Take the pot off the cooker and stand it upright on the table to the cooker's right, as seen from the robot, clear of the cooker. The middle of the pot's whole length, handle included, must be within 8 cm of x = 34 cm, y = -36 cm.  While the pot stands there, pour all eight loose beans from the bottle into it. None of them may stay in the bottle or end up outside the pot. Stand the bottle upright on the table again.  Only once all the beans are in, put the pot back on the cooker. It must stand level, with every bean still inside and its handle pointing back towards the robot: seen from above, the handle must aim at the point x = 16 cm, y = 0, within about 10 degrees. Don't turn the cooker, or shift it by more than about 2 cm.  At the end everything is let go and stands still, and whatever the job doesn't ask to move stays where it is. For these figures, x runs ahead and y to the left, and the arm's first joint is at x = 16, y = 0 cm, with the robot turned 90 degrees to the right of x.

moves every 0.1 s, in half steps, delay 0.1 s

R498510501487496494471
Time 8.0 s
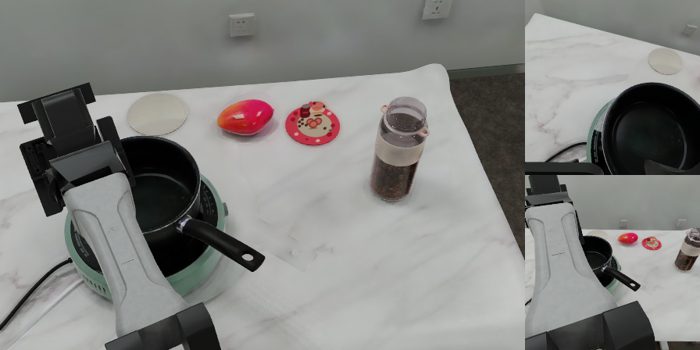C550 R436687402469567567590499543074

R496520499474492485471
R495534497462488479483
R498554488450484474500
R505558475457486478500
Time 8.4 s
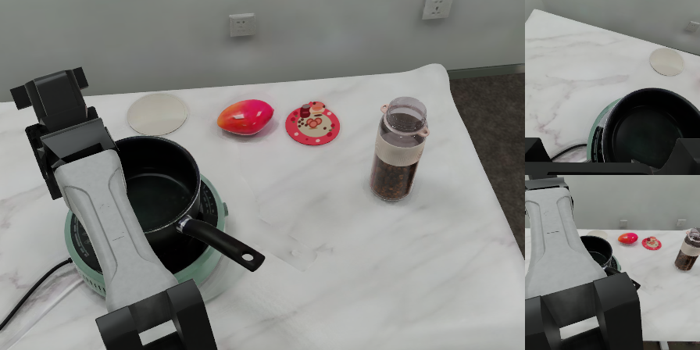C550 R434686405470574561589498546046

R509554470457486478500
R511546469460488479500
R505540477460488479500
R506542479460488481500
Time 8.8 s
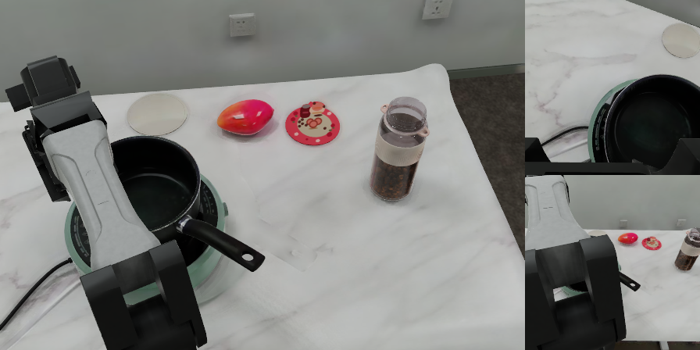C550 R434690404474584547586498551045

R507546475460488479500
R509538474467490483500
R509532474470492486500
R509528474473492488500
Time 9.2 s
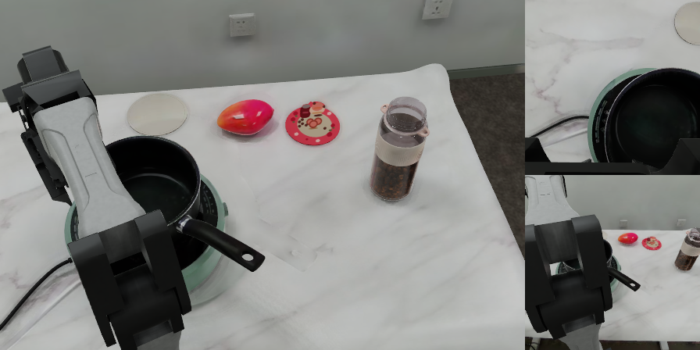C550 R434693403479591535584499554045

R506522479478494490500
R505522482483494493500
R505520484486496494500
R504518486488496495500
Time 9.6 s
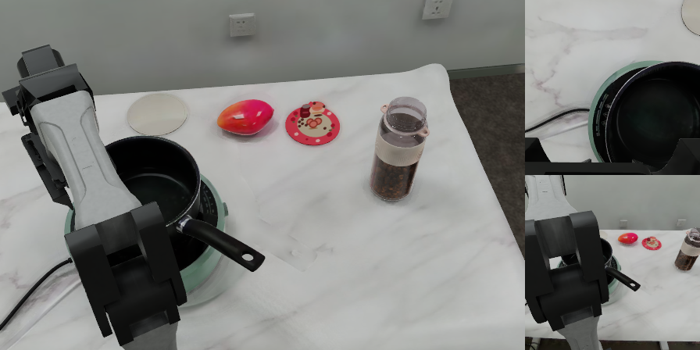C550 R434694402481593531584499555045

R502518487488496495500
R501516489491496497500
R500510494493498498500
R501504497
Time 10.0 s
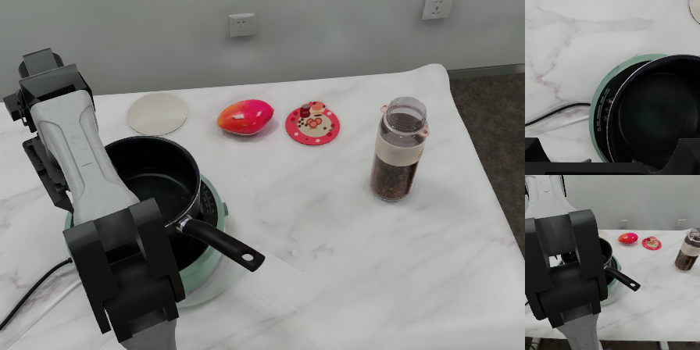C550 R435696401482595526583500556045

hold
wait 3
R493528511
R485556519
R484570522
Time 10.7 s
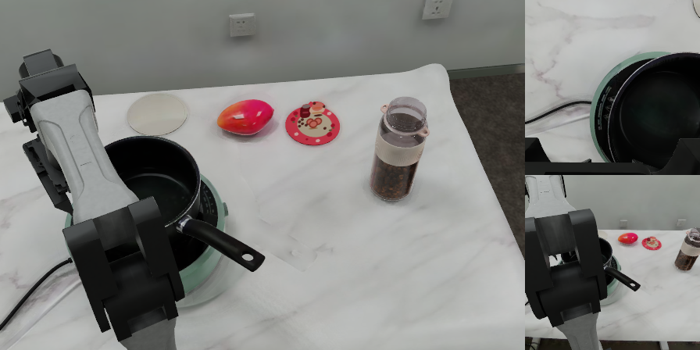C550 R434698401482595526583501556045

R481584527
R477584533504504501500
R475574533507504502500
R479556528507504502500
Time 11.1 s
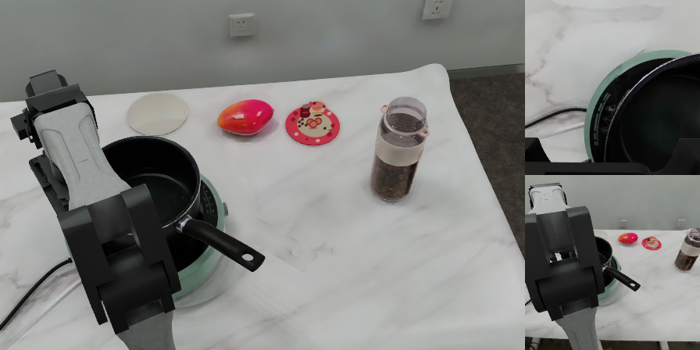C550 R433710404483596523583501556045

R485540524507504502500
R489522518507504502460
R495516510504504501460
R497514505502502499468
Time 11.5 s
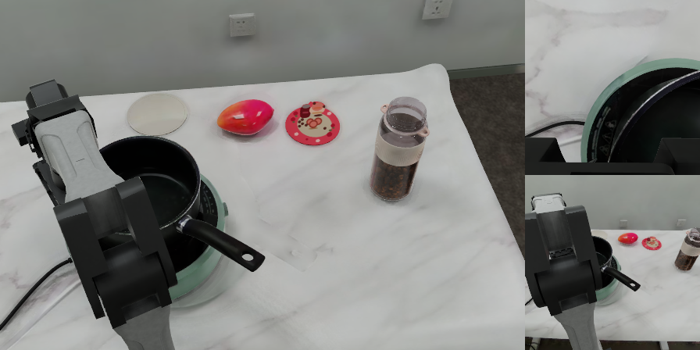C550 R431714407482595526583500556010

R498514501502502499490
R498514501502500499492
R498514501502500499492
R498514501502500499492
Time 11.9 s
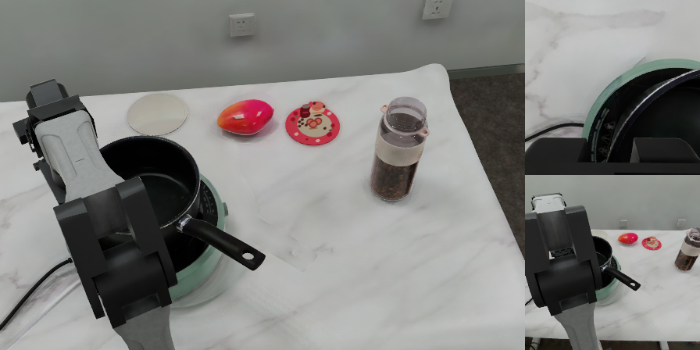C550 R431714407482595526584501555008

R498498501
R498480501
R498456501
R498432501
R499434503
R503446503508498498492
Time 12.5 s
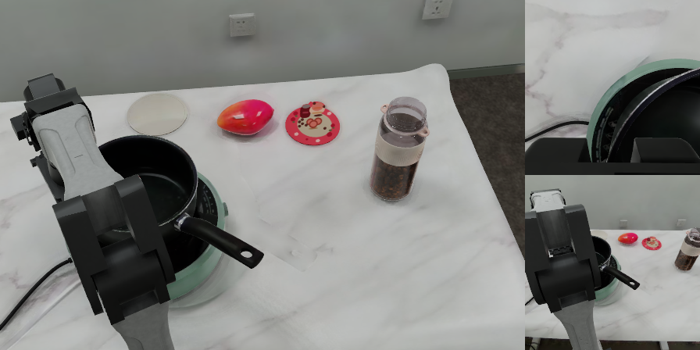C550 R429709406480595523583505555010

R509466501507500496491
R515476501506500494491
R514476506508500493491
R512476511511502494491
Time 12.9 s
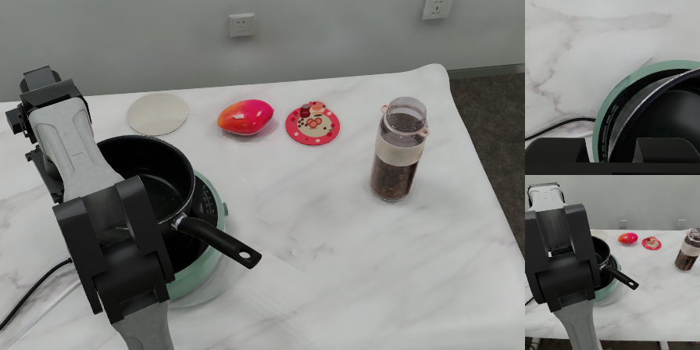C550 R429708405479596521583506555010

R511476513511502494491
R509478514511502496491
R509482510510500497491
R508488504508500498491
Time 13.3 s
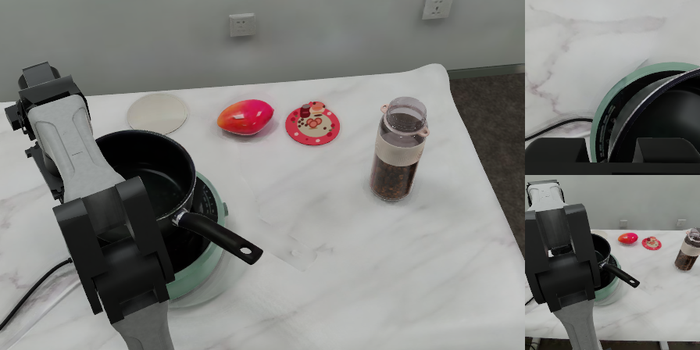C550 R430706406481595524583503555010

R504490501
R502490499
R500492500
R499496498
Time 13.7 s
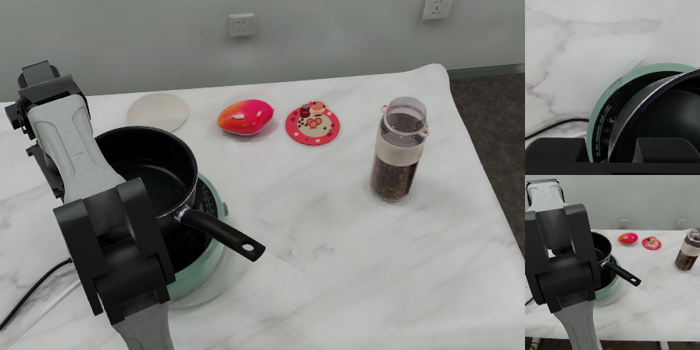C550 R430705407482595526583501555010

hold
R497504499
R498508501
R498508501
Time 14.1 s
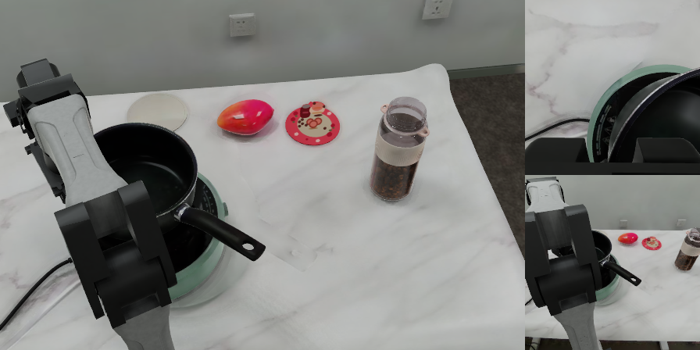C550 R430704407481595527583501555010

R500506500
R500504500
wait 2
R525504494498496501491
R550504486498492501491
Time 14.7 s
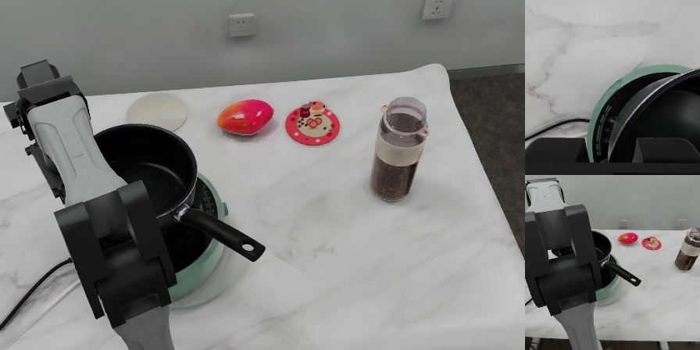C550 R430705406481595527583501556010

R573500479498488501491
R589492478498486501491
R589486478501482502490
R559490481501482504490
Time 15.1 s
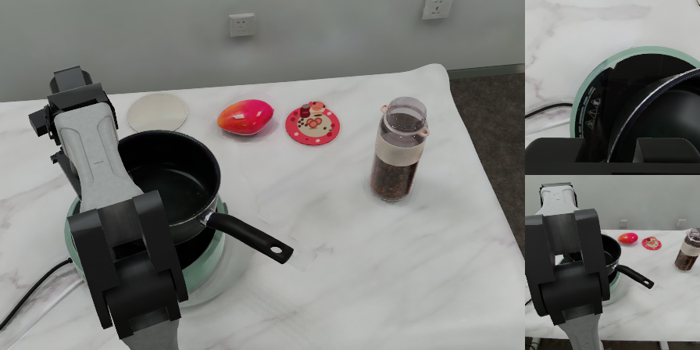C550 R444706404482595526581500558010

R555496476499480503490
R559498475497480503490
R571498473497478505490
R558496477497484505490
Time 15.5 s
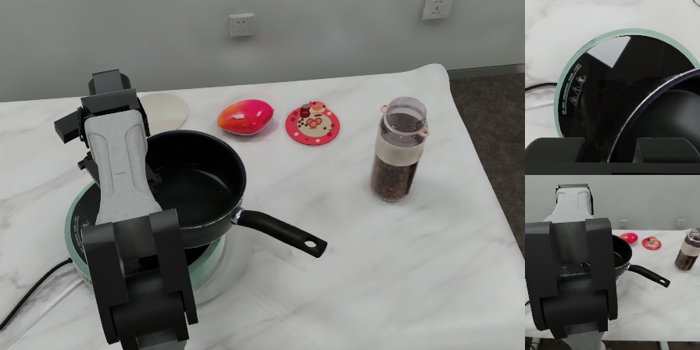C550 R454706401479595524577500564010

R560494479499482504490
R560496479499480504490
R568498476500476506490
R555498480499482504490
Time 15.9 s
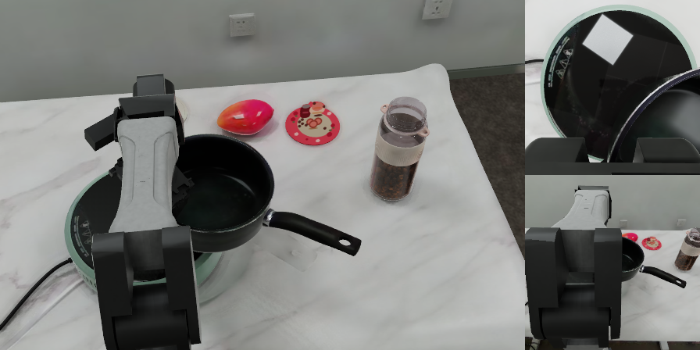C550 R465705398478595523574501568010

R557496482499480504490
R557496482500478506490
R568494482502476508490
R555494487502482506490
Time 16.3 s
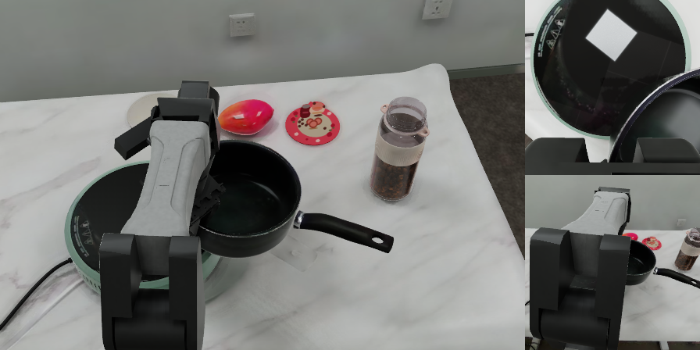C550 R478706395476595520569502572010

R553494487504480505490
R553494489504478507490
R566494489507476508490
R556492497506482506490
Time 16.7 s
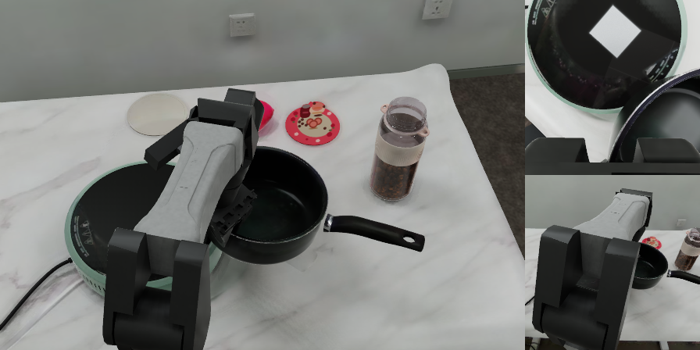C550 R489706390474595517564503577010

R555502501506482506490
R555514508506480506490
R566524510507478508490
R551518515509484508490
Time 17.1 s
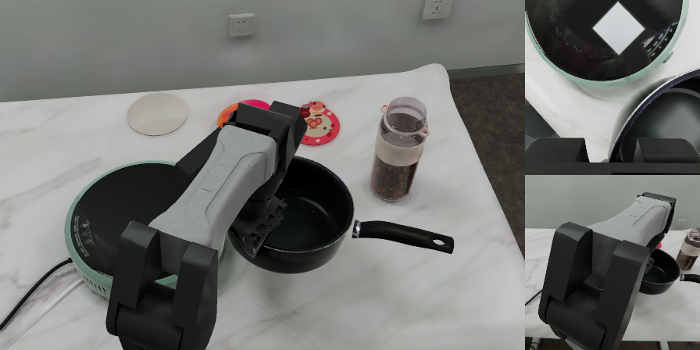C550 R499708387473595514559505580010

R539536517509486508490
R528552521510486505490
R524570522511488507490
R522566522509492508490
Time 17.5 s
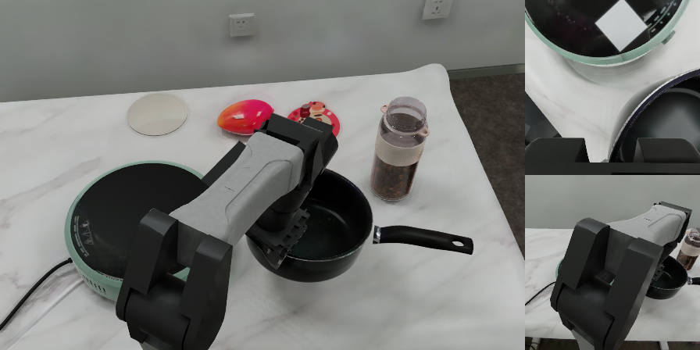C550 R505712385473595513555504583010

R517560526511496507490
R511550534514498506490
R505546536514498504490
R505542534513500506490
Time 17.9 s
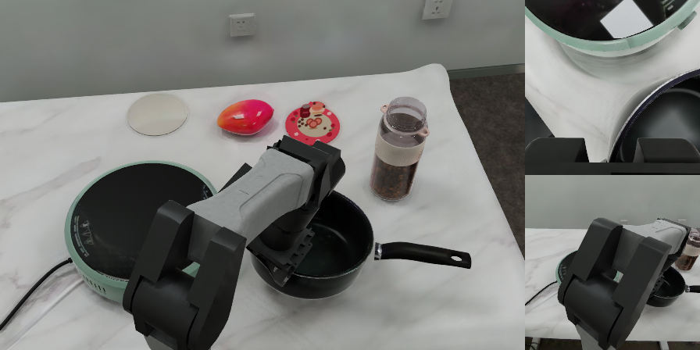C550 R507722384472595511552506585010

R504538532513500506490
R502528533513502506490
R502524531511502507490
R501522529511502507490
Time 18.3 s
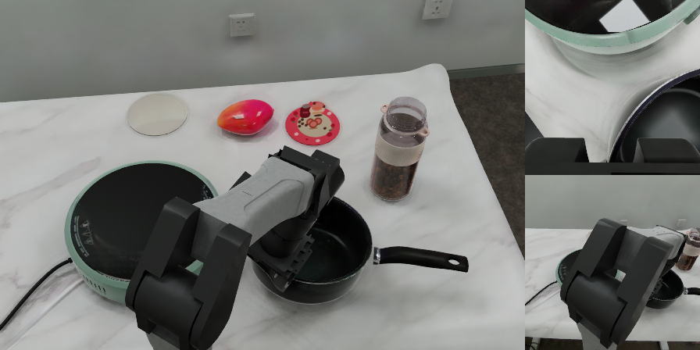C550 R508726384472595511552505585010

R500528527511502507490
R497530524509502508490
R496530520507502508490
R493524519506502511490
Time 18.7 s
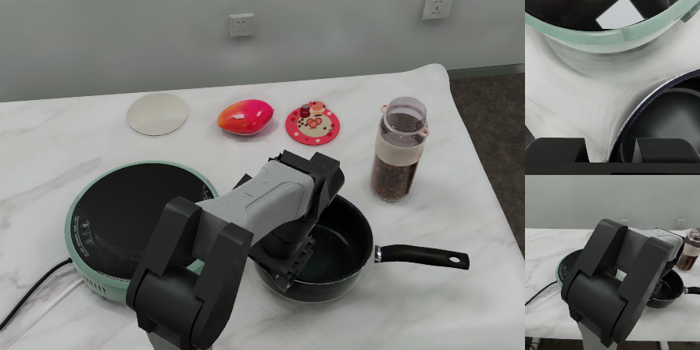C550 R508728385473595513552502586010

R493520519506504511490
R493518517506504511490
R492518515504504511490
R492516515504504511490
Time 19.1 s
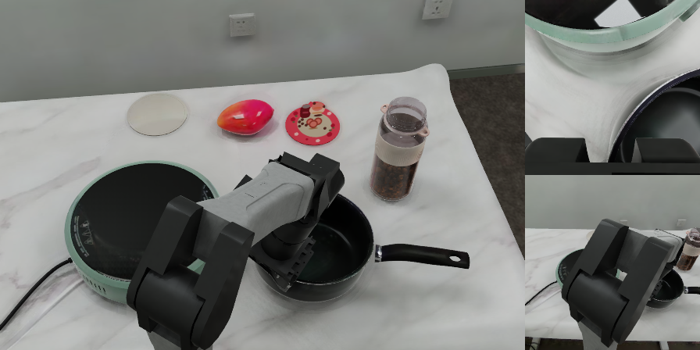C550 R509728386474595514551502586010

R492516515504504511490
R492512513504502511491
R491506511505502509492
R492502509504502507492
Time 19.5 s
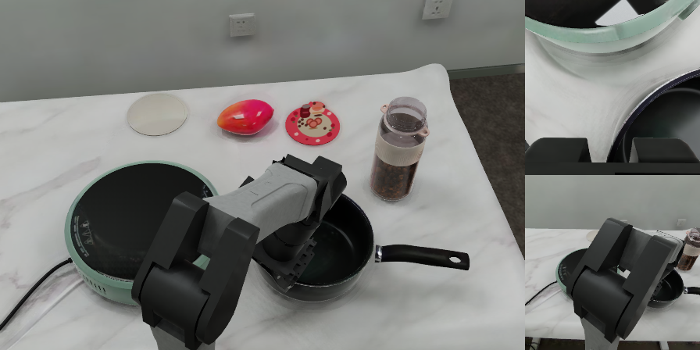C550 R509730387472595514552503585008

R492500507504502505492
R491500505
R493500504
R494500502
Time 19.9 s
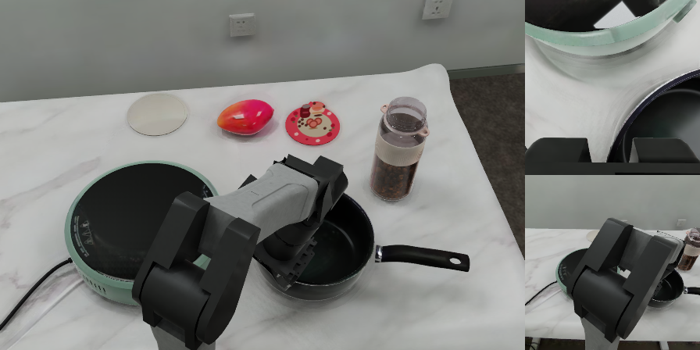C550 R508730388471594516553502585008

R496502499
R496502499
R496502499
hold
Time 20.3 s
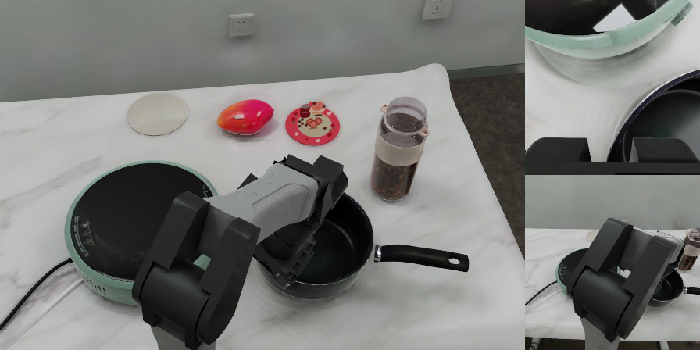C550 R508730388470594517553502584008

hold
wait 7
R501500496498500501537
R501500496498498501537
R500500494496500501532
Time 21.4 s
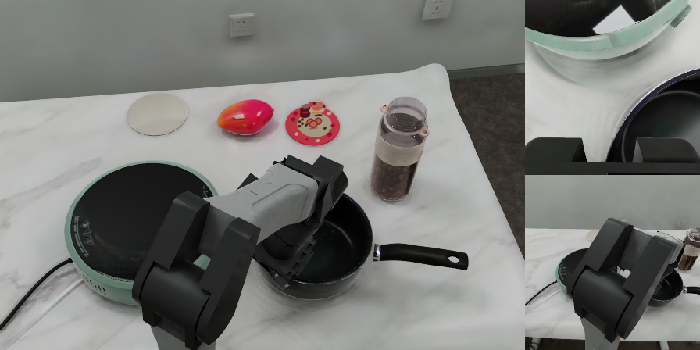C550 R507730389469593518553501585034

R501500489493500498511
R501500489493502498500
R503500489493502498500
R503500489493502498500
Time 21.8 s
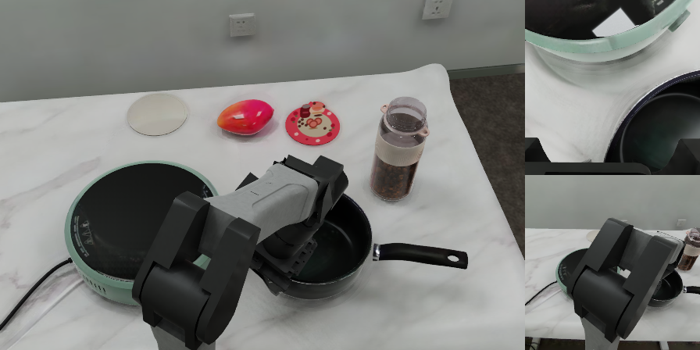C550 R507730389469593518552501585045

R503500491
R517458486502508499500
R531416484511514501500
R541380485520520502500
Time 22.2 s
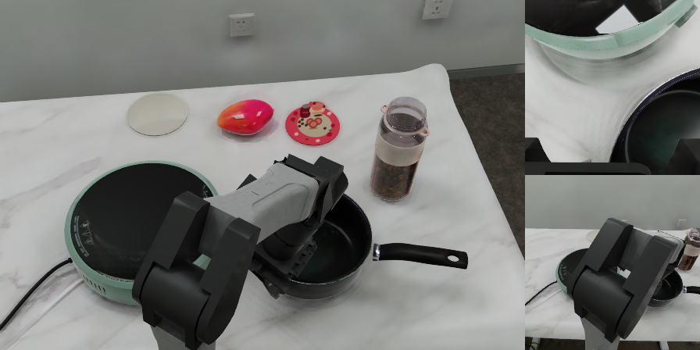C550 R509728386469594516555504584045

R541358489528524503500
R528378502534524508529
R515408514535526512529
R508442525536530514518
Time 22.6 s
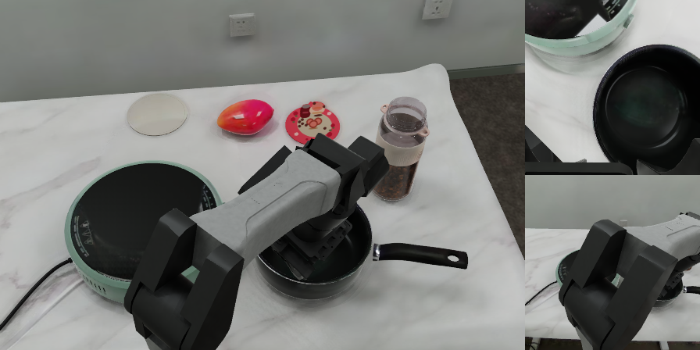C550 R518709386474590535567491574076

R510454537538532513500
R518454549544536511500
R524456555547536508500
R525464557547538508500
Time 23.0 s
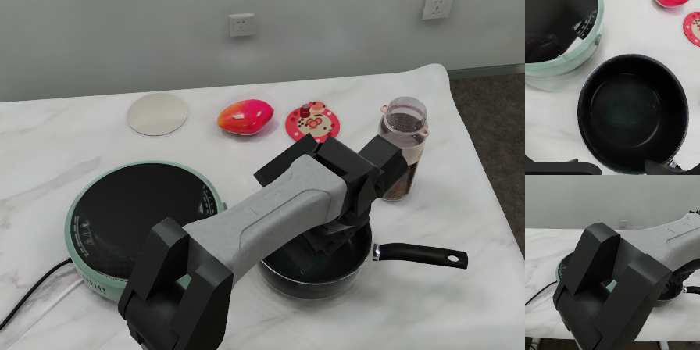C550 R521705390477582552579485559074

R523468560547538508500
R526466563547538508500
R531462564548538506500
R535460564549538503500
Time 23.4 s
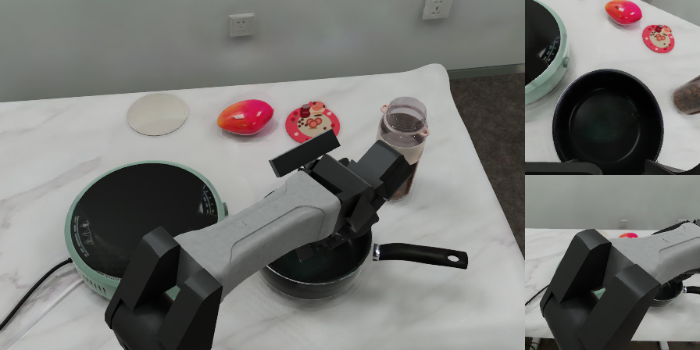C550 R524704397485572568590481539074

R535458564549540503500
R537456564549540503500
R538452566551540502500
R539450563551540501500
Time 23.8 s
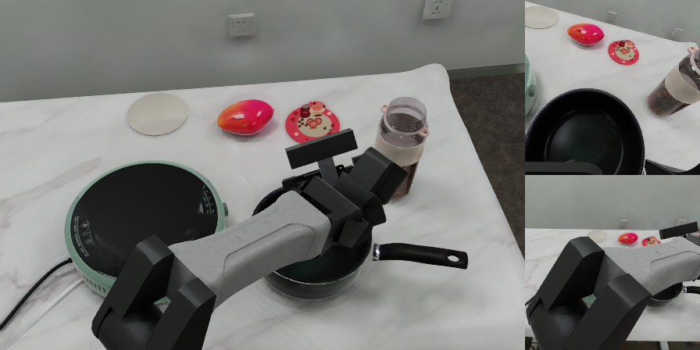C550 R528703404499558581597480516074

R537448562549540501500
R539444561550540499500
R540442559550542499500
R539444555550542499500
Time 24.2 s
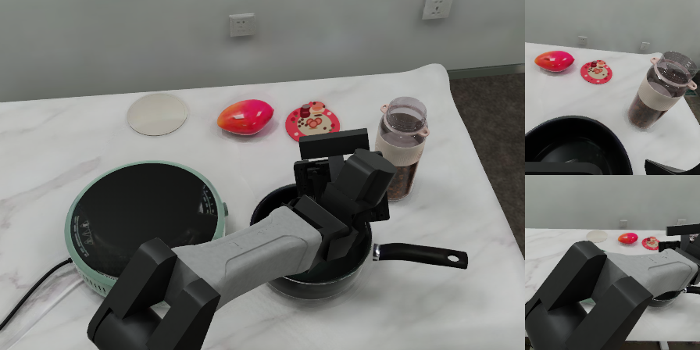C550 R533702412514543589598481493074

R540446552549542501500
R540452552549542501500
R542460552547542504500
R542466552545542504500
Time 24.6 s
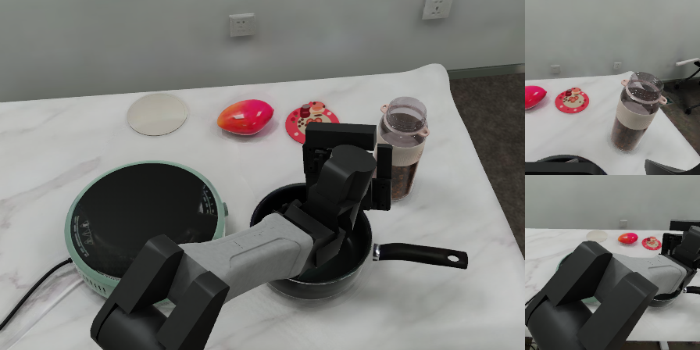C550 R537698420532526591595485471074

R543466549544542505500
R534466535537532503500
R532466528532526500500
R529466524527522500500
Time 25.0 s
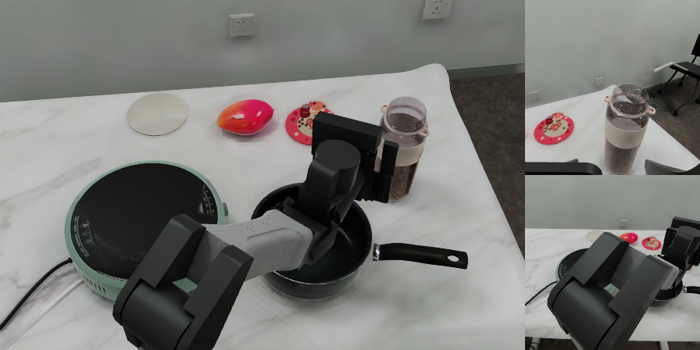C550 R542697427546515588589494454074

R523470526525518498500
R519470527520514498500
R515466520518508496500
R515460520517506495500
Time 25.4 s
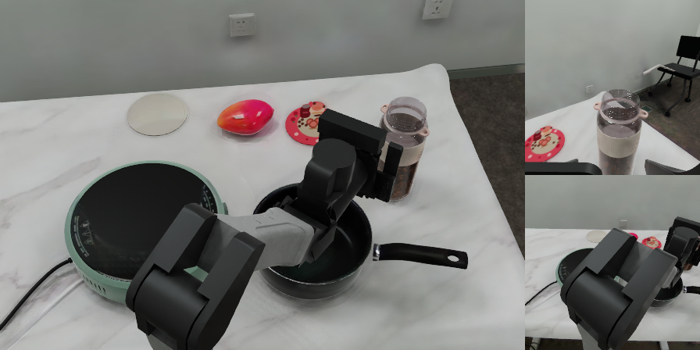C550 R545698430553511584585497447074

R513462521515506495500
R512470524513504496500
R510476524514504498500
R509478520511502496500
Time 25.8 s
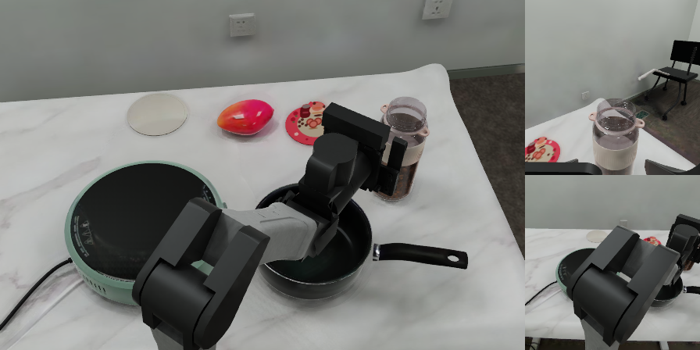C550 R547696432555507583583499445074

R505478515510502497500
R502474512510500497500
R499472511510500497500
R499474509509498495500
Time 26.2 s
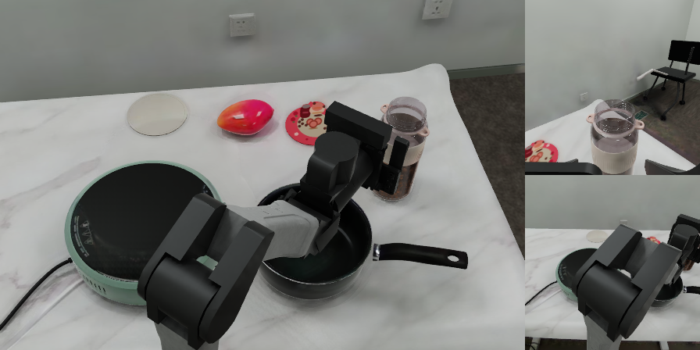C550 R548696433557507582582500443074

R499476509509498495500
R499478509507498496500
R498484507
R497492505
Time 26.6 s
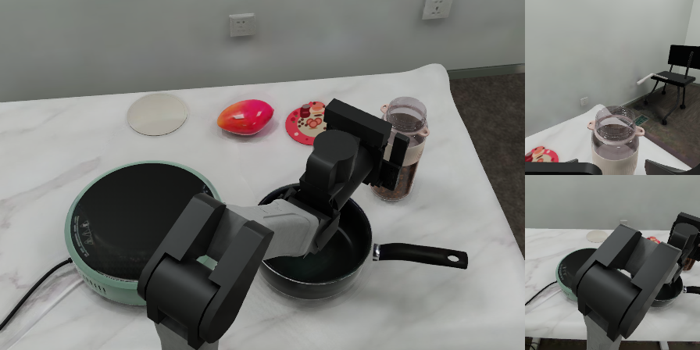C550 R548693434556503583583500444074

hold
R499506498
R499506498
R499506498
R499506498
R499506498
R499506498
R499506498
R499506498
R499506498
R499506498
R499506498
R499506498
R499506498
R499506498
R499506498
R499506498
R511502509498502501500
R520498517498504501500
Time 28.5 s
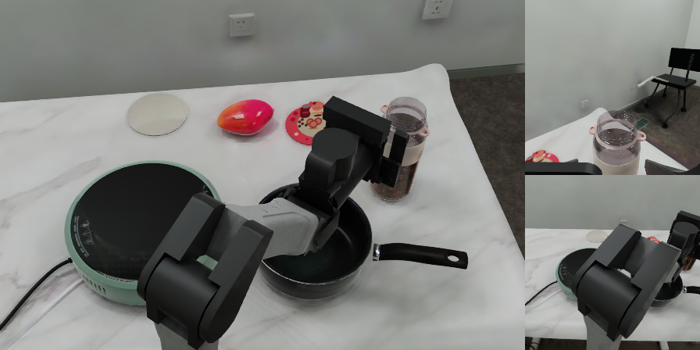C550 R548693434556502583583500444074

R526492523
R527480525502506499500
R526472521504506499500
R523474518504506499500
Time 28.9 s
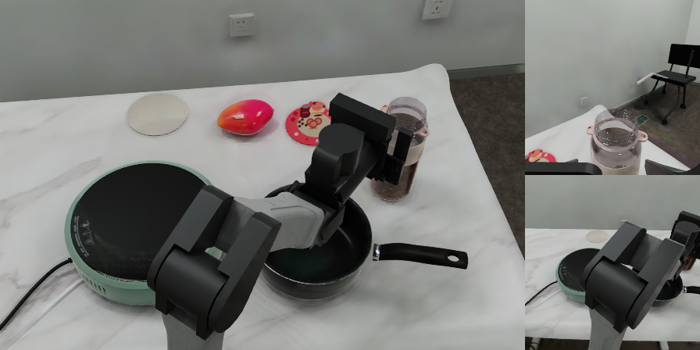C550 R551694437557504582582500443074

R520480517
R519482515
R520482517502504499500
R517482513
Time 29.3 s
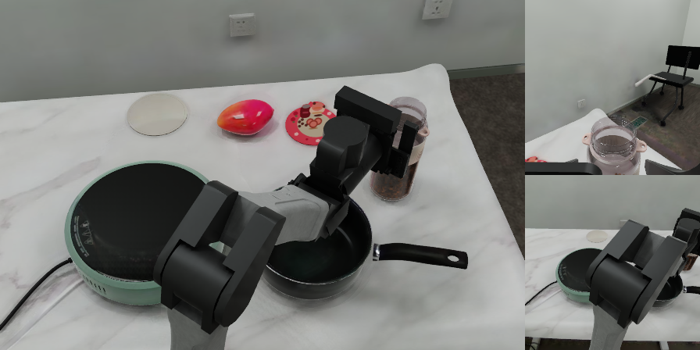C550 R553693440558504581581500442074

R513482508
R509484503
R509484503
R508484504
R508484504
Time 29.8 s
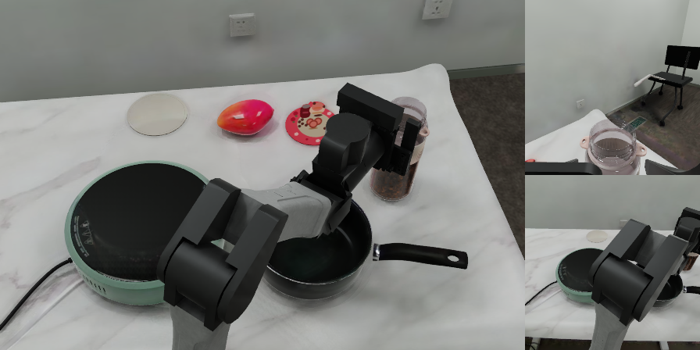C550 R554693440559504581581500441074

R506484504
R505490503
hold
hold
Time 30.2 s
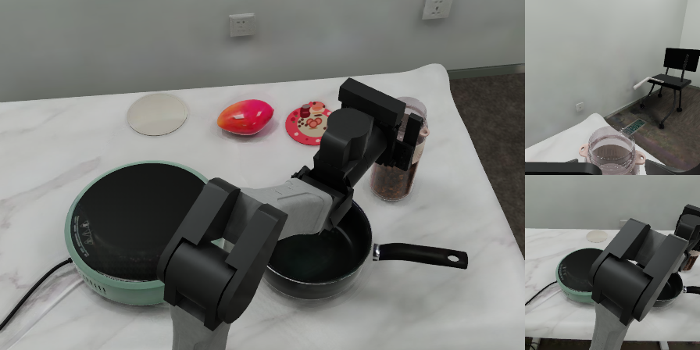C550 R554690441559502581581500441074

R500504500
hold
hold
hold
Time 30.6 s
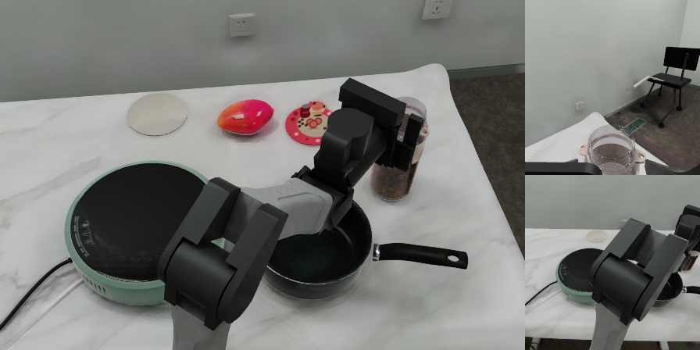C550 R554691441559503580581500441074

hold
R512498519
R523498533
R527500540
R523506533
R517508526
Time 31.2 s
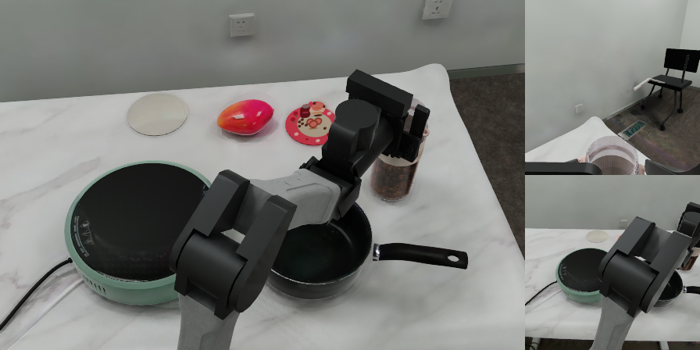C550 R558691447559502581581500441074

R514508523
R512508519
R511506513
R508510512
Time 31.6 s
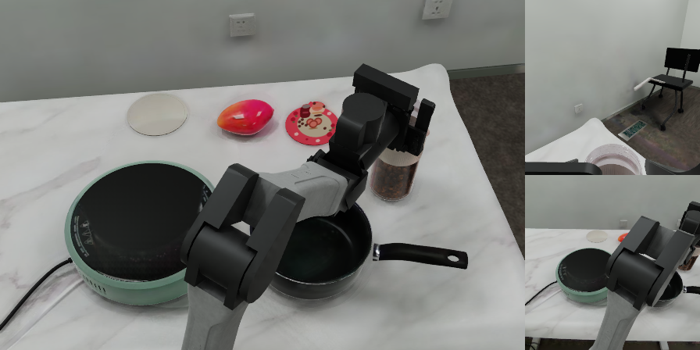C550 R561692450559502581581500441074

R506512511
R506516511
R504512507
R503504503
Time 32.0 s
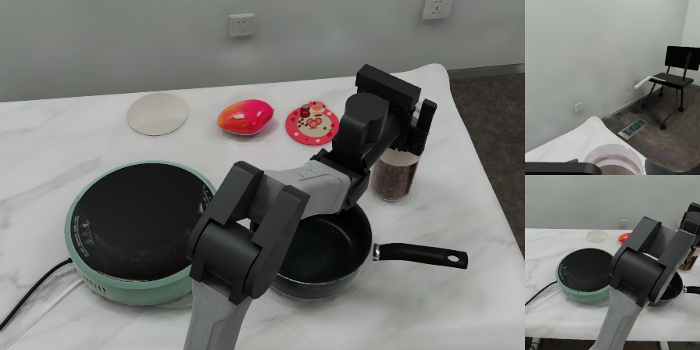C550 R561695451559504580581500441074

R503496501
R501492502
R501492502
R501490502
R503492501
R501490502
R501492502
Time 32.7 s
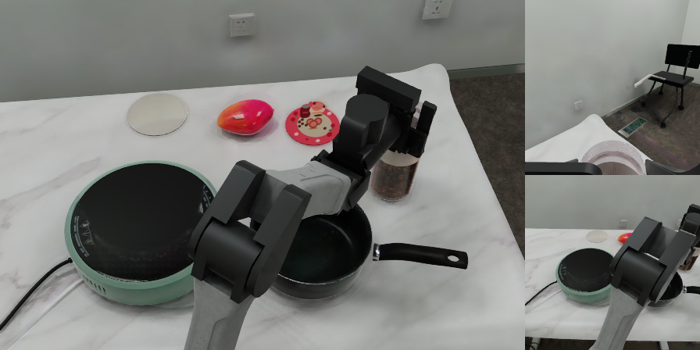C550 R562695451559504580581500441074

R501494502
hold
hold
hold
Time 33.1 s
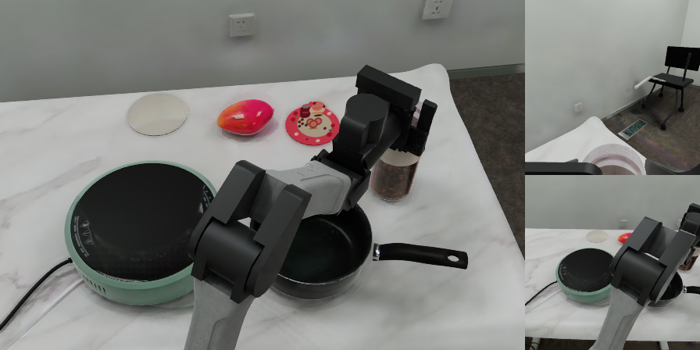C550 R562694452559503580581500441074

hold
hold
R500502500500500500460
R500502500500500500460
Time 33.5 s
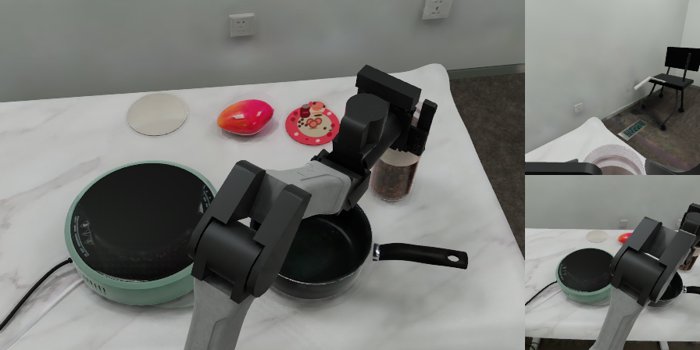C550 R562694452559503580580500441062

R500502500500500500460
R500502500498500501460
R500502500497500499460
R500502500497500499460
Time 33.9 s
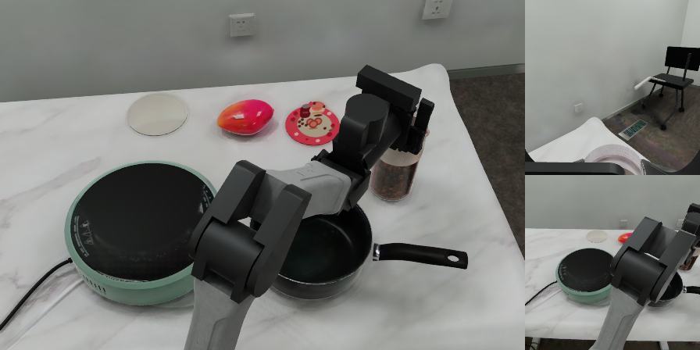C550 R562694452559503580580501441060

R500486500
R502470499
R501446497
R499422498
R497424497
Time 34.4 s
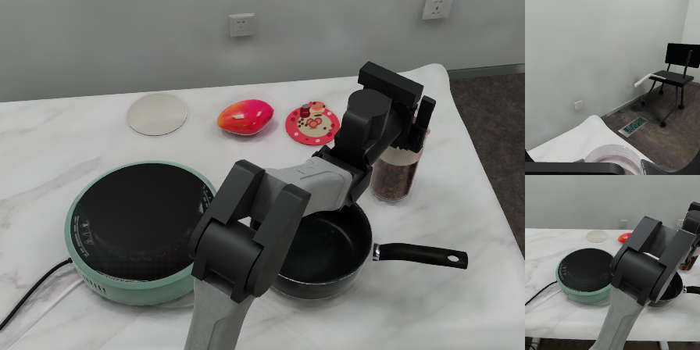C550 R562694452559507580580501441060

R496426495506500494490
R496430493510500493490
R496428493512500492490
R496426493512500492490
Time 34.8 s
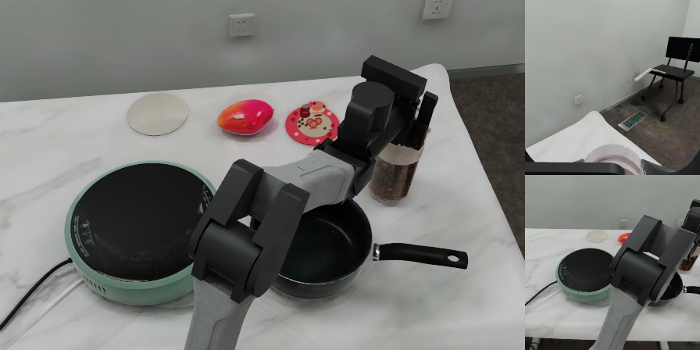C550 R562694452559510580580500441060

R496426493511500490490
R496428493511500490490
R499432496513500489490
R499450498510500493490
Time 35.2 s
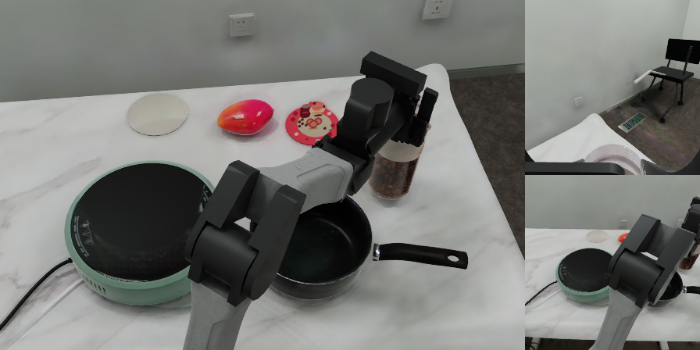C550 R562688451559507580580500441060

R501476502507500496490
hold
R503510501
R503512501
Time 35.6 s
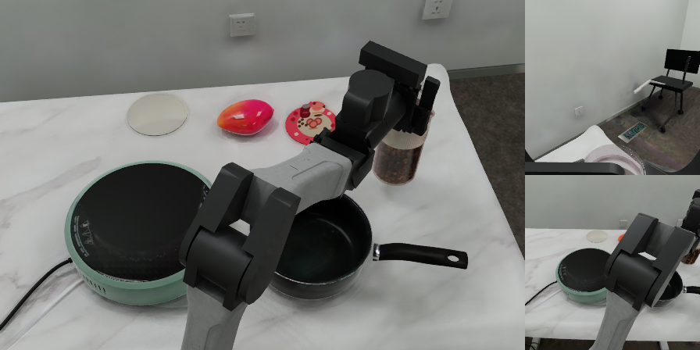C550 R562683451559503580580500441060

R503512501
R501514502
R501516502
R501516502
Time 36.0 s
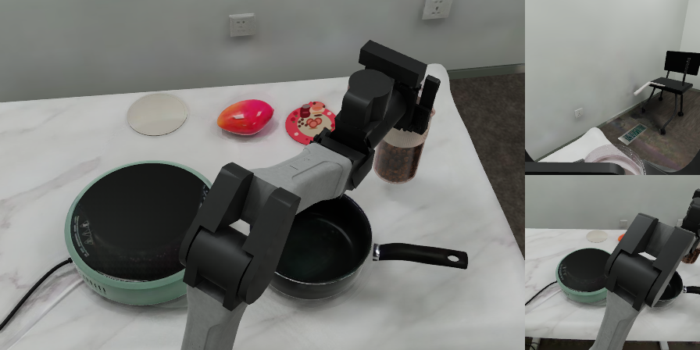C550 R562682452559501580580500441060

R501518502
R501518502
R501518502
R501518502
R501518502
R500516500
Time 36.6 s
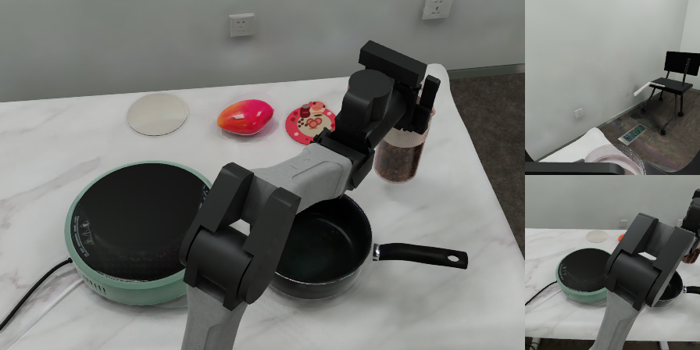C550 R562683452559502580580500441060

R500512500
R497506499
hold
hold
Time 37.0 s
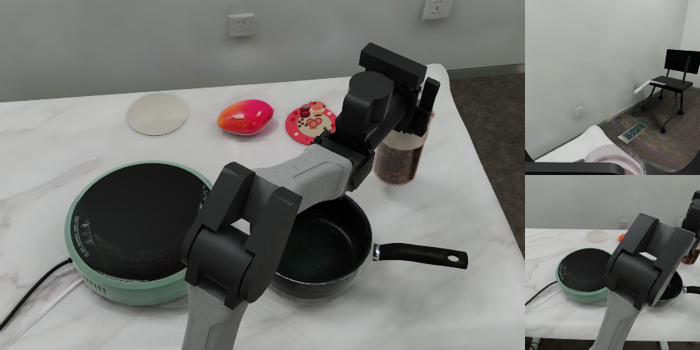C550 R562684452559503580580500441060

hold
hold
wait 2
R494476489489508491490
R489454478475514481490
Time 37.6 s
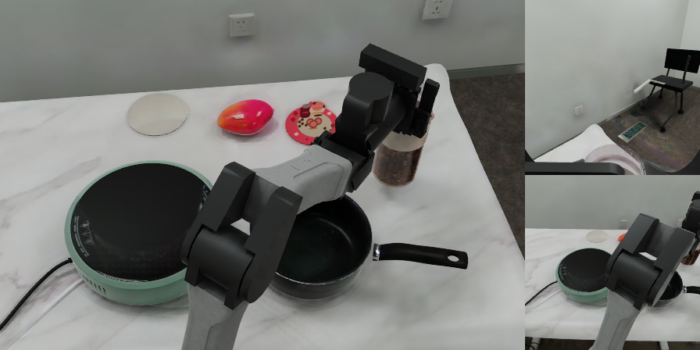C550 R562685452560503580580500440060

R481436468464520474490
R475408460459522469490
R474382452461524464490
R477374442461524462490
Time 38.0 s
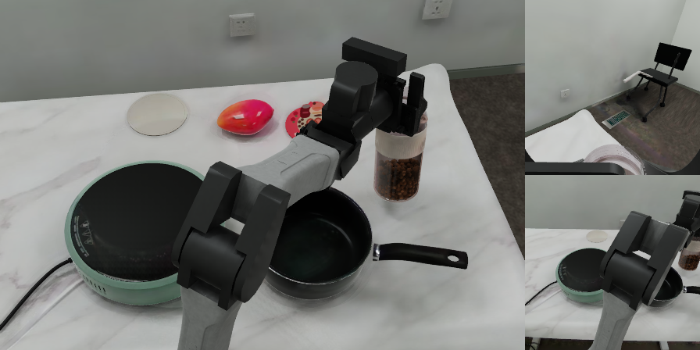C550 R559685450565512575576482437060

R481390433457526463490
R479416427449526466490
R476440424444526470490
R472452421441526473490
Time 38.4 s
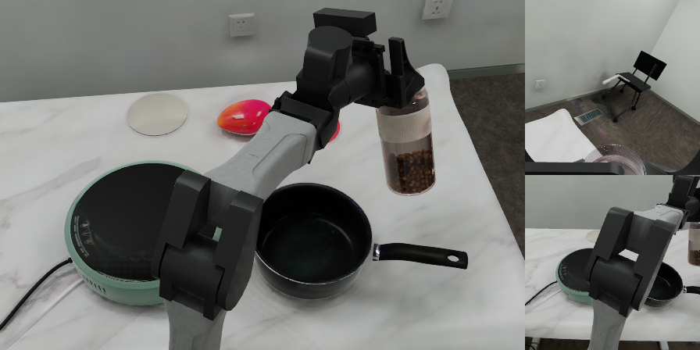C550 R554671443575513565563456436060

R469456416441524473490
R467454410441524473490
R463458405441522473490
R461468399440522475490
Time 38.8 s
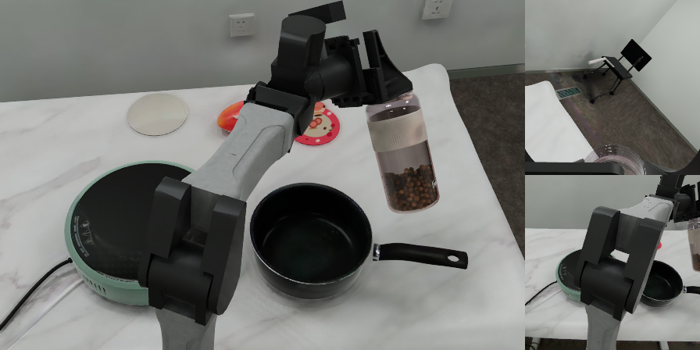C550 R549668435582519554552435445060

R458488394436522477490
R456512388431524480490
R456532388427522483490
R456538390428520485490
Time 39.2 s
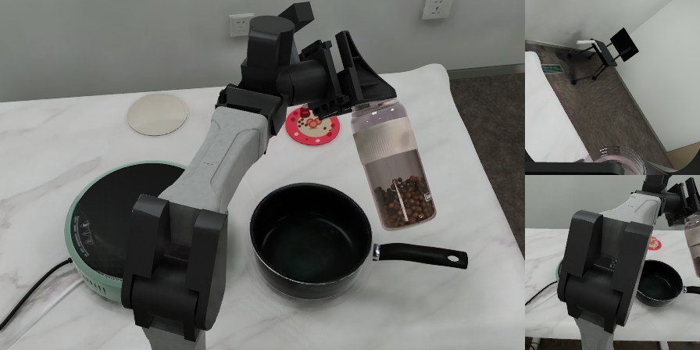C550 R541668424587522543542420457060

R465528404439518488490
R465528404444516489490
R465528404446514488490
R459536400444514489490
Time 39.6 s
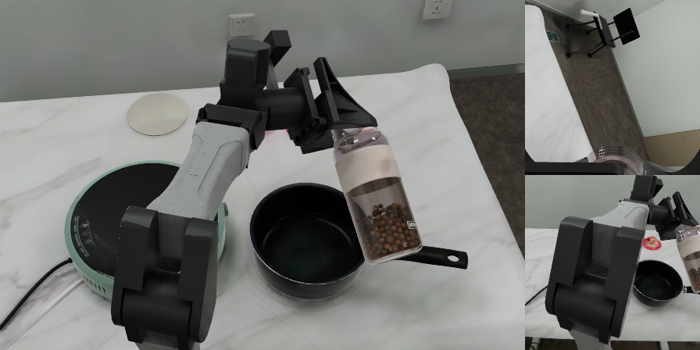C550 R535675415590527534537411472060

R459542400439514488490
R460544402437514487490
R467536412442512489490
R472528419437510487490
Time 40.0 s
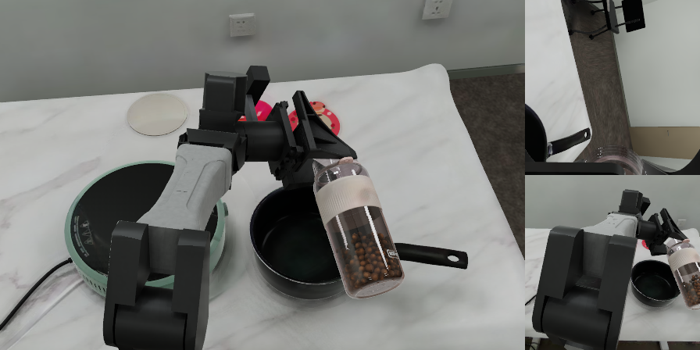C550 R528683405592530526534406490060

R476520424432508486490
R479514433426504486490
R483508440421500483490
R491502452417498483490
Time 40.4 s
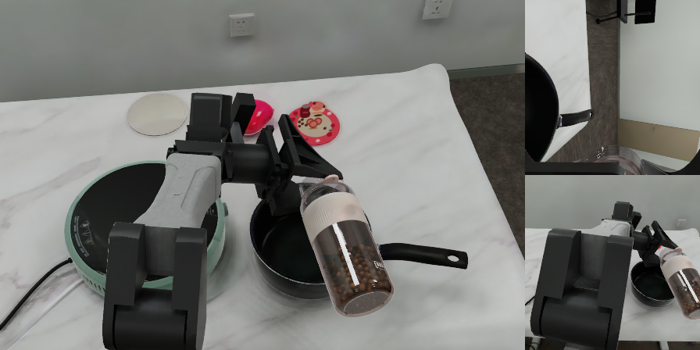C550 R525687400593532520531405508060

R496500461412496482490
R499498471408494481490
R502492479408492481490
R501486483408490481490
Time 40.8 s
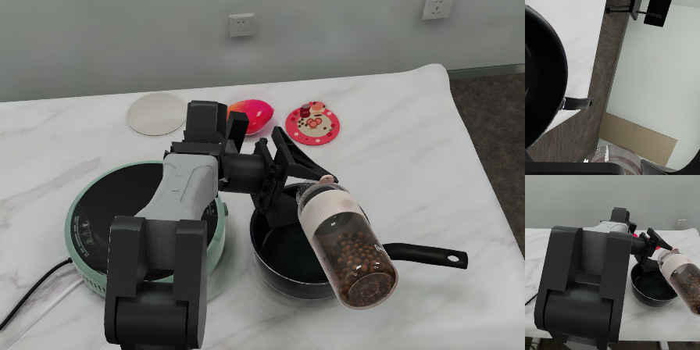C550 R524689399593533516527410534060

R501482485408490483490
R500480487410488483490
R501478489410488483490
R499474492412488482490
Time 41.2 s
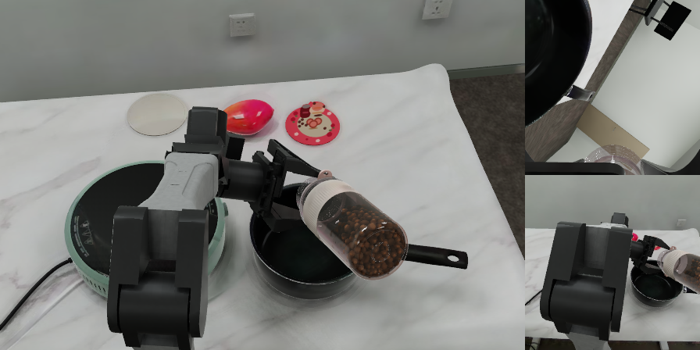C550 R524690399593535513521423560060

R500474494412488480490
R499472496412490480490
R499468498414490479490
R499464498415490477490
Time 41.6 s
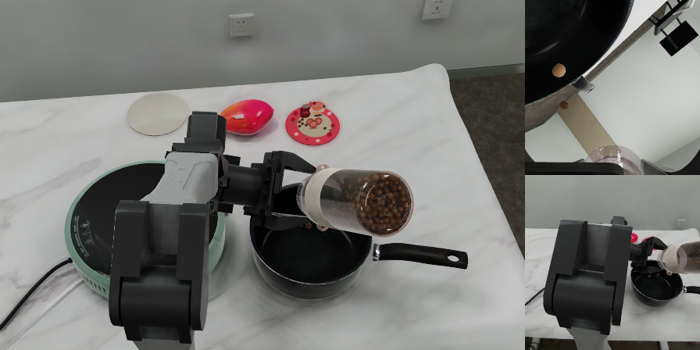C550 R525690400593535509514444582060

R499460498416490474490
R500458500417492472490
R499458503417494470490
R497458505417494470490
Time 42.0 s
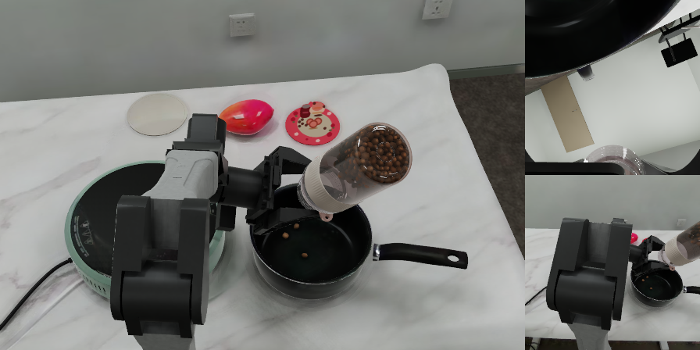C550 R525688402595531505505469595060

R497454505419494469490
R496450508421496471490
R496450508423498470490
R496454508423498470490
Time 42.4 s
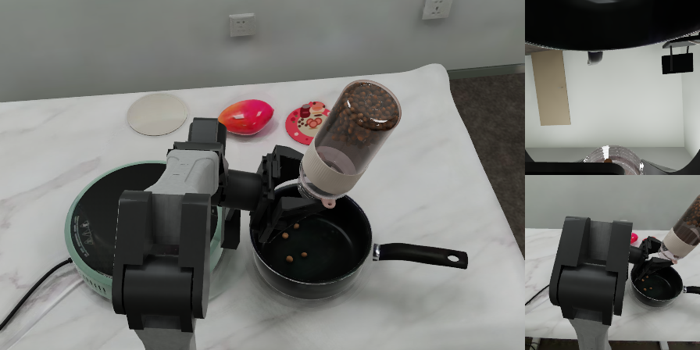C550 R525685404597525501500498600060

R496454508424500472490
R497458503486508475490
R496464501548516478490
R496468495511506482490
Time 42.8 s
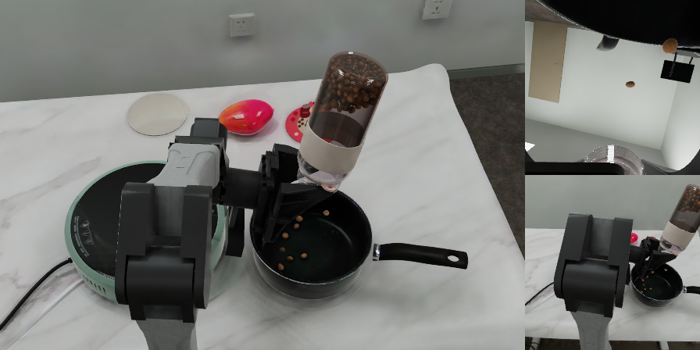C550 R525684406598519497501510599060

R496468489449498485490
R495468485476500485490
R496466487535508485490
R496462487506504486490
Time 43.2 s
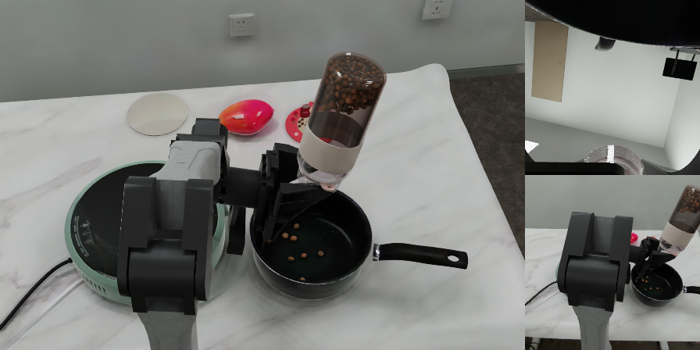C550 R525684406598518497501511599060

R495462491451496486490
R496474493444490495490
R495482491461488504490
R496482493490492509490
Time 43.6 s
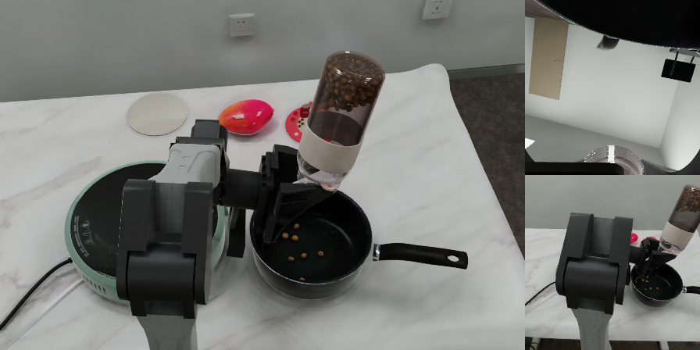C550 R525684406598519498498523597060

R497488497509492516490
R496498495517492520490
R496500495517492520490
R497494490555506514490
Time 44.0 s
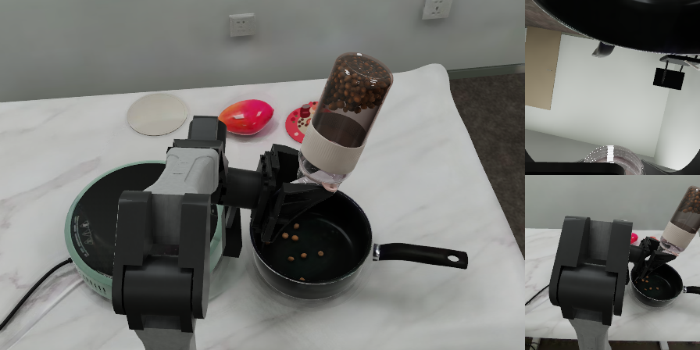C550 R525685406596529503492515599060

R498490492592522511490
R497488490625536508490
R498484494643546507490
R496488493649550507490
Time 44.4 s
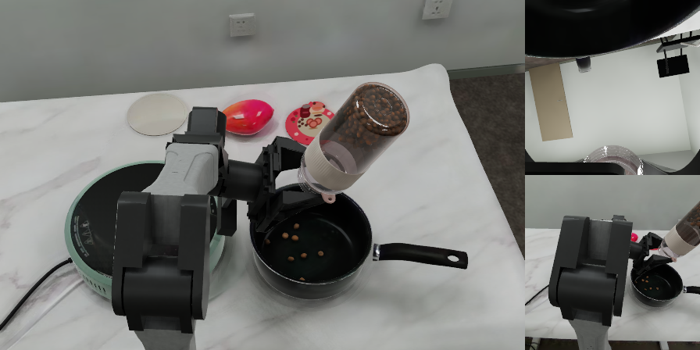C550 R525685406594532507506463593060

R496494487649550507490
R496498480633548508490
R497500478618544508490
R498502480573530504490
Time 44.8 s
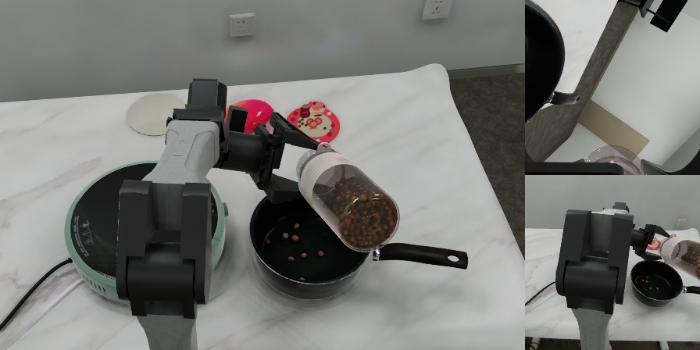C550 R524684408595531510526410534060

R500502479532518502490
R503502476500510500490
R503498478485506499490
R503494478478504497490
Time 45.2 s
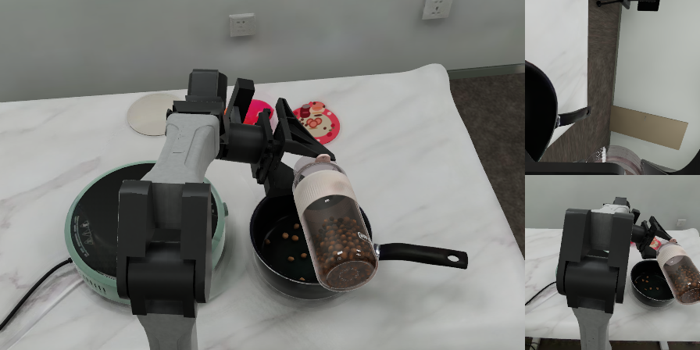C550 R523686408594531511530405510060

R503492478476502497490
R504492480476502497490
R503490482478502497490
R501492485482502495490
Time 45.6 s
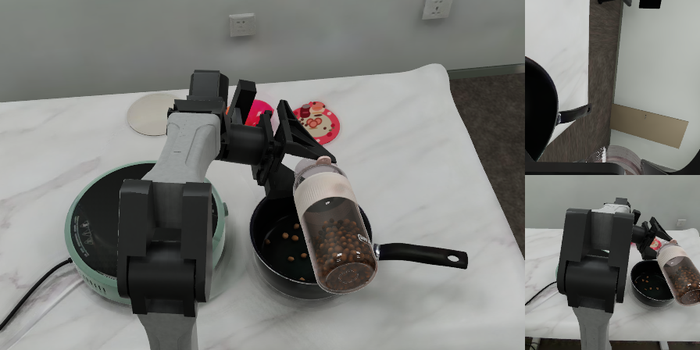C550 R524686407594532509530406514060

R500494487486500496490
R501496489491500497490
R500496494493500498490
R501498496
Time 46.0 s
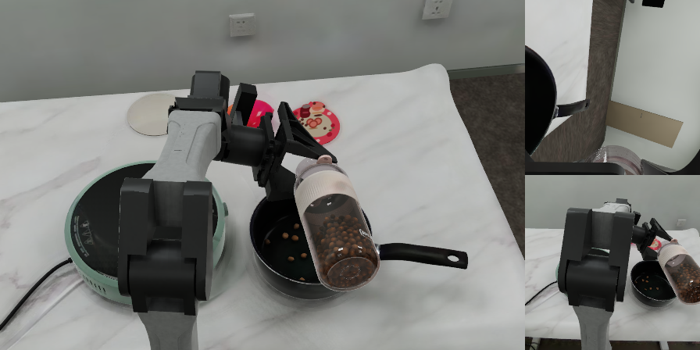C550 R524685405595531507530406519060

hold
hold
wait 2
R518478524518496498490
R537454545534494500490
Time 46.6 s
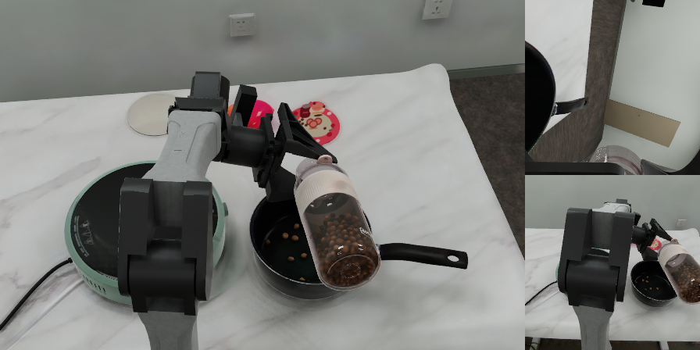C550 R524684405595531507529406520060

R554438563549490501490
R557424572559486502490
R552418582569480505490
R547416588573476506490
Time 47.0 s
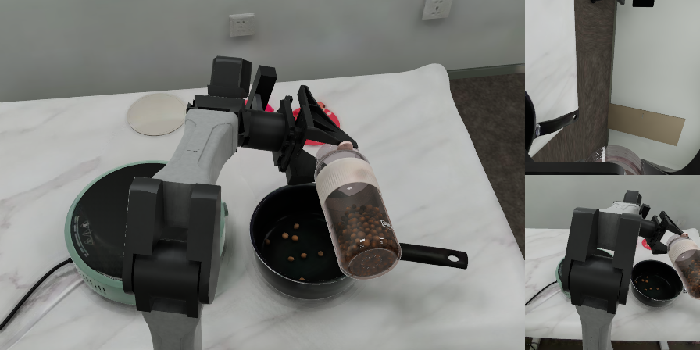C550 R534679412595528512528404504060

R545422588574474508490
R545428587572472508490
R542438585570472509490
R541448588571470511490
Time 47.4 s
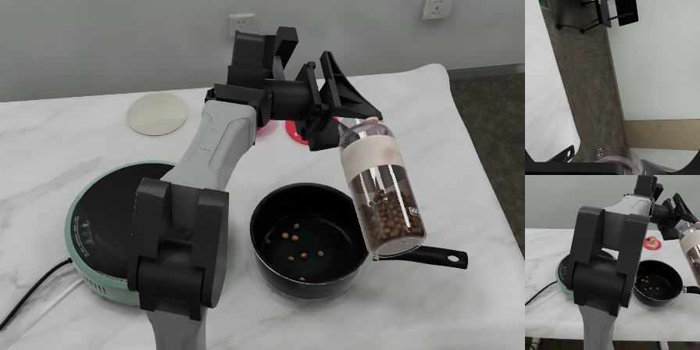C550 R542672421593526525531407479060

R537458589571470513490
R536468591572468515490
R532476593571468517490
R528482594571466519490
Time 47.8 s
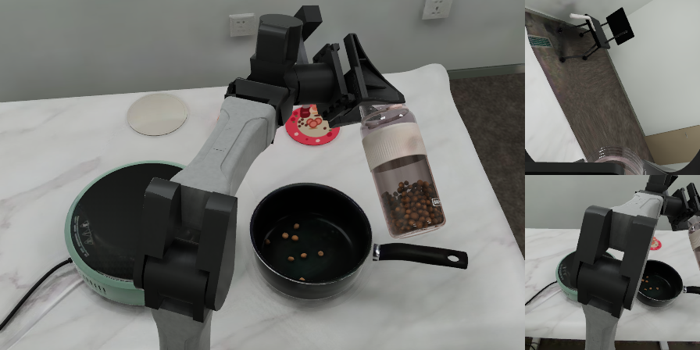C550 R549670427590524537539417459060

R526482593574466520490
R523480591576466520490
R520482588576466522490
R517486587576464522490
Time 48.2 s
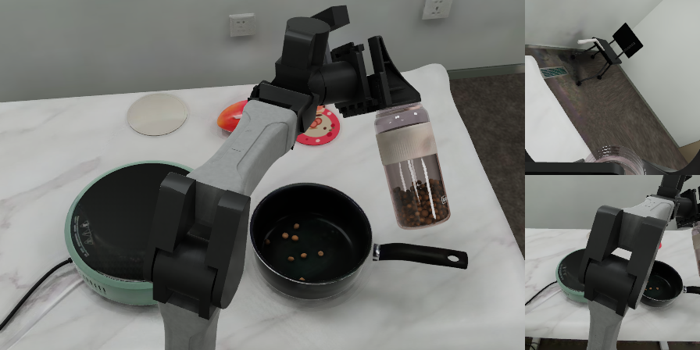C550 R555673434584522549550434444060

R512496584574464522490
R510508583573462525490
R507516580571462525490
R504514578572460527490
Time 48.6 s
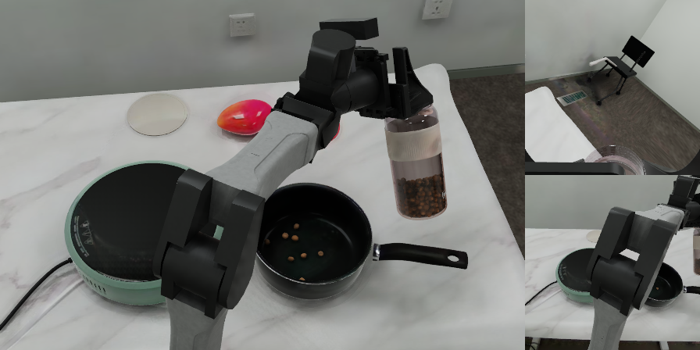C550 R560679440578519560562456434060

R501510575572460527490
R499504574574460527490
R493494569569462524490
R487486565566464521490
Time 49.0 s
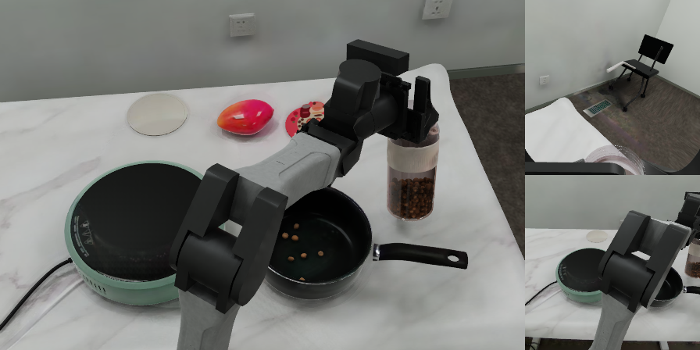C550 R564690444570517569571481433060

R480476557554470512490
R475468548545474504490
R475458541537478499490
R476466537531480498490
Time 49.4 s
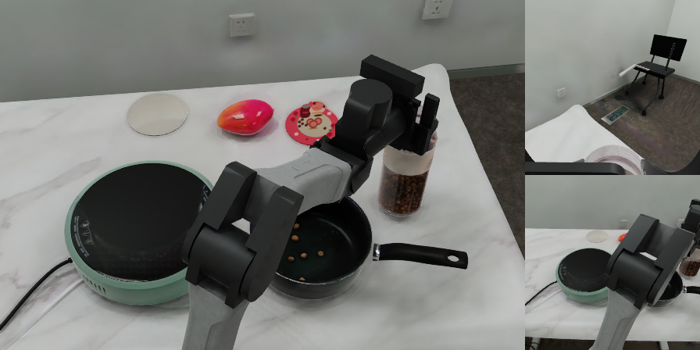C550 R564694447566513574575492434060

R479472534527482500490
R479478532527482498490
R478480530525482498490
R478484530523482499490
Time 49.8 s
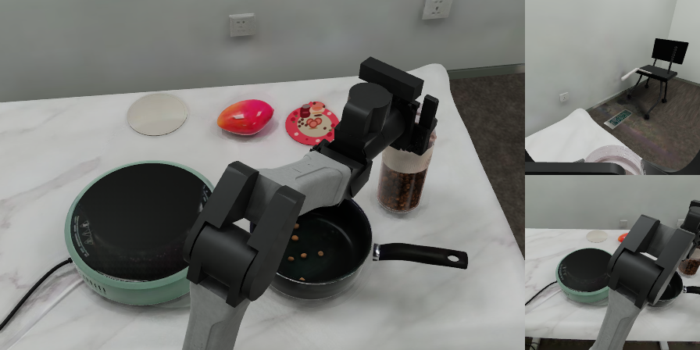C550 R564693448566510575575494435060

R478492530521482502490
R478494528520482502490
R478494528518484503490
R479494526518484503490
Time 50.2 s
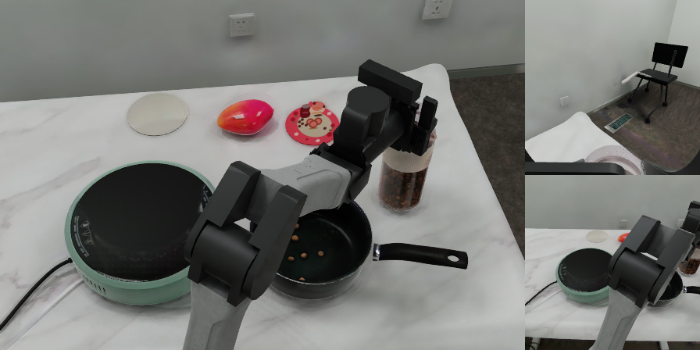C550 R564693448566507575576494435060

R479494526516484503490
R477494526516484503490
R477494526516484503490
R479494526516484503490
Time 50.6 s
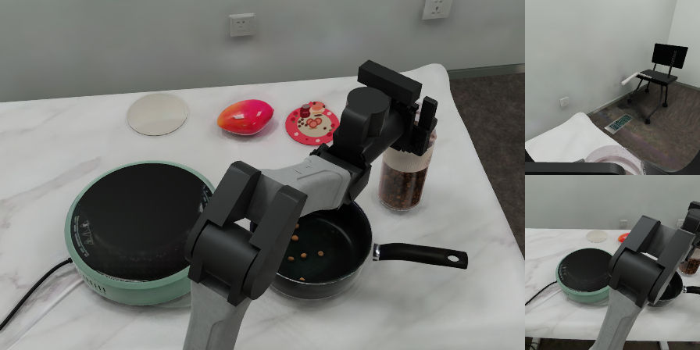C550 R564693448565506575576495435060

R480494523514484504490
R483494518511486503490
R485494513507490502490
R490494509504494501490
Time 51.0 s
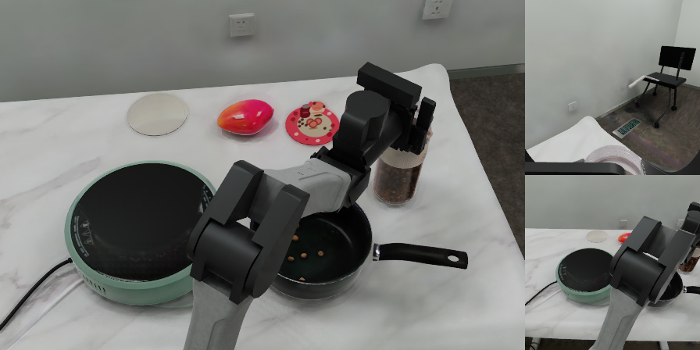C550 R562694451561504579579499439060

R496494506
R500494500
R504494499
R504494499
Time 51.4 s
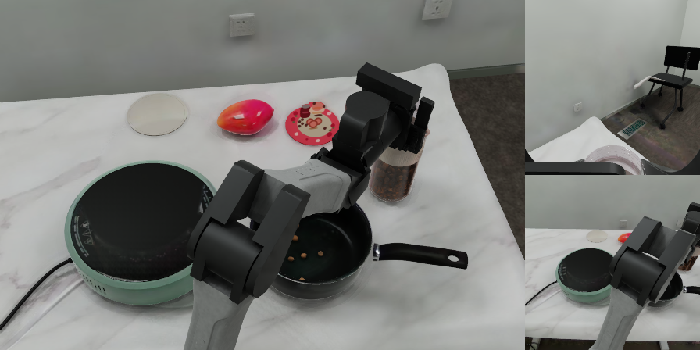C550 R562694452560503580580501440060

R504494499
R504494499
R504494499
R502494499
R502494499
R504494499
R504494499
R502494499
R500494500
R500494500
R502494499
R502494499500500500515
R502494499500500500515
R500494500500500500514
hold
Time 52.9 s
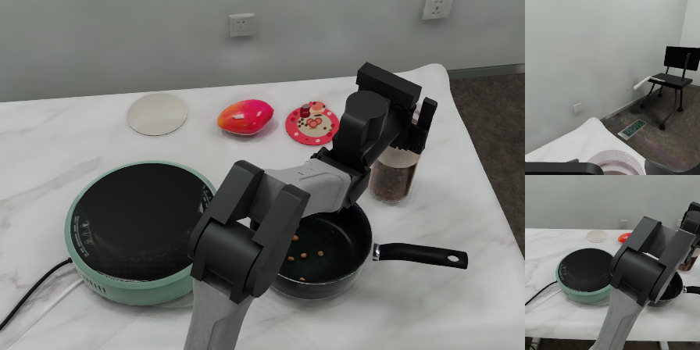C550 R562692452560502580580500440075

R497506499
R497508499
R497508499
R499508498
R488488481
R474468466
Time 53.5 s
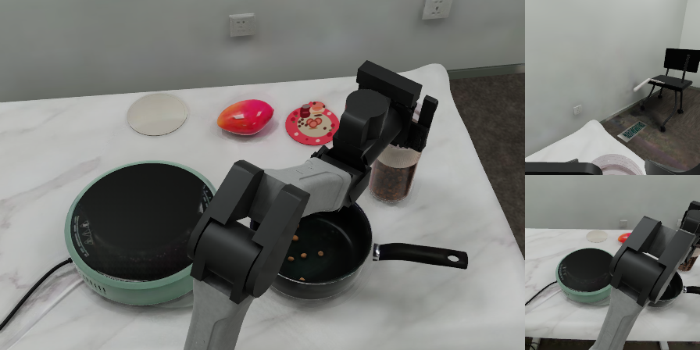C550 R562692452560502580580501440074

R458456446489490499500
R449448432484482497500
R454462441482480497500
R454496441472474497470
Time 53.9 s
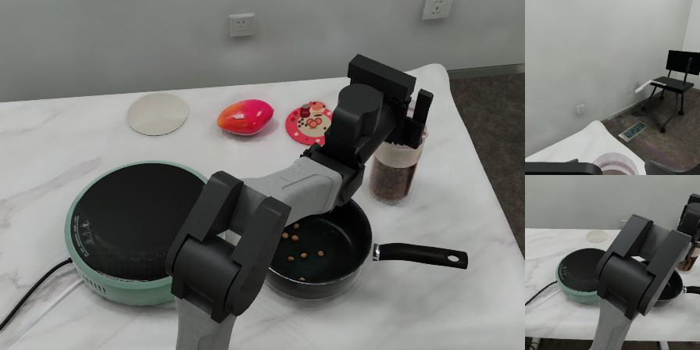C550 R556680444556501583583497444074

R451534444460466500470
R443564441450460501483
R441566439448456500505
R438564438449454499500
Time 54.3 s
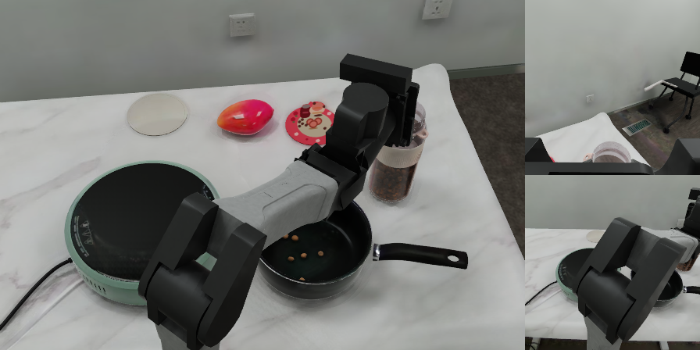C550 R551679435544513589590487458046

R434562439451452499500
R435564441451452499500
R435562441451452499500
R435556441453452498500
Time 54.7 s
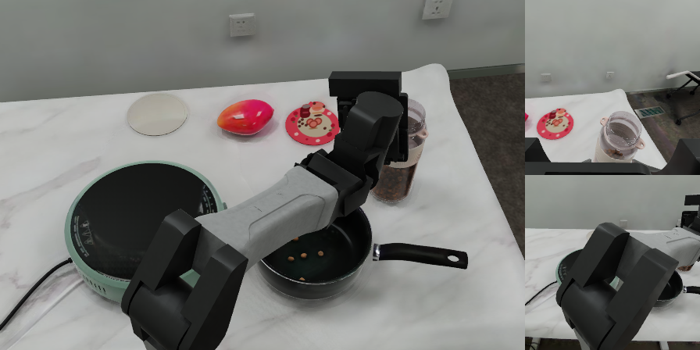C550 R544686426526532591596478481045

R439542440455452498500
R438534438458452494500
R437530436458452494500
R436534432459452496500
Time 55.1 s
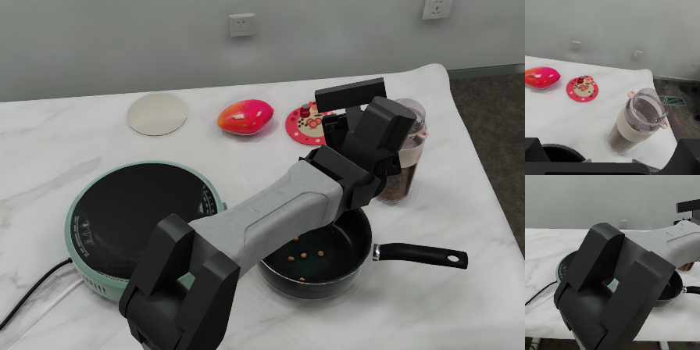C550 R538690419508550586596473506045

R438536430457452497500
R439540429457452497500
R439544429456452499500
R439550429454454500500
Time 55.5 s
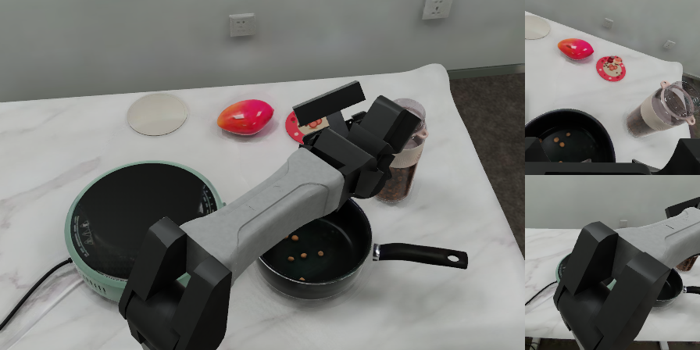C550 R531691410494564576590471532045

R441556428454454502500
R441558428452454501500
R445558427451456499500
R448556429453456496500
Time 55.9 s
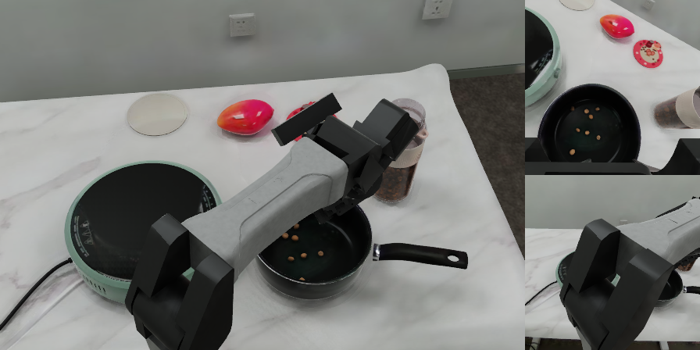C550 R524696401480578560581479555045

R450554428453456496500
R454554429455456496500
R460554433456460495500
R468548445463468497500
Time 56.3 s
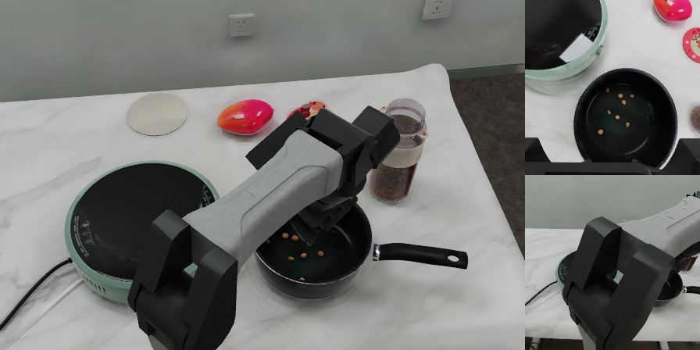C550 R517701392473588539567488574045

R474550452468474500500
R478550457473480500500
R481548462475482502500
R483542468477484501500
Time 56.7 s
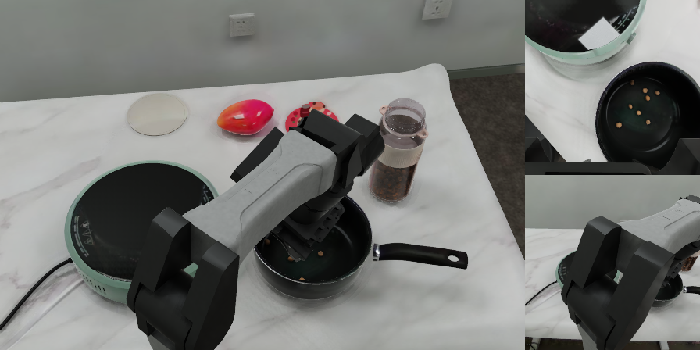C550 R514706387471592526558495581045

R488536476484488501500
R489538480486492502500
R490538482488494502500
R492536488490494501500
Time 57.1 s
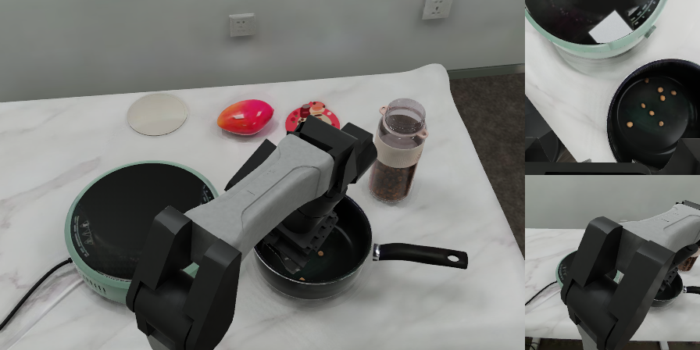C550 R513709384470593520554500584045

R494532494492494501500
R496526495494496500500
R499522496494496500500
R499520496494498502500
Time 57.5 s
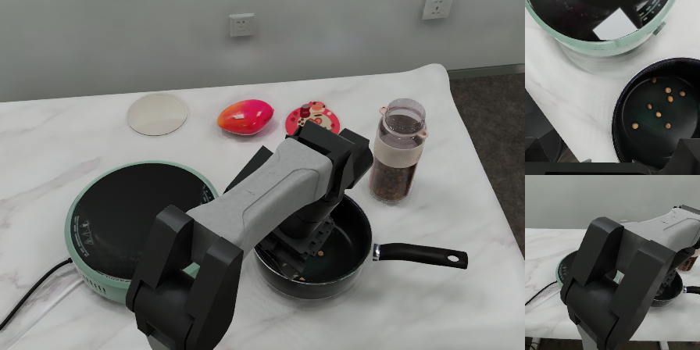C550 R512711384470594518553501585045

R497518497
R497518497
R497518497
R497516497
R497512497
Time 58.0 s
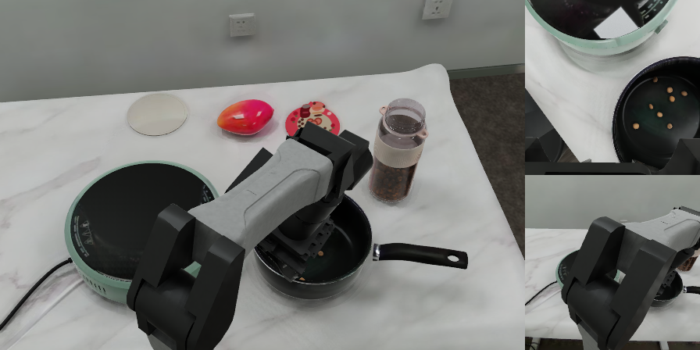C550 R512712384469594517553502585045

R499506498
hold
hold
hold
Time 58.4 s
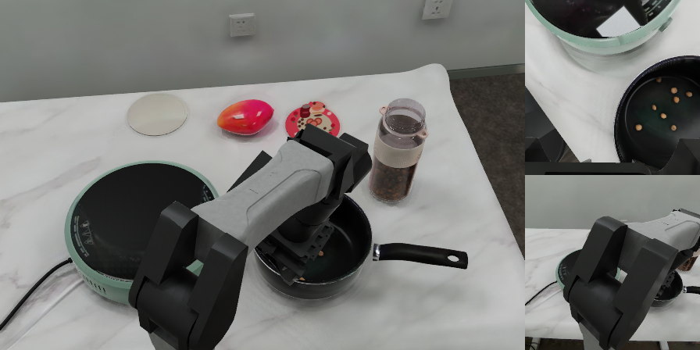C550 R512713383469594516552503585045

R494528506
R487556513500498500500
R484568516
R486572523
R493572532505502496500
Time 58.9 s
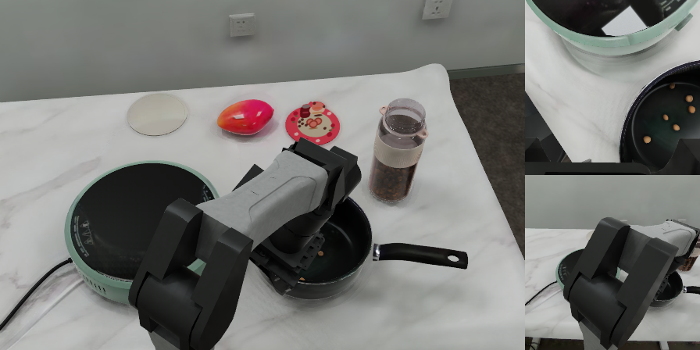C550 R508723383467593512549506587045

R496568533507502496500
R498552528507504496500
R502532525507504496500
R507512521507506496460
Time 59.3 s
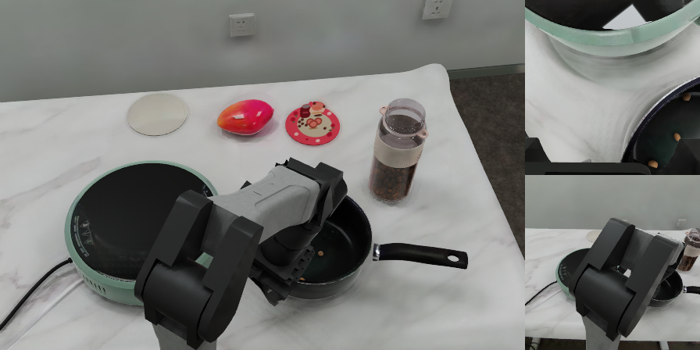C550 R506733386467594513549505587045

R505504515505504496460
R502500508504504499469
R498500501500504500490
R497500499498502501491
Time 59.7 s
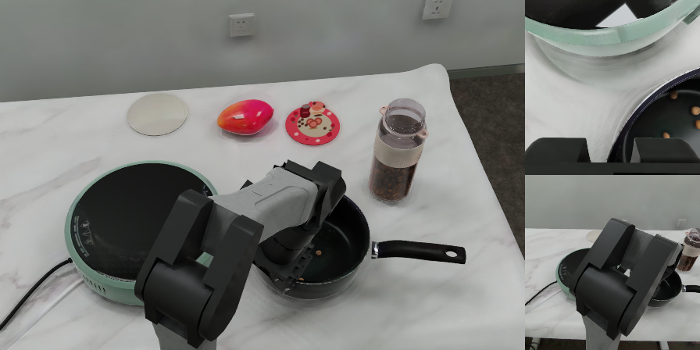C550 R508733388469594515550502587009

R497500499498502501491
R497500499500502500491
R497484499
R497468499
R497442499
R501418502
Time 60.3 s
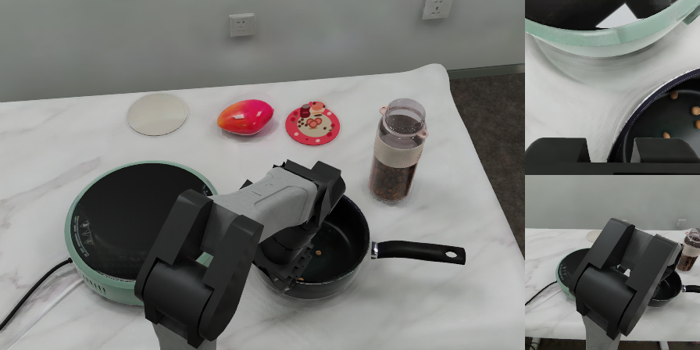C550 R507733388469594515550503586009

R503422503
R506438506506500498491
R512452517513498494491
R517456526516498491491
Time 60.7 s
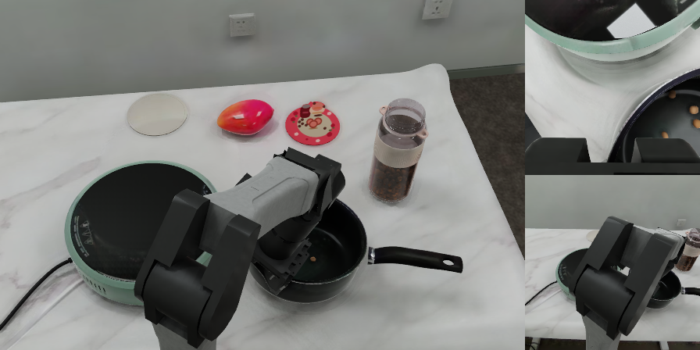C550 R505728384465593508551512585009

R520458529518498490491
R520458529518498490491
R520462529518498490491
R516470524516498491491
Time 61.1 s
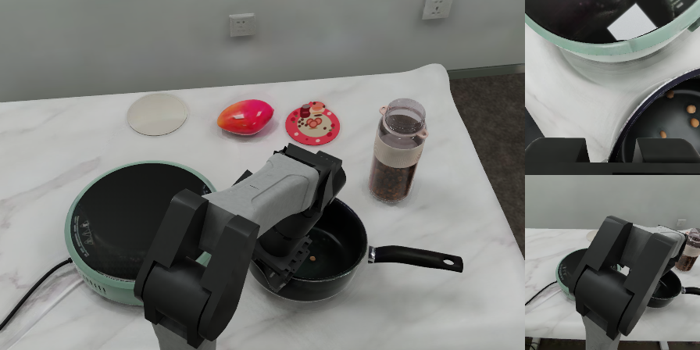C550 R506725386466594510551509585010

R512482517513498494490
R506494511507498496490
R504502507
R502504508
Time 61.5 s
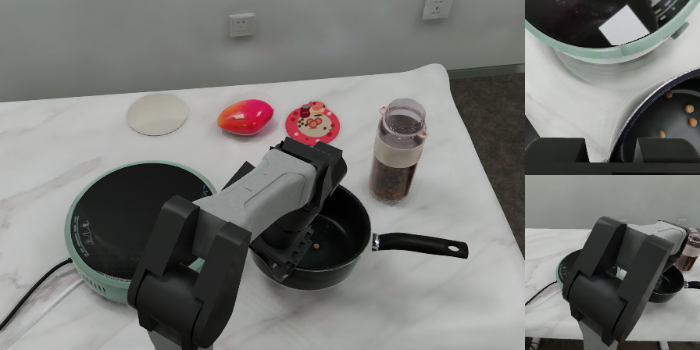C550 R507722387469594514551504586010

R504504505
R503504503
R501504502
hold
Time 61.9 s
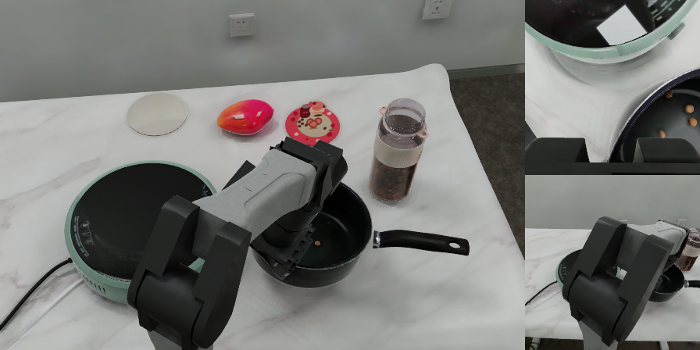C550 R507722388469594515551502586010

R497504499
R499504496
R499504496
R495478497
R490452501499502503490
R470414510499510503490
R448384521501518502490
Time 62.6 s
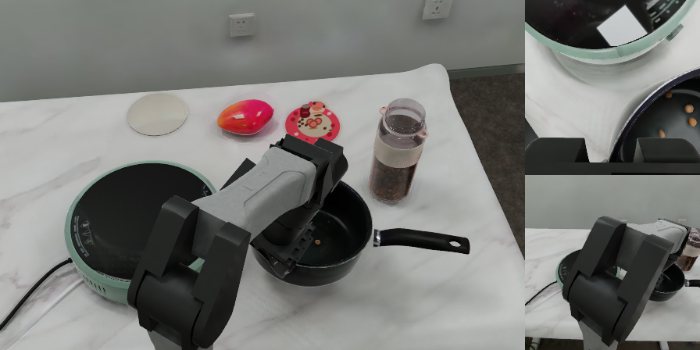C550 R507718389470594515552503586011

R424398526501526502490
R412424522497532503490
R413454511493538504490
R417478510487544506490
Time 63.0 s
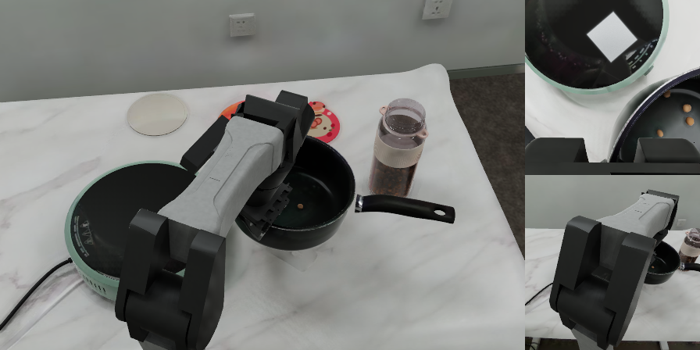C550 R494705396472593521558499582011

R423486514490546503490
R430486523496546499490
R435486533501546496490
R436486537502548493490
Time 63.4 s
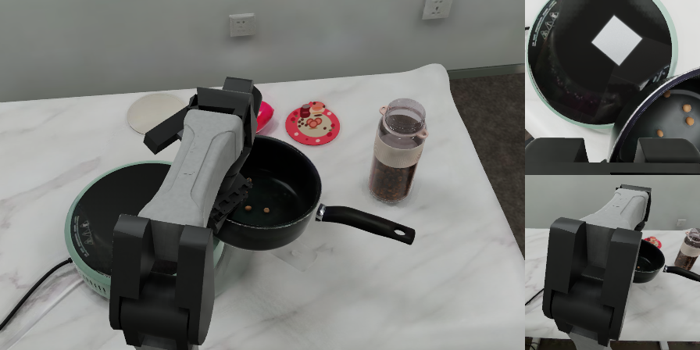C550 R479705398471594520569506572011

R436488537501550491490
R437490539501550491490
R438492541501552491490
R438498543499554492490
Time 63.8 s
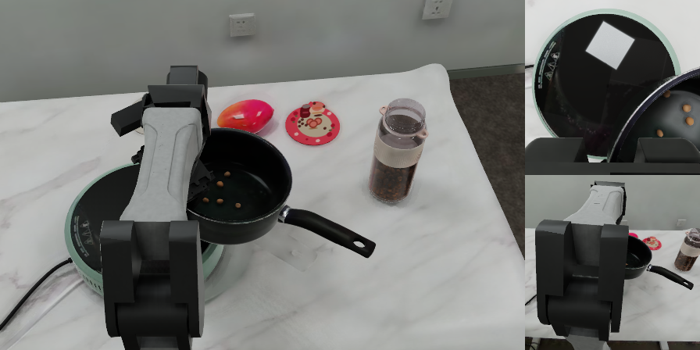C550 R465703403475593526580505560011

R464506532497544490490
R464510531494544489490
R459512528494546489490
R449510531494550487490
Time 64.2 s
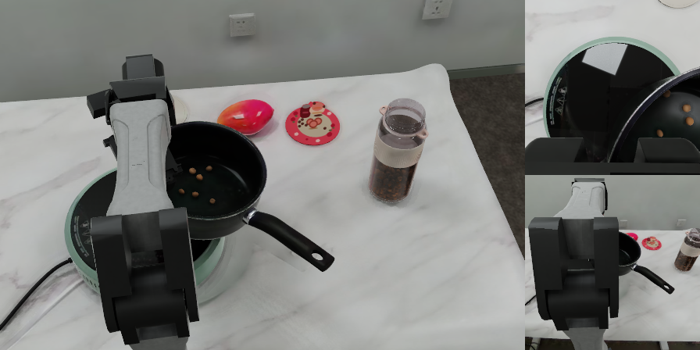C550 R455703408479593530589506546011

R464510524494540489490
R461510523494542489490
R459512522494546487490
R455514523493550483490
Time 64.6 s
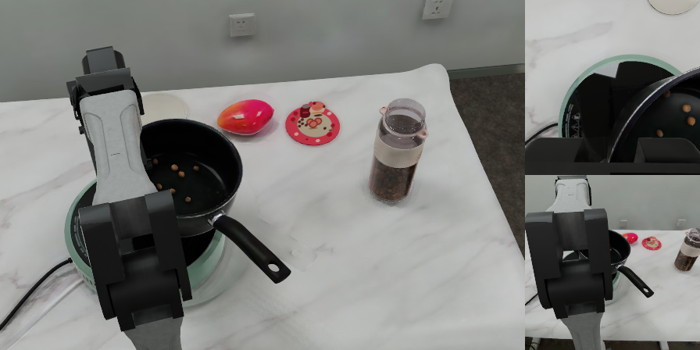C550 R444702413483593533595506532011

R440518517491550486490
R442522510489552487490
R455524504487552485490
R486526496486542483490
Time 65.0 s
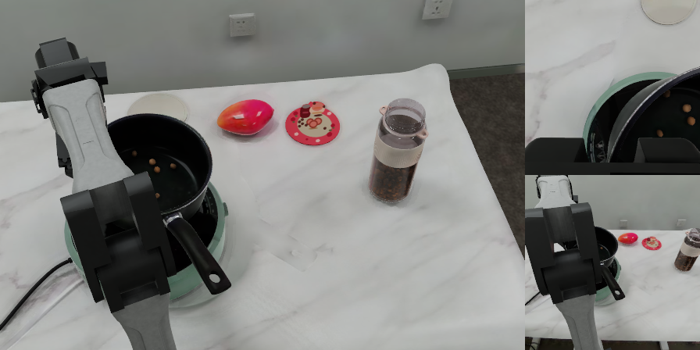C550 R428702418487592537599508515011

R503538489486536481490
R512546484485530480490
R514550485485528480490
R512552486485524480490
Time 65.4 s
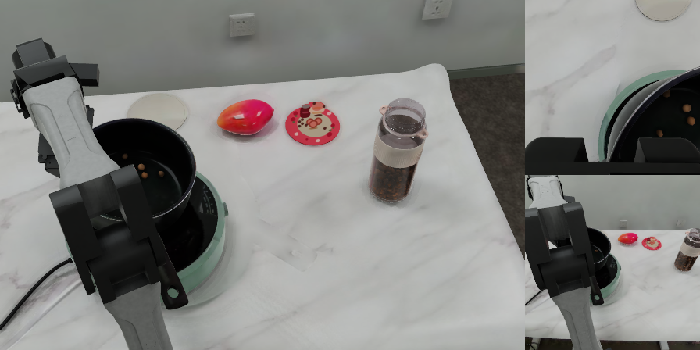C550 R424705420492593537600508503011

R510546486488518481490
R515542487490514482490
R521542487490512482490
R527546485488510481490
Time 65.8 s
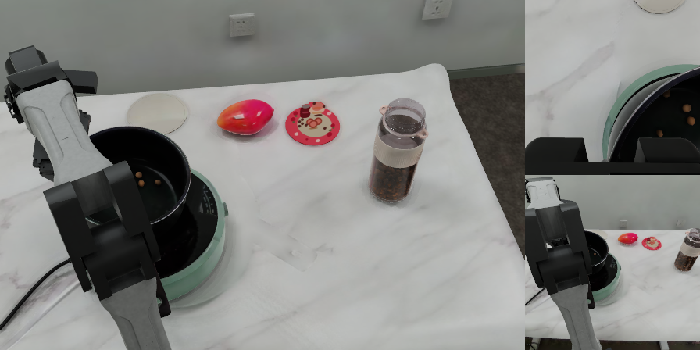C550 R422707420493593537600508498011

R529554480487508479490
R533556477485508480490
R532552475485508480490
R532544475485506480490
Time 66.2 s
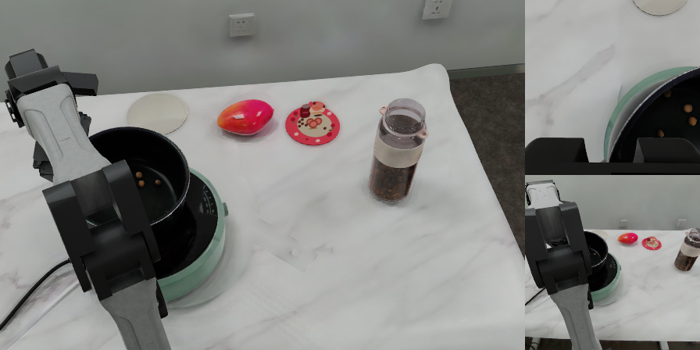C550 R421709421493592538600508498010

R534540474485506480490
R534538474483506480490
R534538474483506480490
R534538474483506480490
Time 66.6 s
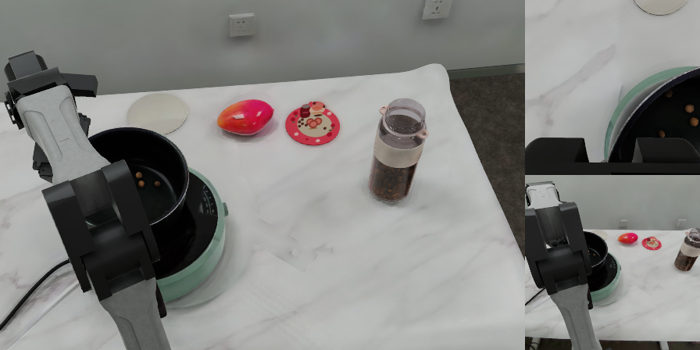C550 R421709421494592538600508498010

R533538473484506482490
R529534474484506484490
R522524476486504488490
R511510482491502492491
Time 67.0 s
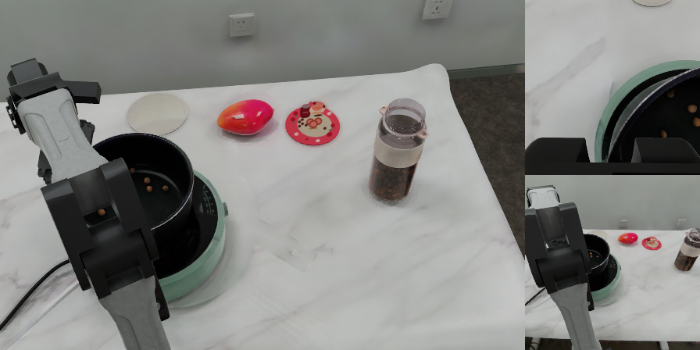C550 R425714419501594534600500495009

R505500490
R501492496
R501492497
R499492496
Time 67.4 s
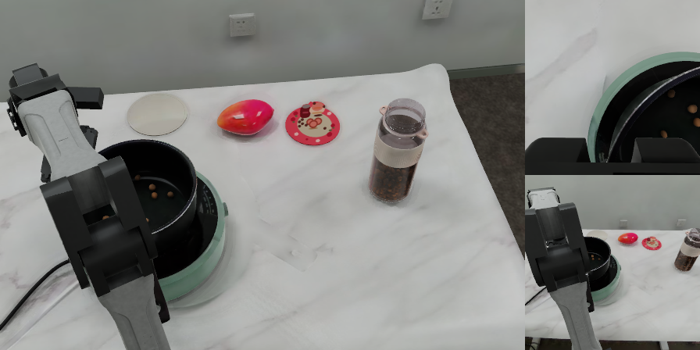C550 R425715418503595532600499494009

R499492496
R499492498
R499492498
R500492500
R500492500
R498492501
R498492501
R498492501
R500492500
R498492501
R499494503
R497494503
R497494505
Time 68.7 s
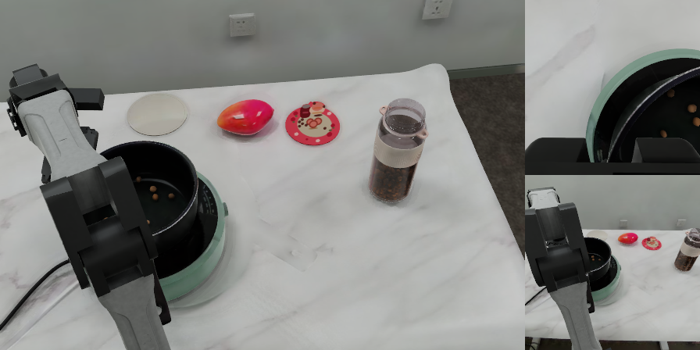C550 R426715417504595531600498494009

R497494505
R496494506
R496494506
R496496506
R496496506503500503535
R496498506503500503535
R496500506501500504531
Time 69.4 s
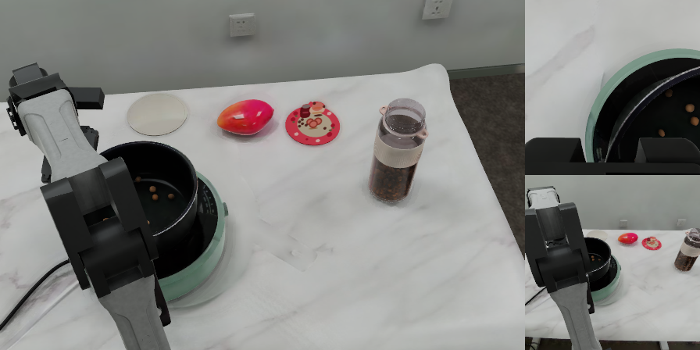C550 R426712417504594533600498495035

R491512505499500503509
R490526503
R492528501494500500500
R494528502494500500500
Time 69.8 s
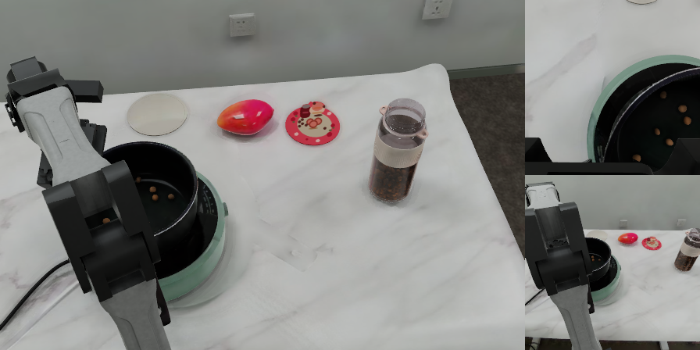C550 R426710418503594535600499495044

R494526502494500500500
R494522500
R495468483
R496416468
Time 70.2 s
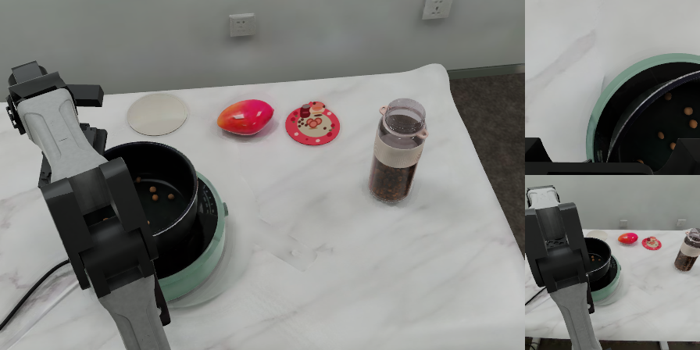C550 R426713418503595532600498495044

R508378447501498502500
R521364428503494501500
R549392411502490499530
R566414405502486499530
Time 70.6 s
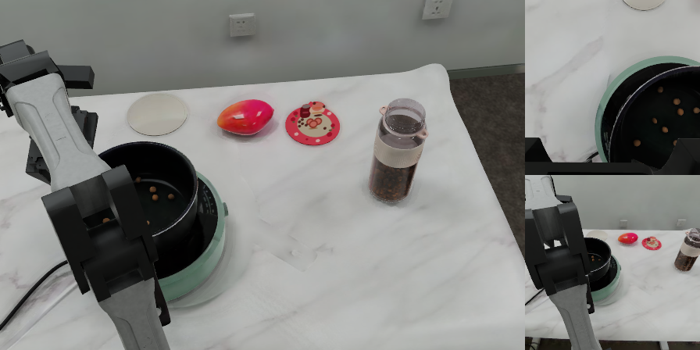C550 R426697413501594535600500497055

R574436409504482499519
R556462434501486497500
R558474444501484497500
R560478445503482497500
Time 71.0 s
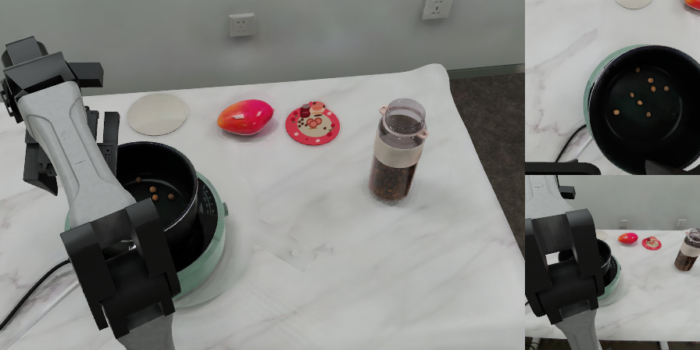C550 R435689402498593538600501503074

R571476433506478498500
R553470449508482499500
R552466452511480503500
R554472451511478501500
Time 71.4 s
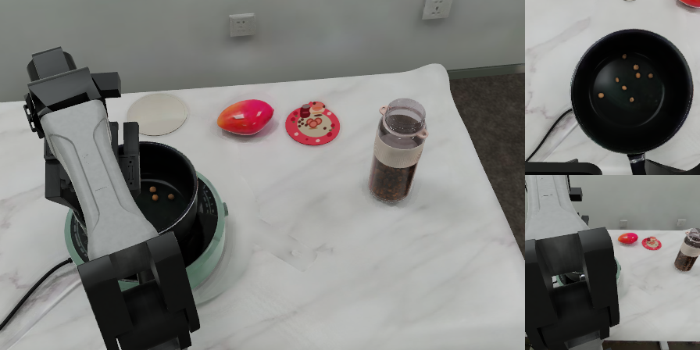C550 R444686395495592540599500511074

R563478442508478499500
R551478450508482499500
R540478456506482500500
R535486457504482499500
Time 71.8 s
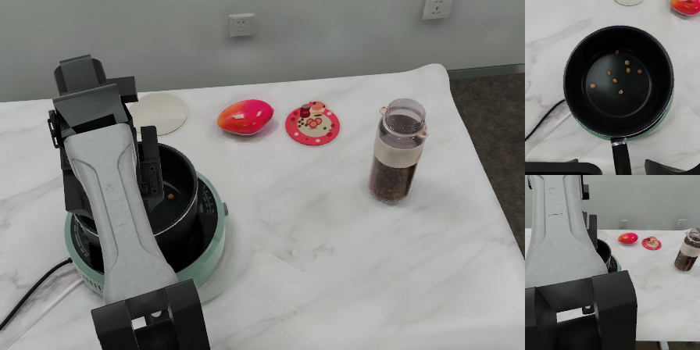C550 R452683389491589544598501518074

R535492457501484497500
R533494458499486498500
R527492460499488498500
R519496467499490498500
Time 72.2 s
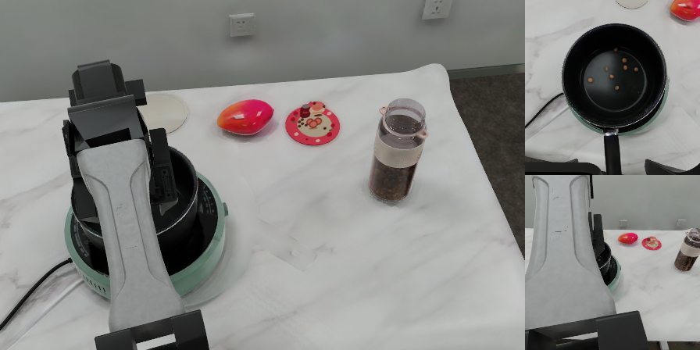C550 R456681385489588545597500523074

R517498467497492499500
R517498467497492499500
R521496468497494499500
R521496466499494498500
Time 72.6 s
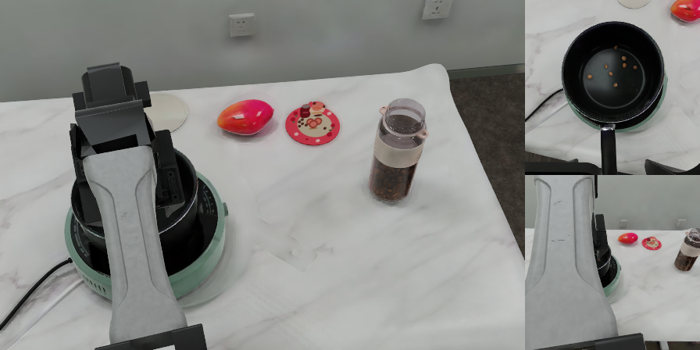C550 R458681384487588545597500526074

R517496467500494500500
R513498469497494499500
R509500474
R505502477
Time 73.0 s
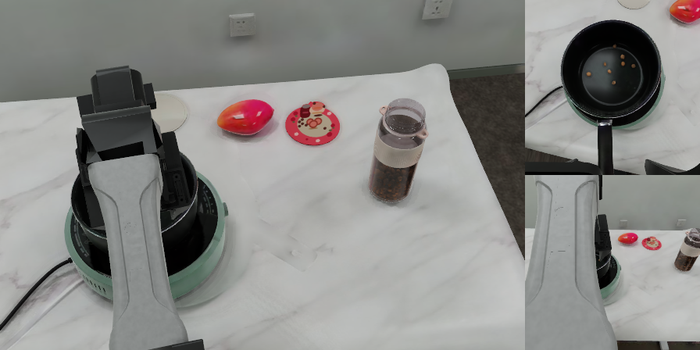C550 R459680382487588546596500528074

R506502479
R506502479
R506502479
R505500482
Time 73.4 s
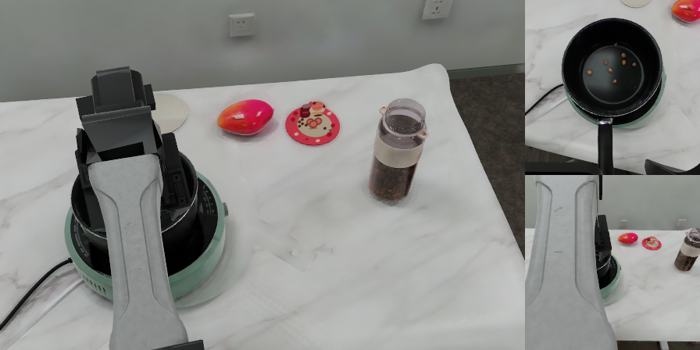C550 R460680381486588545596500529074

R505500488
R503500495
hold
hold
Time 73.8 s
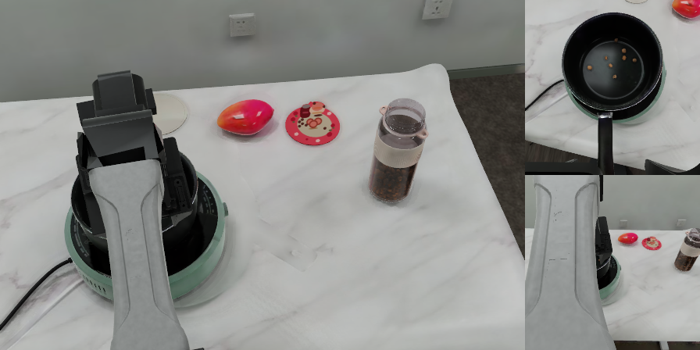C550 R460680380487589544596500529074

hold
hold
hold
hold
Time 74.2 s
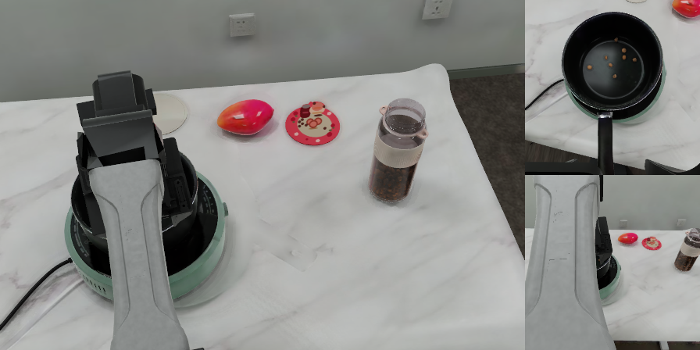C550 R460680380487589544596500529074

hold
hold
hold
hold
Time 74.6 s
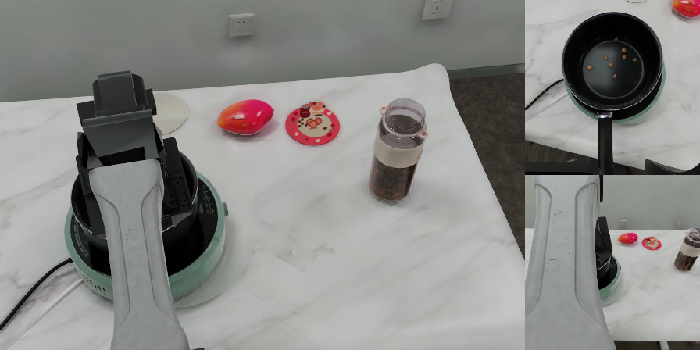C550 R460680380487589544596500529074

hold
hold
hold
hold
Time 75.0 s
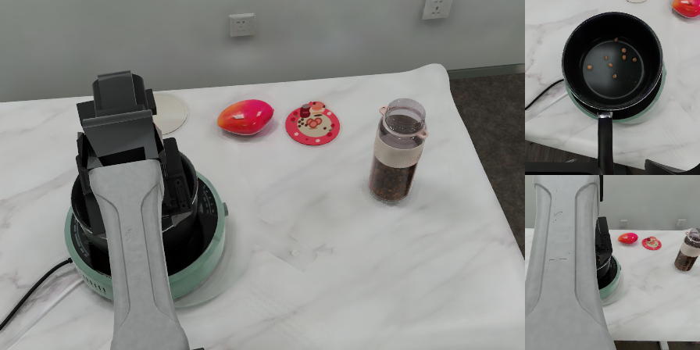C550 R460680380487589544596500529074

done
